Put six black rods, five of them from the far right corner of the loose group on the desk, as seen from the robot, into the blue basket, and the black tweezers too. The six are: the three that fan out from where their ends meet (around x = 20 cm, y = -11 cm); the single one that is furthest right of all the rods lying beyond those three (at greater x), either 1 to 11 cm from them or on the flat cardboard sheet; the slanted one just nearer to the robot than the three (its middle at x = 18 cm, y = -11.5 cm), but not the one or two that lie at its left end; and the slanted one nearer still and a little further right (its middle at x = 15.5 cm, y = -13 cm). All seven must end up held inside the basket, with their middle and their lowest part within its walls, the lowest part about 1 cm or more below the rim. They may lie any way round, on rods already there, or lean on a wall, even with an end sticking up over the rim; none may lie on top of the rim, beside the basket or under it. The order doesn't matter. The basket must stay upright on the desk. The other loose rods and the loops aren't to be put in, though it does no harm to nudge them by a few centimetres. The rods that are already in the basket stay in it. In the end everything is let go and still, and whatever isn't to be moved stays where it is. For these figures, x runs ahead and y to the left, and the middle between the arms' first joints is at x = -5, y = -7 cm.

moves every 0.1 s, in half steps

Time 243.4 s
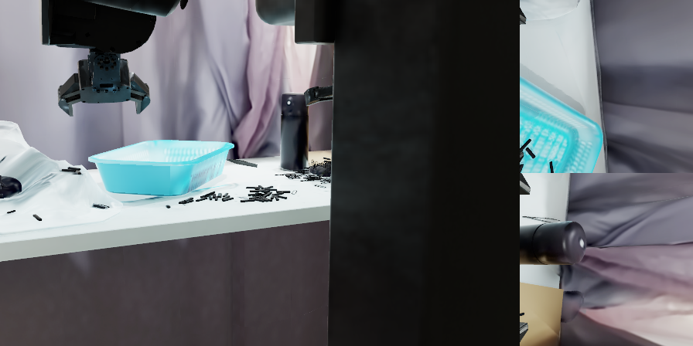C510 R532521568445527579582501557107e601476455 L432525517478560577596498529107e471480398

R511510509490500498500
R523520520483500496500
R541532547471500488480e546506566
R551548565460500481480e551512599
R536542585463498476461
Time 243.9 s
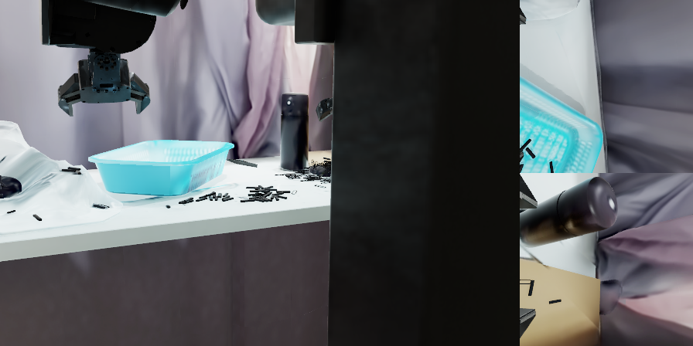C510 R540533575449553568583509555086e606477468 L432525517478560577596498529107e471480398

R516542595463498476472
R495538602464498473466
R489532607465498469479
R482518595465498469488
R484510582464500468500
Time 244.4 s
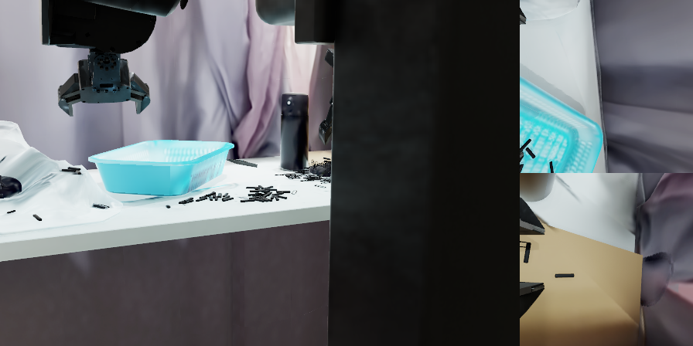C510 R542546593469586540585506553048e596482504 L432525517478560577596498529107e471480398

R484498561470500471500
R485490544474500473500
R490490525482500482500
R487488516491500489500
R495494507496500495500
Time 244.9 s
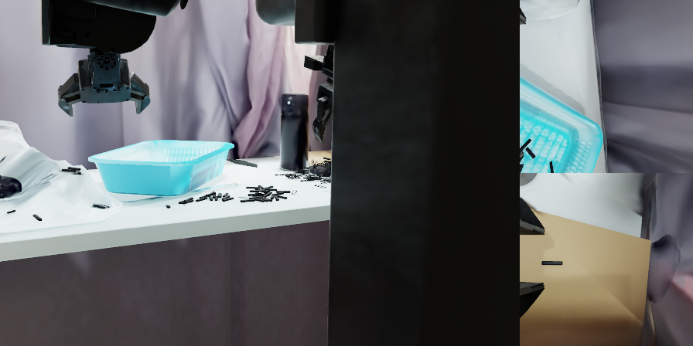C510 R540546600485596524585500552048e583477525 L432525517478560577596498529107e471480398

R496498501e500492513
Re507494508
R505500503
hold
hold
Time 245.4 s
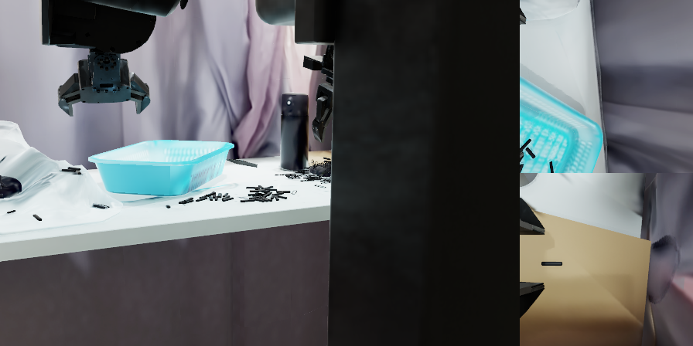C510 R540546600485596524585500552048e583476526 L432525517478560577596498529107e471480398

hold
hold
hold
hold
hold
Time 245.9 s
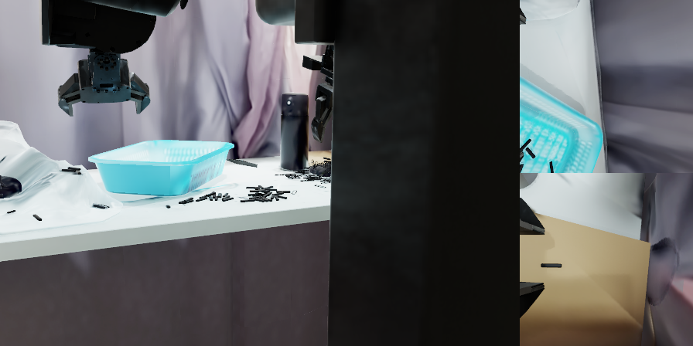C510 R540546600485596524585500552048e583476527 L432525517478560577596498529107e471480398

R500506506499500498489
R498514510499500498489
R496524520500500500469
R495532525500500500475
R499530520500500500484
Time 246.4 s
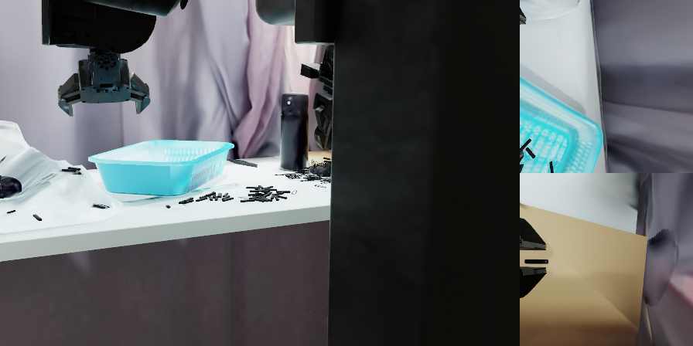C510 R539551604485596523585500552016e581474529 L432525517478560577596498529107e471480398

R497522515
R499520508
R500520503e501492510
R499516498e504494507
R506510500
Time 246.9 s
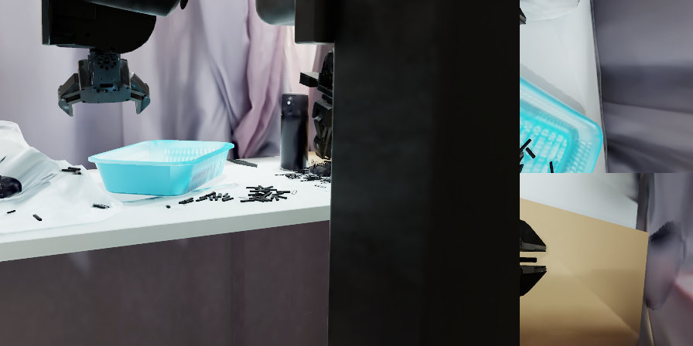C510 R539556605485596523585500552015e581473531 L432525517478560577596498529107e471480398

R501504502499500498492
R500502500500500500492
R498500501500500500495
hold
hold
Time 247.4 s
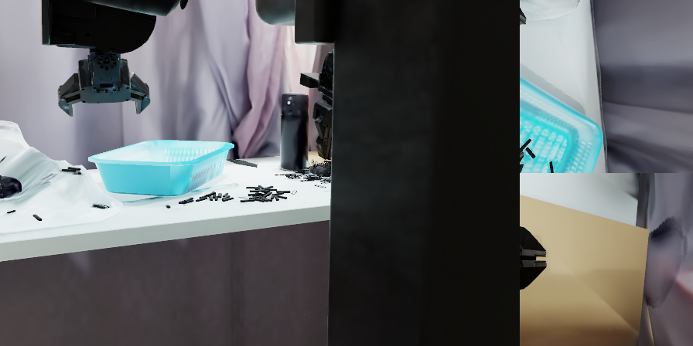C510 R539556606486596523585500552004e581473532 L432525517478560577596498529107e471480398

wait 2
R490480498501498502500
R485460497502496506500
R472424498505494512500
R470400496506492513500
R458386497510488515500
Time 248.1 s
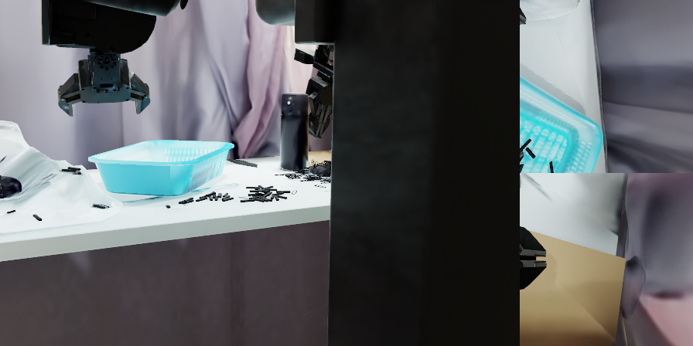C510 R532540604476594525582506557004e583473531 L432525517478560577596498529107e471480398

R455388491513488515500
R444400477513486512500
R432412464513482512500e517494504
R420444447510480505500
R418470441509480495500
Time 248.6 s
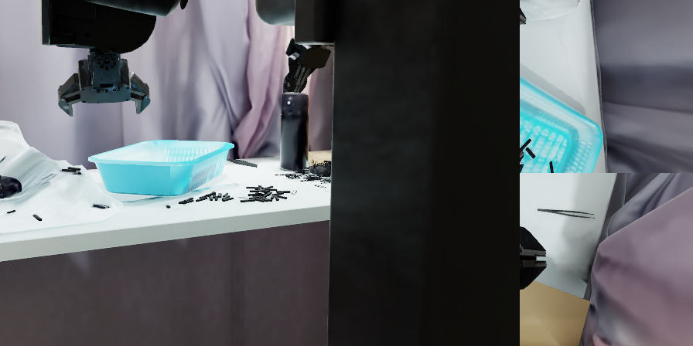C510 R515519595465589529572506569004e584473531 L432525517478560577596498529107e471480398

R405496426502478490500
R402508426500480487500
R403522425496482483500
R405528424493482482500
R409538425491482481500
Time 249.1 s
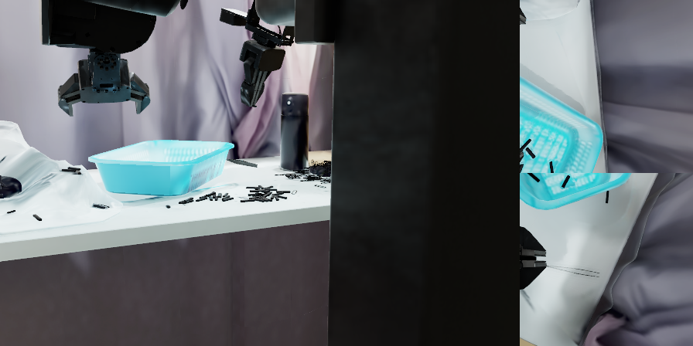C510 R492524576473594522561499579004e568471534 L432525517478560577596498529107e471480398

R412544423489484481500
R418554423487488482500
R425562425488492484500
R437576430491496487500e436478500
R446584431491496489500e446478499
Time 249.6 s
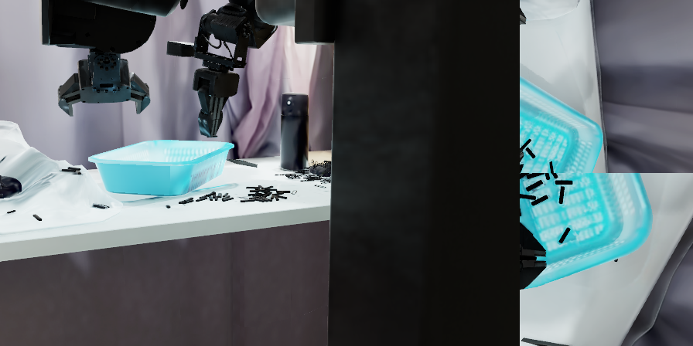C510 R474538559483598510555501583004e549468532 L432525517478560577596498529107e471480398

R474582454496498490500
R477570461498502494500
R486550472
R493532480e489492502
R498514494e498492510
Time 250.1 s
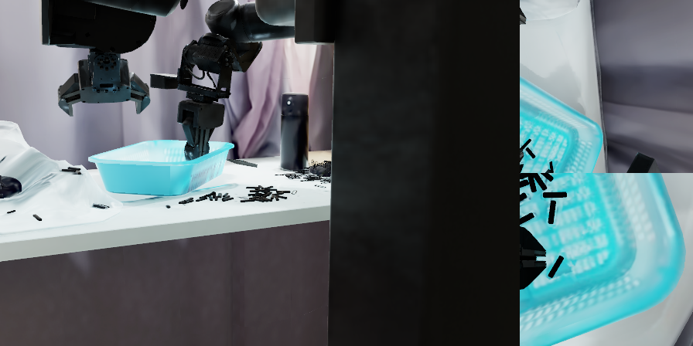C510 R468553549488599507555501583004e541467530 L432525517478560577596498529107e471480398

R507506508
R505502509
R503502503
R503500503
R503500503
hold
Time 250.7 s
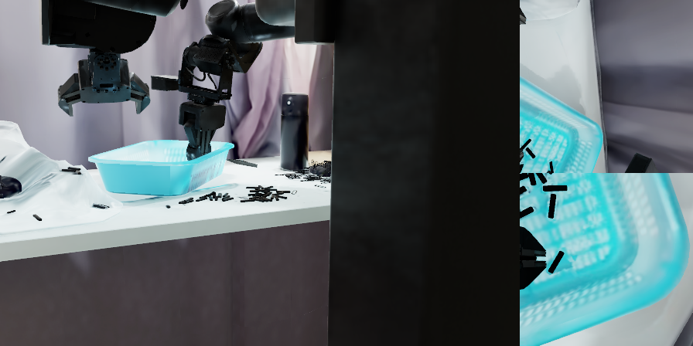C510 R469554550489599508555499583004e542466530 L432525517478560577596498529107e471480398

hold
hold
R500500500498500501509
R500498500498500501509
R505482493500494500507
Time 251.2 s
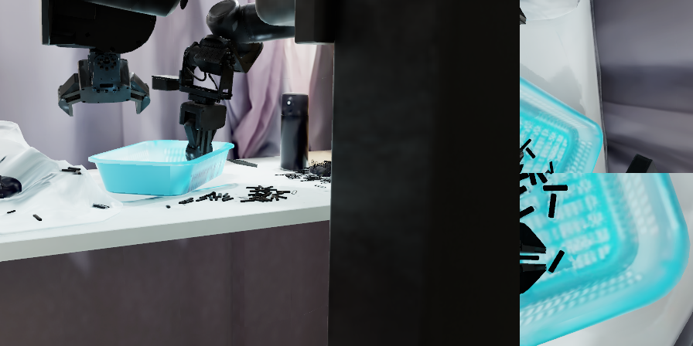C510 R470553550488599508555500584011e543466531 L432525517478560577596498529107e471480398

R510466487499488498500
R519438470499474498506e535492528
R530416461499464498506e544488536
R554436456503462497516
R572462446502466496514
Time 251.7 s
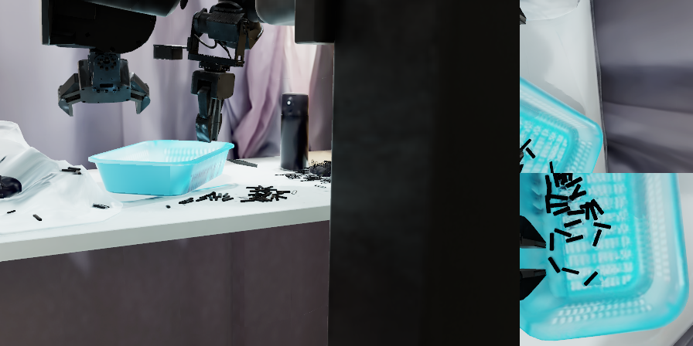C510 R477538540489599505532499595025e552466536 L432525517478560577596498529107e471480398

R590500433496472493518
R594520435496478493511e576510511
R600534435496480490514e577502516
R604536440498478489509
R597534440499478490506
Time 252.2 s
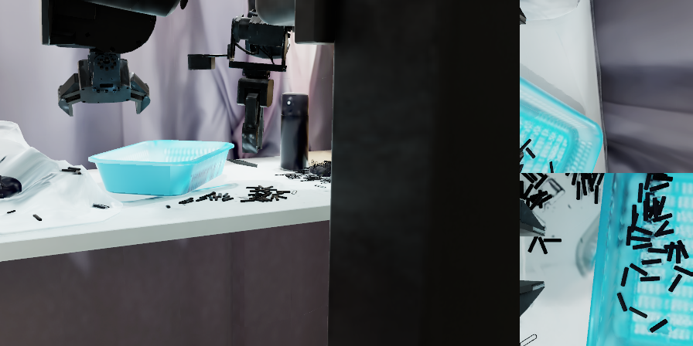C510 R500542525495600501513499599045e568469537 L432525517478560577596498529107e471480398

R597538435498476489500
R588536440496478493500e551492507
R579532445496482495500e547484515
R559518470502486496500
R536510480500492497500
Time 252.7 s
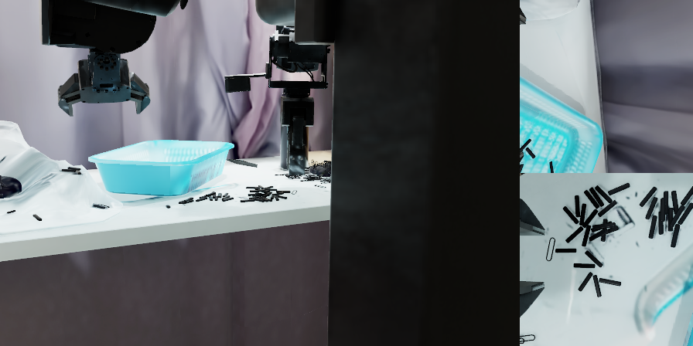C510 R518549513500600500498500600046e579468537 L432525517478560577596498529107e471480398

R515506490
R509504492e502490511
R503502495e498490513
hold
hold
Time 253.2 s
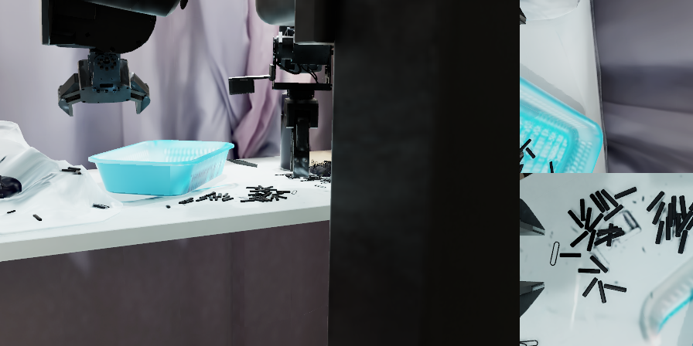C510 R519550512500600500497500600046e579468538 L432525517478560577596498529107e471480398

hold
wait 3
R494506500501500492480
R489514496500500484480
R479520494501498480473
R478522496502498477484e406486510
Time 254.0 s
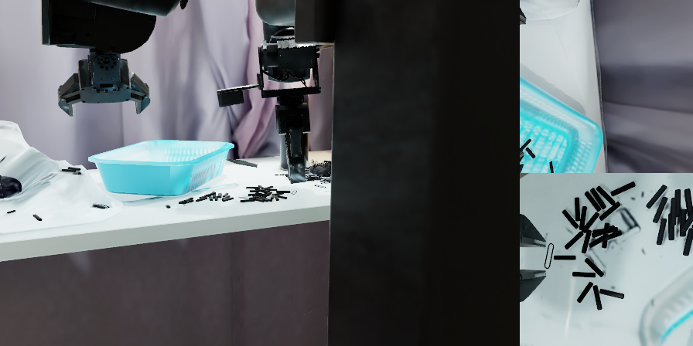C510 R517553510512599499497501600020e571469537 L432525517478560577596498529107e471480398

R483522496501498486490e431480515
R489520512505498496500
R498516507
R500510500
R499506498500500500492e489490509
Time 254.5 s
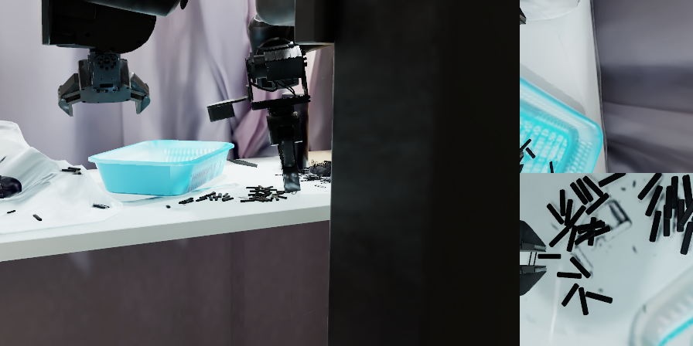C510 R516557511516599500497500600012e563466539 L432525517478560577596498529107e471480398

R499504496500500500492e489488509
R498498504
hold
hold
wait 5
R491484505498498504500
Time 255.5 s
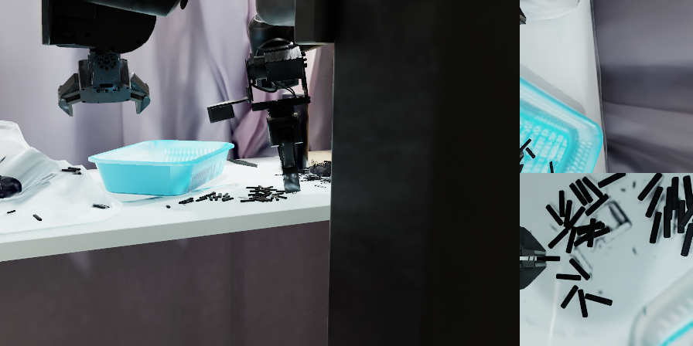C510 R516556511515599500496500600004e562464541 L432525517478560577596498529107e471480398

R482468510495496507500
R457448529493496514500
R434436546494496518500
R416438559499496520500e472442538
R409448560500496518500e461440534
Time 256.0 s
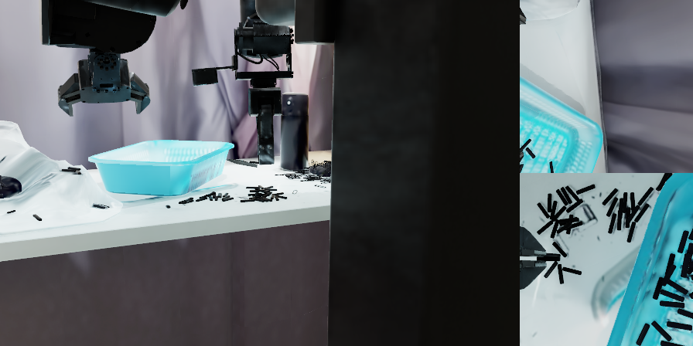C510 R502544518503600495492506600004e559456546 L432525517478560577596498529107e471480398

R405456564504496517500
R405464564505498515500
R400472562503500513500
R400478562505500512500
R412510557505500512500
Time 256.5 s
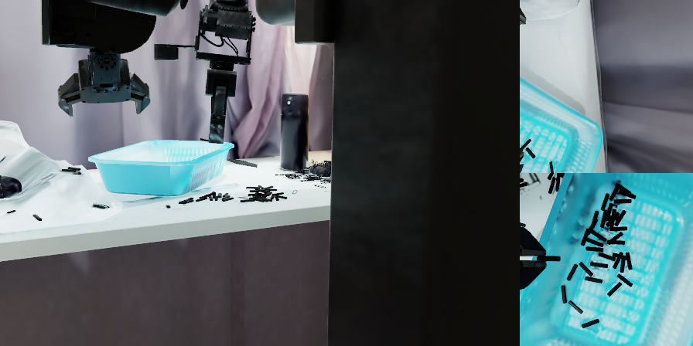C510 R478538533490599497490502599004e546448548 L432525517478560577596498529107e471480398

R425544554504498510500e443488480
R462566541
R483566533
R496550520500500500500
R502536509
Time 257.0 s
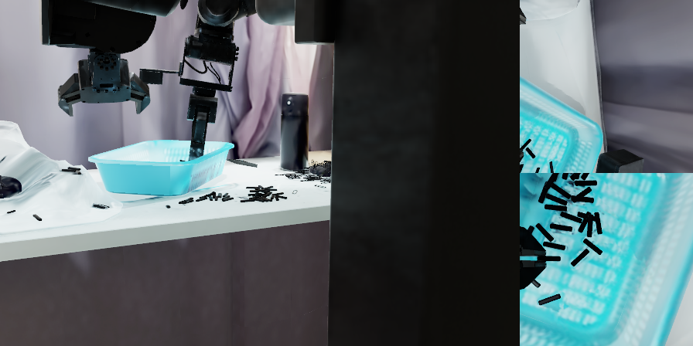C510 R469551542486599498489500599004e538448544 L432525517478560577596498529107e471480398

R503518503
R503508500e506512495
Re506510498
R503502495
R504502499
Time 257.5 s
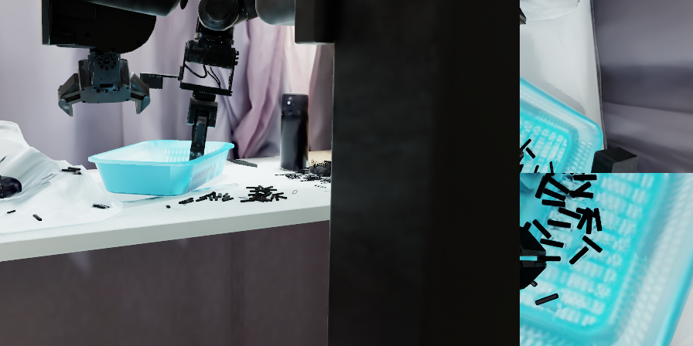C510 R469552542486599498489500599004e538450543 L432525517478560577596498529107e471480398

hold
hold
hold
R503500500500500500510
R500498500501500502510
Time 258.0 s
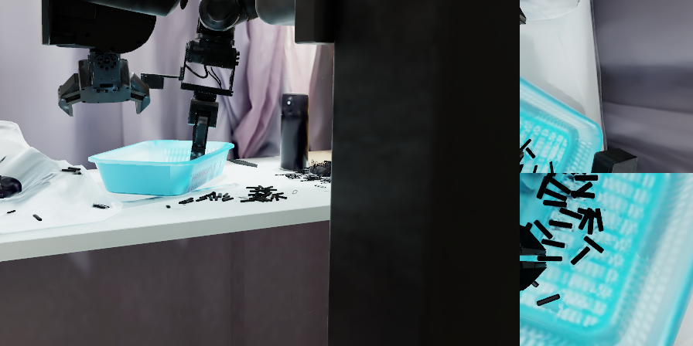C510 R469552542486599498489500599009e539449543 L432525517478560577596498529107e471480398

R502480493500500500507
R502464487499502498500
R514432480500502497500
R530410471500502497500
R558436460e569510525
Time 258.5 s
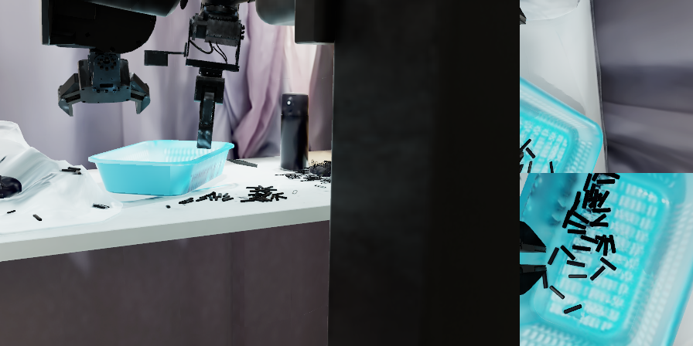C510 R475539536489599498490501600013e545448547 L432525517478560577596498529107e471480398

R584474457500502500500
R602516444496502495500
R599532441497502497500
R598544439499504493500
R598550439499506490500e559528489
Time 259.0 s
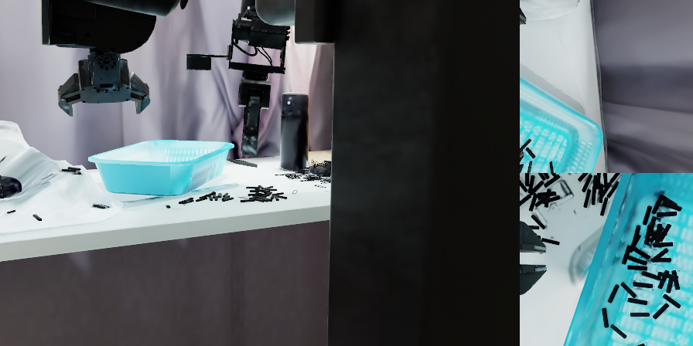C510 R498543524493600499494501600013e564457547 L432525517478560577596498529107e471480398

R585550445501508489500e545522488
R580544455502508487500
R554530464501504492500
R535520473498502494500
R514508488
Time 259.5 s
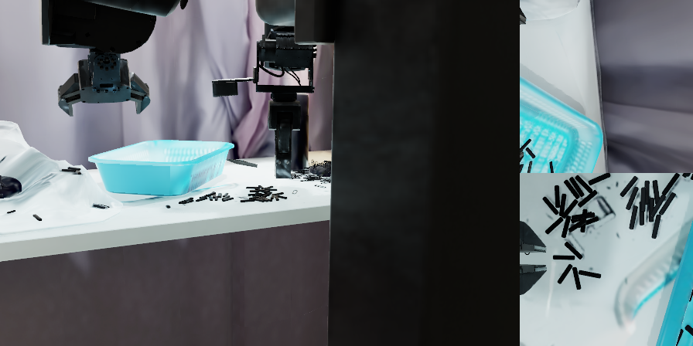C510 R512551515500600500498500600013e570461544 L432525517478560577596498529107e471480398

R505502496
R502500499
hold
R492512499
R482524500
R486526496
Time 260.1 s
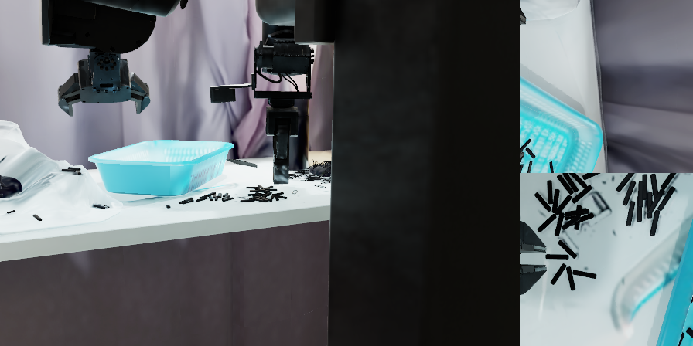C510 R510554516500600500498500600013e569462544 L432525517478560577596498529107e471480398

R493522495
R499516496
R499510496
R497506497501502502493
R499502498501502502493
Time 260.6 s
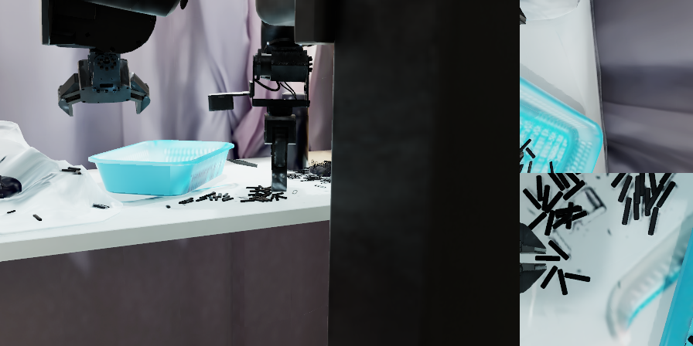C510 R510557515500600500499500600007e568463542 L432525517478560577596498529107e471480398

hold
hold
hold
hold
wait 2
R490484504
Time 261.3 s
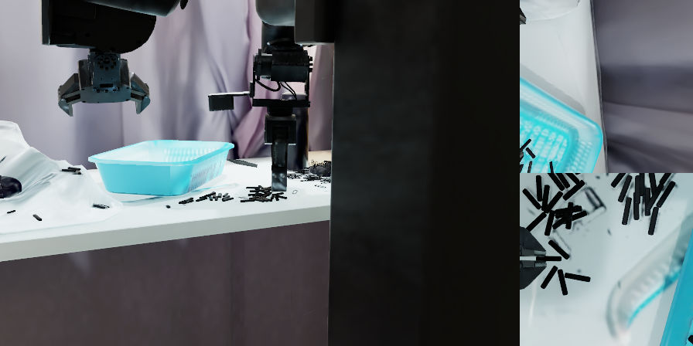C510 R510557515500600500499500600004e568463543 L432525517478560577596498529107e471480398

R480466507498498501500
R447442522497502505500
R424424534497508508500
R404426545495512510500
R399434548494514511500
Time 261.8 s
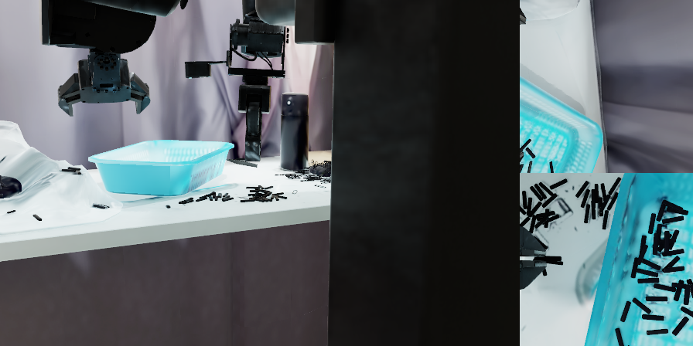C510 R495543520495600495506506600004e561458546 L432525517478560577596498529107e471480398

R391448549494514511500
R389460549494516511500
R395500543495516512500
R402534540496514511500
R436560521497510505500
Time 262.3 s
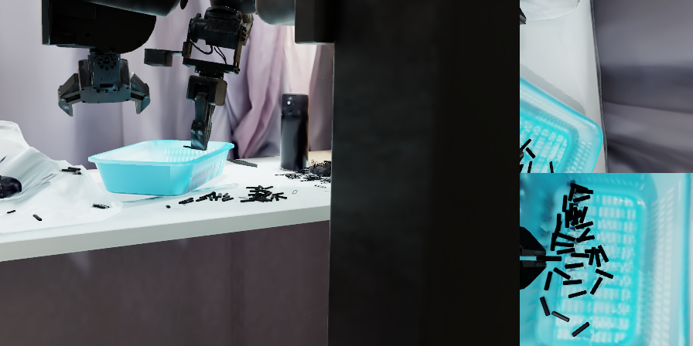C510 R471542531485598490518512598004e546454544 L432525517478560577596498529107e471480398

R461568507497508503500
R486554499497506500500
R496536495499504498500
R496516495
R497506497
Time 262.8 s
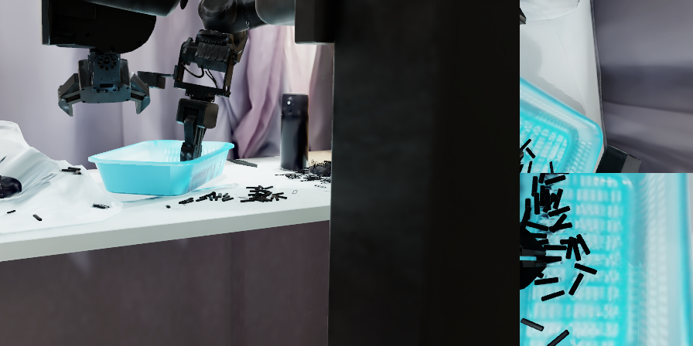C510 R467552531484598490521514597004e541456540 L432525517478560577596498529107e471480398

hold
hold
hold
hold
R500500500500500500510
R500500500500500500510
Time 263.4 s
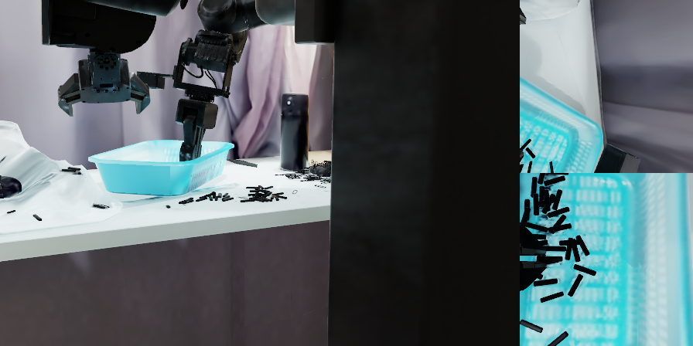C510 R467552531484598489521514597009e541456540 L432525517478560577596498529107e471480398

R504482499502498499507
R509464498
R526434496503494497500
R543414497505490496500
R566438485505490496500
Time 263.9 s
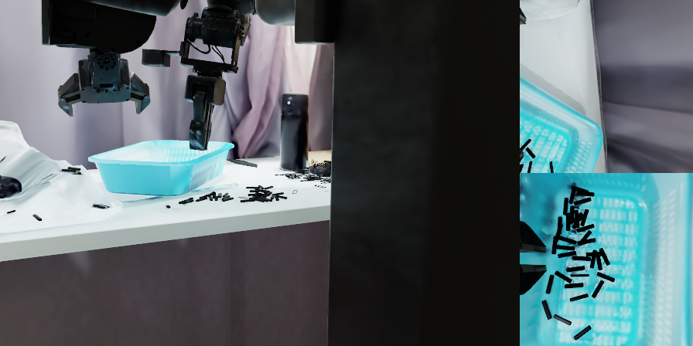C510 R474539529487599491517511598013e547454544 L432525517478560577596498529107e471480398

R586472474505492493500
R599520462506496489500
R594548462508496488500
R579564463507498486500
R562566471507498486500
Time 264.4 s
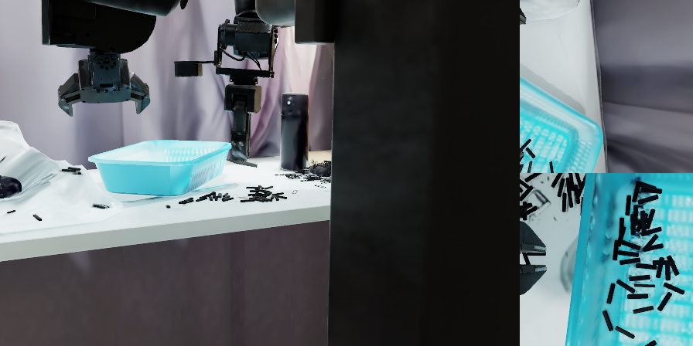C510 R494546522496600499514502599013e560460544 L432525517478560577596498529107e471480398

R540548479503500492500
R527532485500500494500
R513514494
R509506498
R503502500
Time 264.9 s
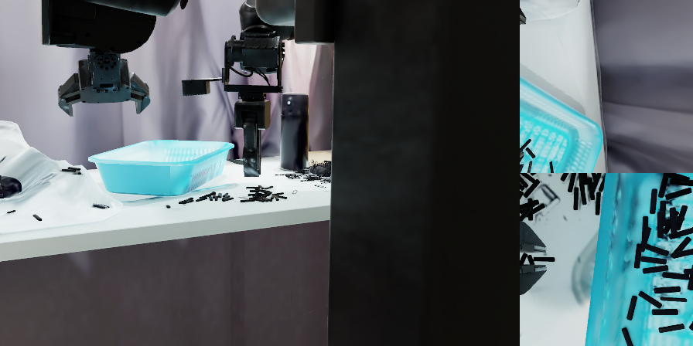C510 R498551519500600500514500599013e560463542 L432525517478560577596498529107e471480398

hold
R493514501
R483526502
R486526499
R493522498
R499516498
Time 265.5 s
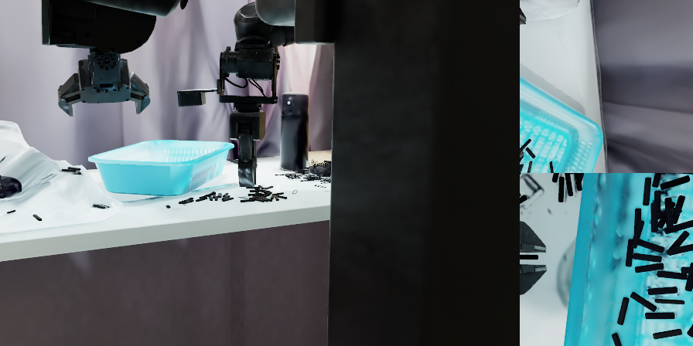C510 R496557520500600500514500599013e558463540 L432525517478560577596498529107e471480398

R500510497
R500504497500500500493
R502502499500500500493
hold
hold
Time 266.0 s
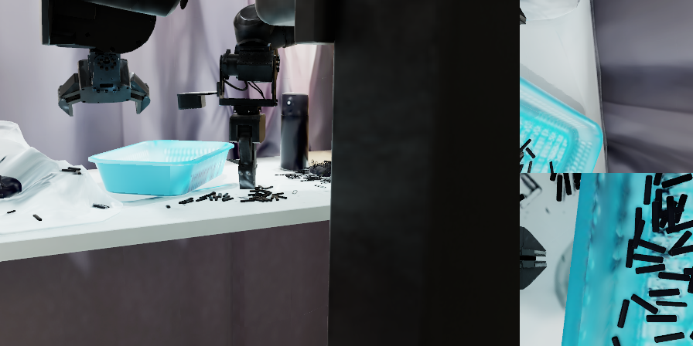C510 R496557520500600500514500599005e558464540 L432525517478560577596498529107e471480398

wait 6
R494480505498508501500
R488460510497516503500
R470426529494534508500
R457400542492546509500
R428412557492552509500
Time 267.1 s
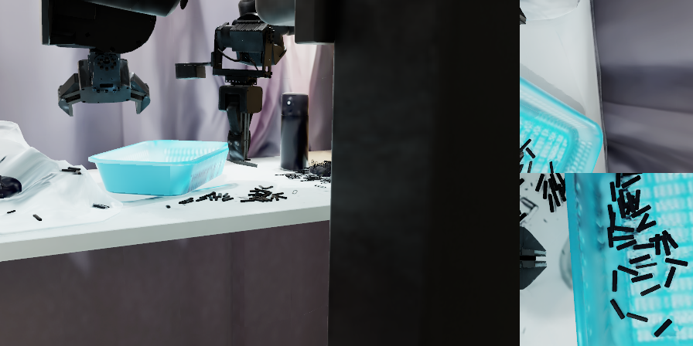C510 R490543524496600495539507592005e560462542 L432525517478560577596498529107e471480398

R402436558491552508500
R393488550493554504500
R392528543493554501500
R424558526493544501500
R453568516496536501500
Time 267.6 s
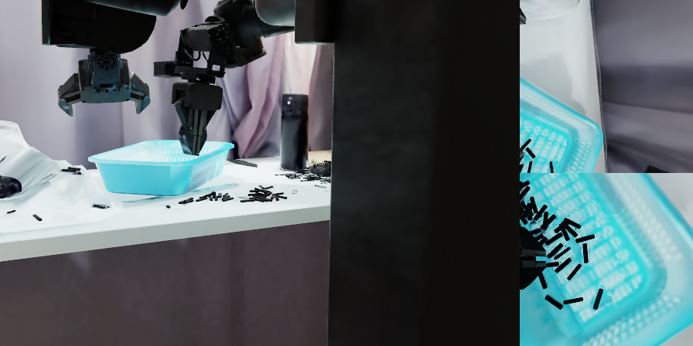C510 R467546535489599492574513566005e547462538 L432525517478560577596498529107e471480398

R482556507497524500500
R491536502497514500500
R496514498
R499504498
hold
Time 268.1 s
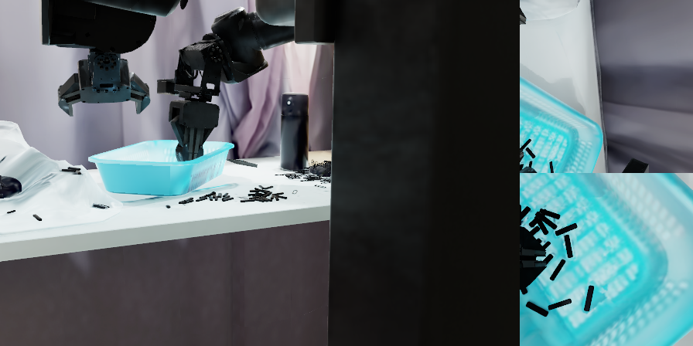C510 R466553536489599492580514558005e544463535 L432525517478560577596498529107e471480398

R496498498
R497498500
hold
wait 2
R497498500500500500509
R499498498500500500509
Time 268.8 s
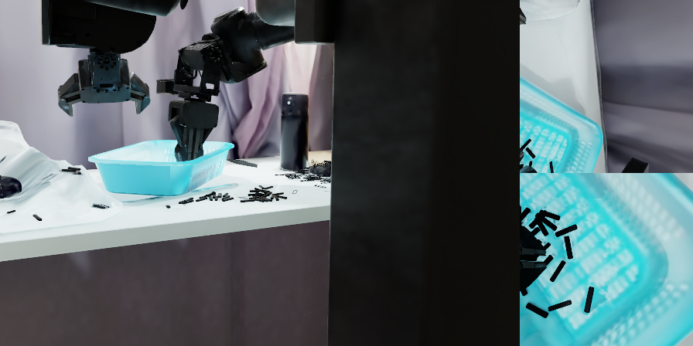C510 R466553536489599492580514558009e545464535 L432525517478560577596498529107e471480398

R503478497502504499507
R510460496500508497500
R532436488500516494500
R554418483502522490500
R580444468498522491500
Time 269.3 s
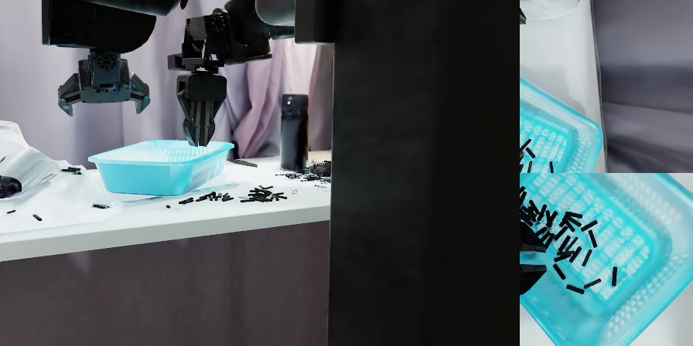C510 R473538534494600495587508548013e557467536 L432525517478560577596498529107e471480398

R601480461499520493500e610514508
R614524457502522490500e609514498
R612548456505522490500
R592564457505520493500
R574570460503518495500
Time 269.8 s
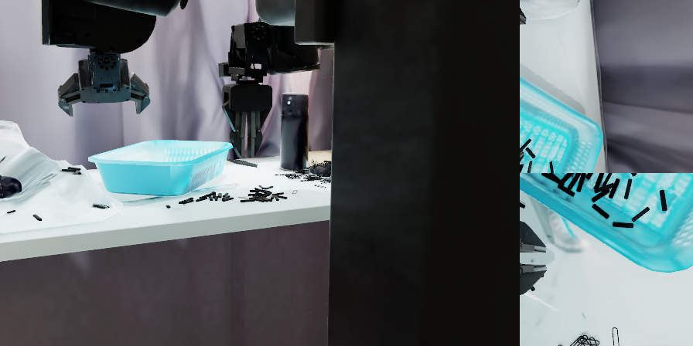C510 R496546526499600500595501530013e579471534 L432525517478560577596498529107e471480398

R548552469500512497500e531506487
R534534478500506497500e518498500
R516514494
R506504500
hold
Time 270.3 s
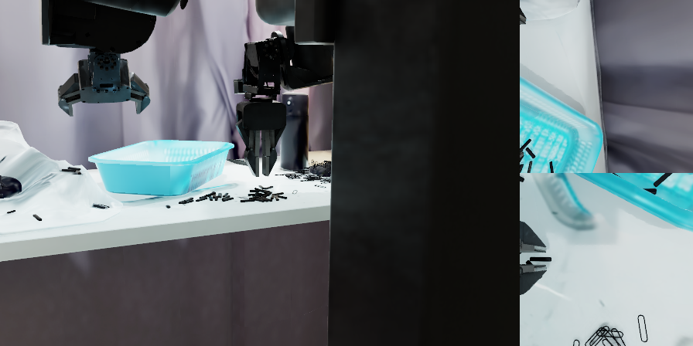C510 R501552522500600500597500526013e583472532 L432525517478560577596498529107e471480398

hold
R498512513
R496526522
R497528518
R498522507
R499514498
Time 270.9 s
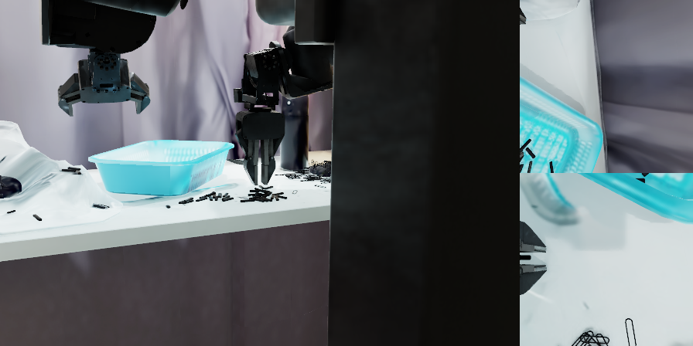C510 R501557525500600501597500526013e581472532 L432525517478560577596498529107e471480398

R499510498e492494509
R500506497497500500493e492492512
R500502503500500500493
R498500504
hold
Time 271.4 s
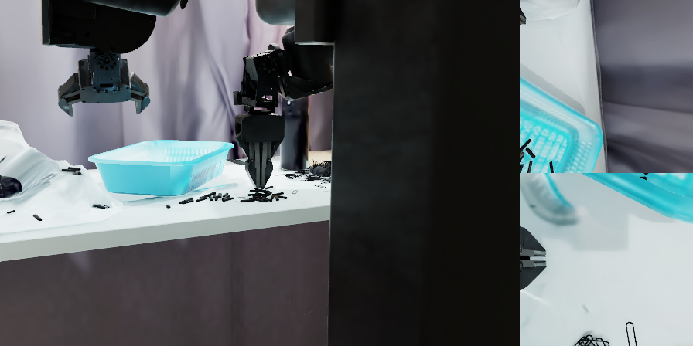C510 R501558525500600500597500526004e580471534 L432525517478560577596498529107e471480398

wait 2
R491482502500504500500
R481462506502510499500
R456426514499520498500
R436402518493528498500
R405410524496532501500
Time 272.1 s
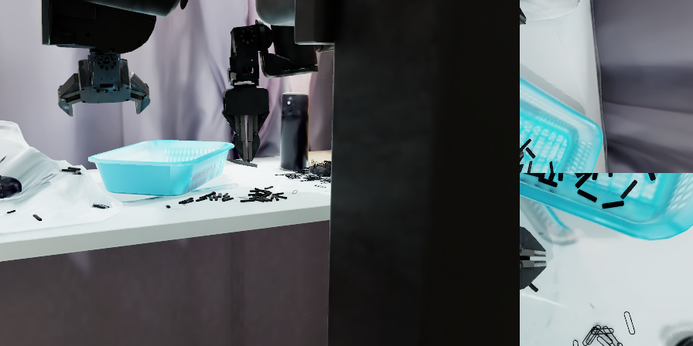C510 R493544528503600498600497509004e574471534 L432525517478560577596498529107e471480398

R387428526497532503500e405484516
R384484516500534503500e393488502
R388528520508534503500
R425562502507526502500
R452570491504520502500
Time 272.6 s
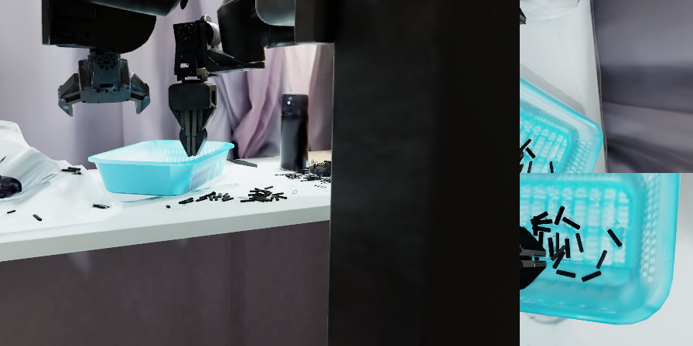C510 R468546533499600501598501481004e553470531 L432525517478560577596498529107e471480398

R482560489499514498500e463502479
R491538489499508498500e475496492
R496514501
R497504500
hold
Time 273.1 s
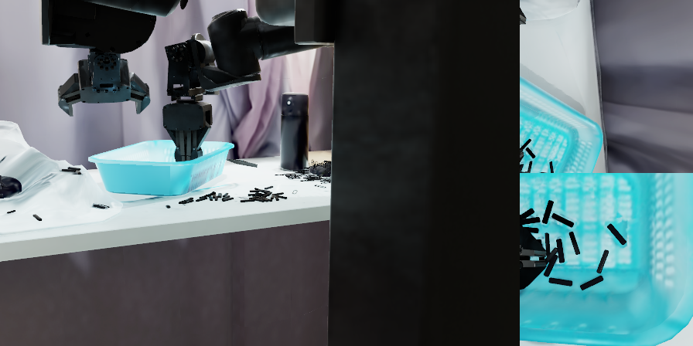C510 R467553531500600500597500476004e548471528 L432525517478560577596498529107e471480398

hold
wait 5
R499498498500500500510
R499498498500500500510
R502478496499504498507
R505460496500506497500
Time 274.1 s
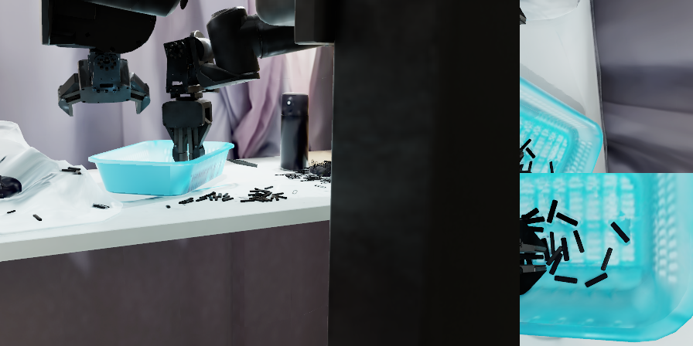C510 R467551530501600500597499475013e549471529 L432525517478560577596498529107e471480398

R525430486502514499500e527486532
R547412478502520499500e544482542
R580442470500518500500
R603480469500516503500
R622528464496518501500
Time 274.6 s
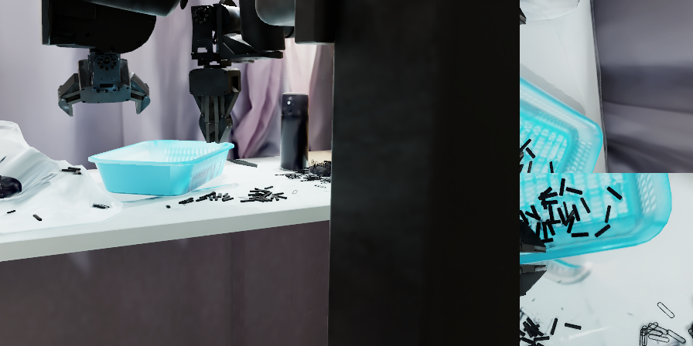C510 R483538525500600501591500459013e563470534 L432525517478560577596498529107e471480398

R616552460494518500500e594512496
R602564465496520498500e570510490
R583564471500518497500
R556548476500512497500
R539532477499508498500
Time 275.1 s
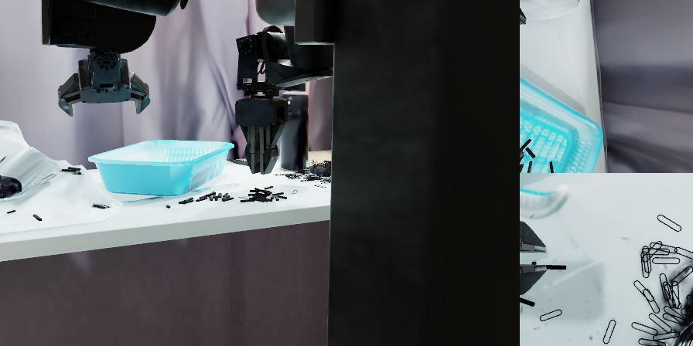C510 R502551519500600500584500446013e577474531 L432525517478560577596498529107e471480398

R518514490
R510504494e502496506
Re497494508
hold
hold
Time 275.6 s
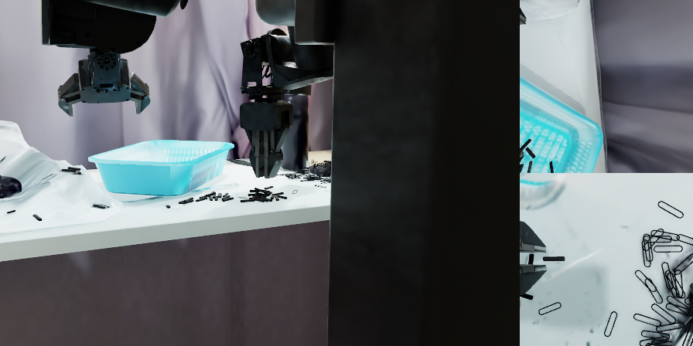C510 R504552518500600500584500445013e579474531 L432525517478560577596498529107e471480398

hold
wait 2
R508514509500498500500
R513526518
R512528516
R504524507
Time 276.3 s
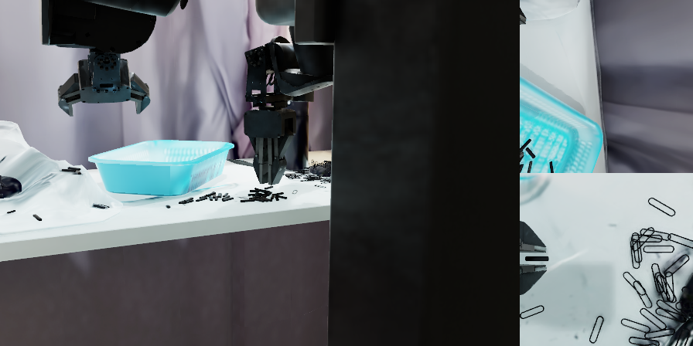C510 R506556520500600500584500446013e580473531 L432525517478560577596498529107e471480398

R500516500
R499510498
R497506497500498500493e492496507
R496502498500498500493e492496507
R496500501
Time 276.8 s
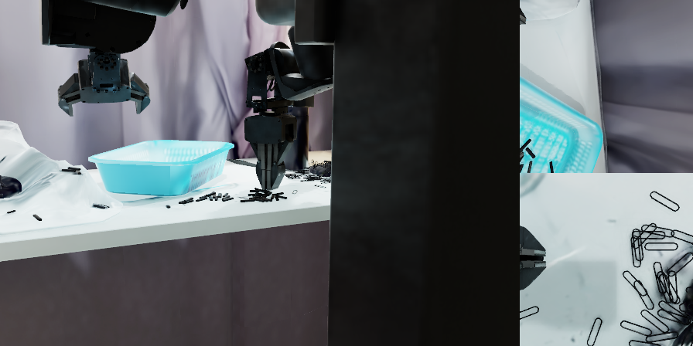C510 R506558520500600500584500446005e579473531 L432525517478560577596498529107e471480398

R498500501
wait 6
R490482506500496500500
R481466511497494500500
R457440529496488498500
R441422548496486498500
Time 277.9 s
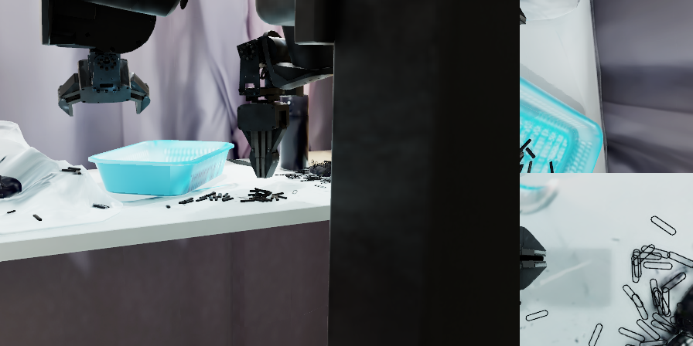C510 R501550522503600496588496452005e576470535 L432525517478560577596498529107e471480398

R420420566500484500500
R414428569502484499500
R405450571503482500500e419446541
R400466573504480505500e415446533
R416506583507480505500
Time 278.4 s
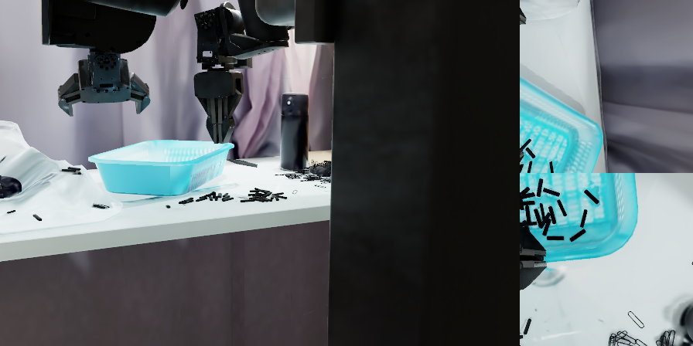C510 R480539538503600497595497468005e559460544 L432525517478560577596498529107e471480398

R432542580505482506500
R463562564504490502500
R478564545504494502500
R491550523
R499534511
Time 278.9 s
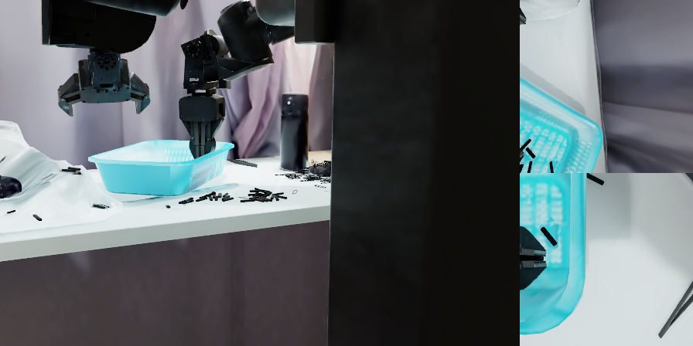C510 R472551551500600501597500476005e549459541 L432525517478560577596498529107e471480398

R498516501
R500506497
R502502496
R502502496
R502502496
R502502496
hold
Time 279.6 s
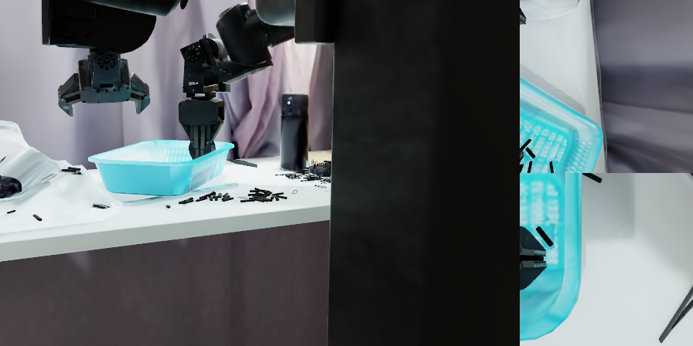C510 R471553551500600500597500476005e548459540 L432525517478560577596498529107e471480398

hold
hold
hold
R500500500500500500509
R500500500500500500509
R501482504500488500507
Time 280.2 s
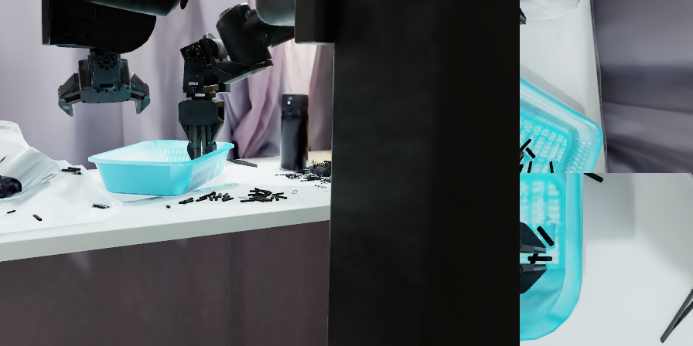C510 R471552550500600500597500478012e549458541 L432525517478560577596498529107e471480398

R502462506503478500500
R515430532511460501505
R526408549517446501505
R543426584524444503516
R552454603528444505514
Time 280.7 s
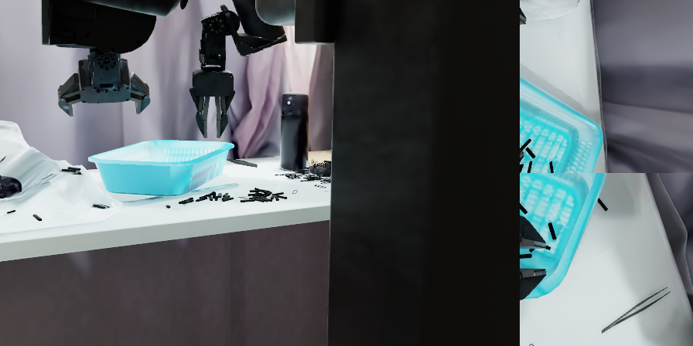C510 R477538560496599511598502519024e557448551 L432525517478560577596498529107e471480398

R563500610527444501509e545464527
R560528607524444500500e529478515
R555548582517452496500
R548550564515458493500
R527538540512470495500
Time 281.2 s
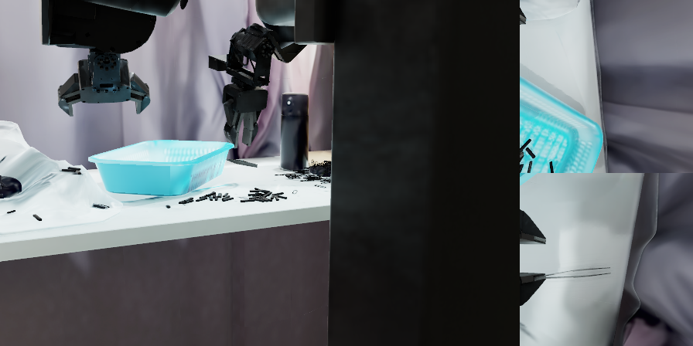C510 R490546580488596524580494560029e562443554 L432525517478560577596498529107e471480398

R516526528509482495500
R505512512503492497500
R500502506
R497498503
R497496503
R497496503
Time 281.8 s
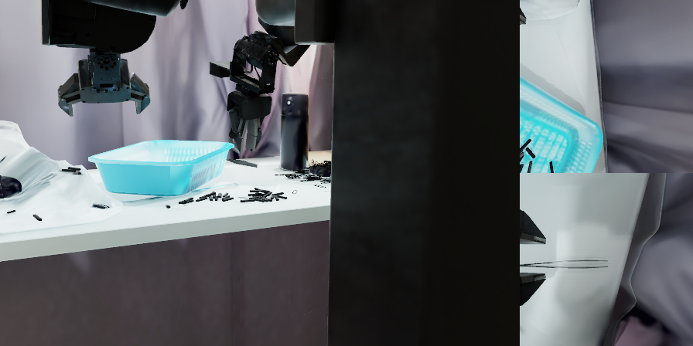C510 R492549582489596526576492564029e560443554 L432525517478560577596498529107e471480398

R498498501
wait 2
R502506506500500500495
R505512509500500500495
R508520512502500499492
R508524509500500500495
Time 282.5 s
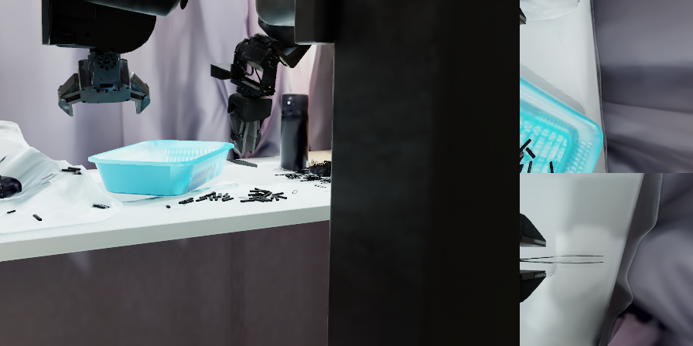C510 R492551584488596526576492564023e559444554 L432525517478560577596498529107e471480398

R505528503
R506532500
R503526497
R502516496
R502508499502500499479
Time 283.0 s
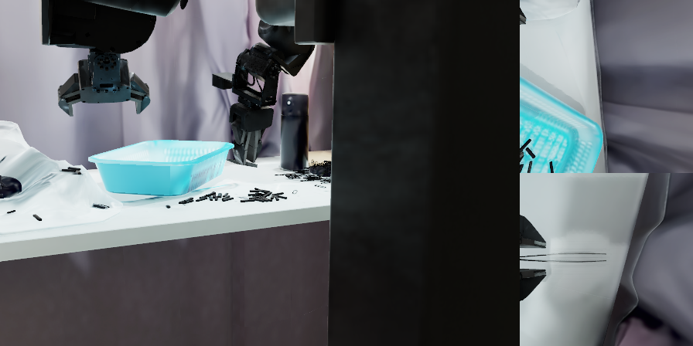C510 R492556585488596526576492564017e557446552 L432525517478560577596498529107e471480398

R502504499500500500479
R502504499500500500488
hold
hold
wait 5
R495484491
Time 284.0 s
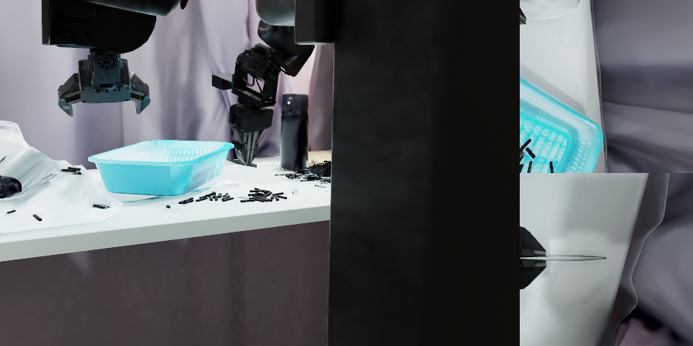C510 R492556584489596526576491564004e557446552 L432525517478560577596498529107e471480398

R487466482
R466432463500496500497
R454406453500494500497
R436412431500490503497
R429426424501490504497
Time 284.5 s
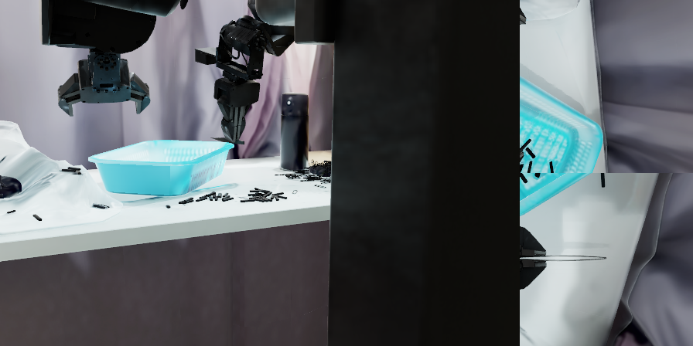C510 R484541572489596526574490567004e558442554 L432525517478560577596498529107e471480398

R425454407501490504497e477518488
R424472397500490506497e469532479
R434516390495494504497
R444546398
R460566429
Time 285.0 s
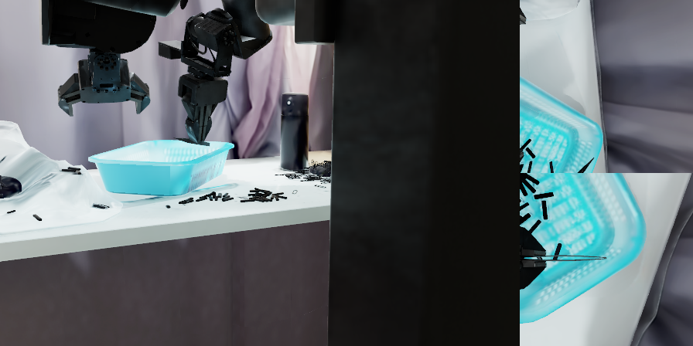C510 R468541550485595526571492570004e550449548 L432525517478560577596498529107e471480398

R475574453
R487556479e476538463
R492536488e486530472
R493516492
R496504495
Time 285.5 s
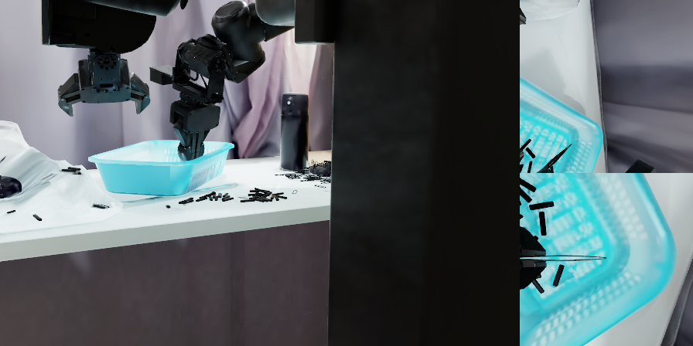C510 R466552545486596526570491570004e545456542 L432525517478560577596498529107e471480398

R496496498
R497496500
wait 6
R500500500499500498516
R500498500499500498516
R505480503500502500513
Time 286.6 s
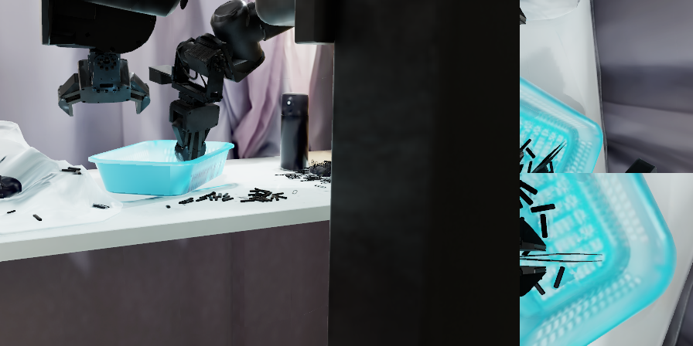C510 R466551545486596525570492571017e545455542 L432525517478560577596498529107e471480398

R513464500
R526432499500500500522
R537408497500500500522
R537406500501500502515e566484530
R535416501e559488523
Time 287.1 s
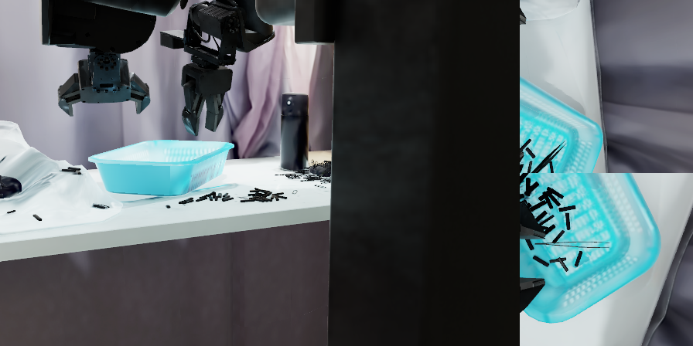C510 R473533544487596526571491570039e556451549 L432525517478560577596498529107e471480398

R526444496
R517466496
R508484501
R504494502
hold
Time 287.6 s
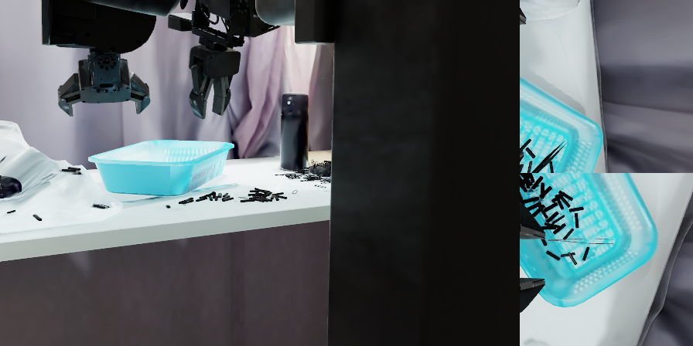C510 R476526543486596526571491570040e561450551 L432525517478560577596498529107e471480398

hold
hold
hold
hold
hold
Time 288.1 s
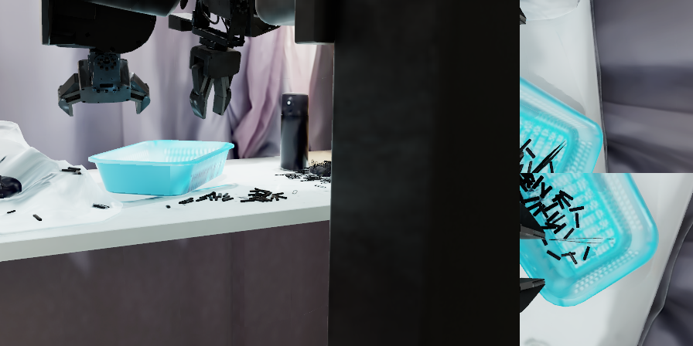C510 R476526543486596525571491570040e561450551 L432525517478560577596498529107e471480398

hold
hold
hold
hold
hold
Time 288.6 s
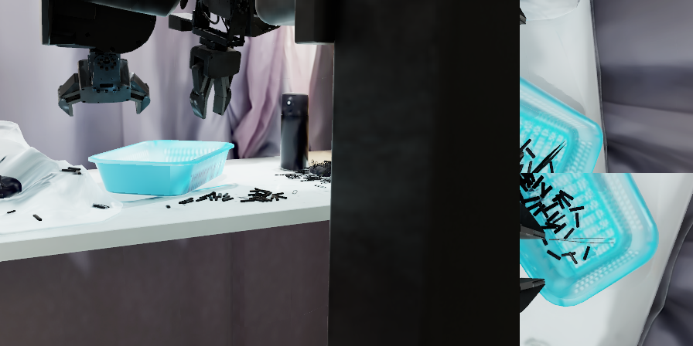C510 R476526543486596525571491570040e561450551 L432525517478560577596498529107e471480398

done
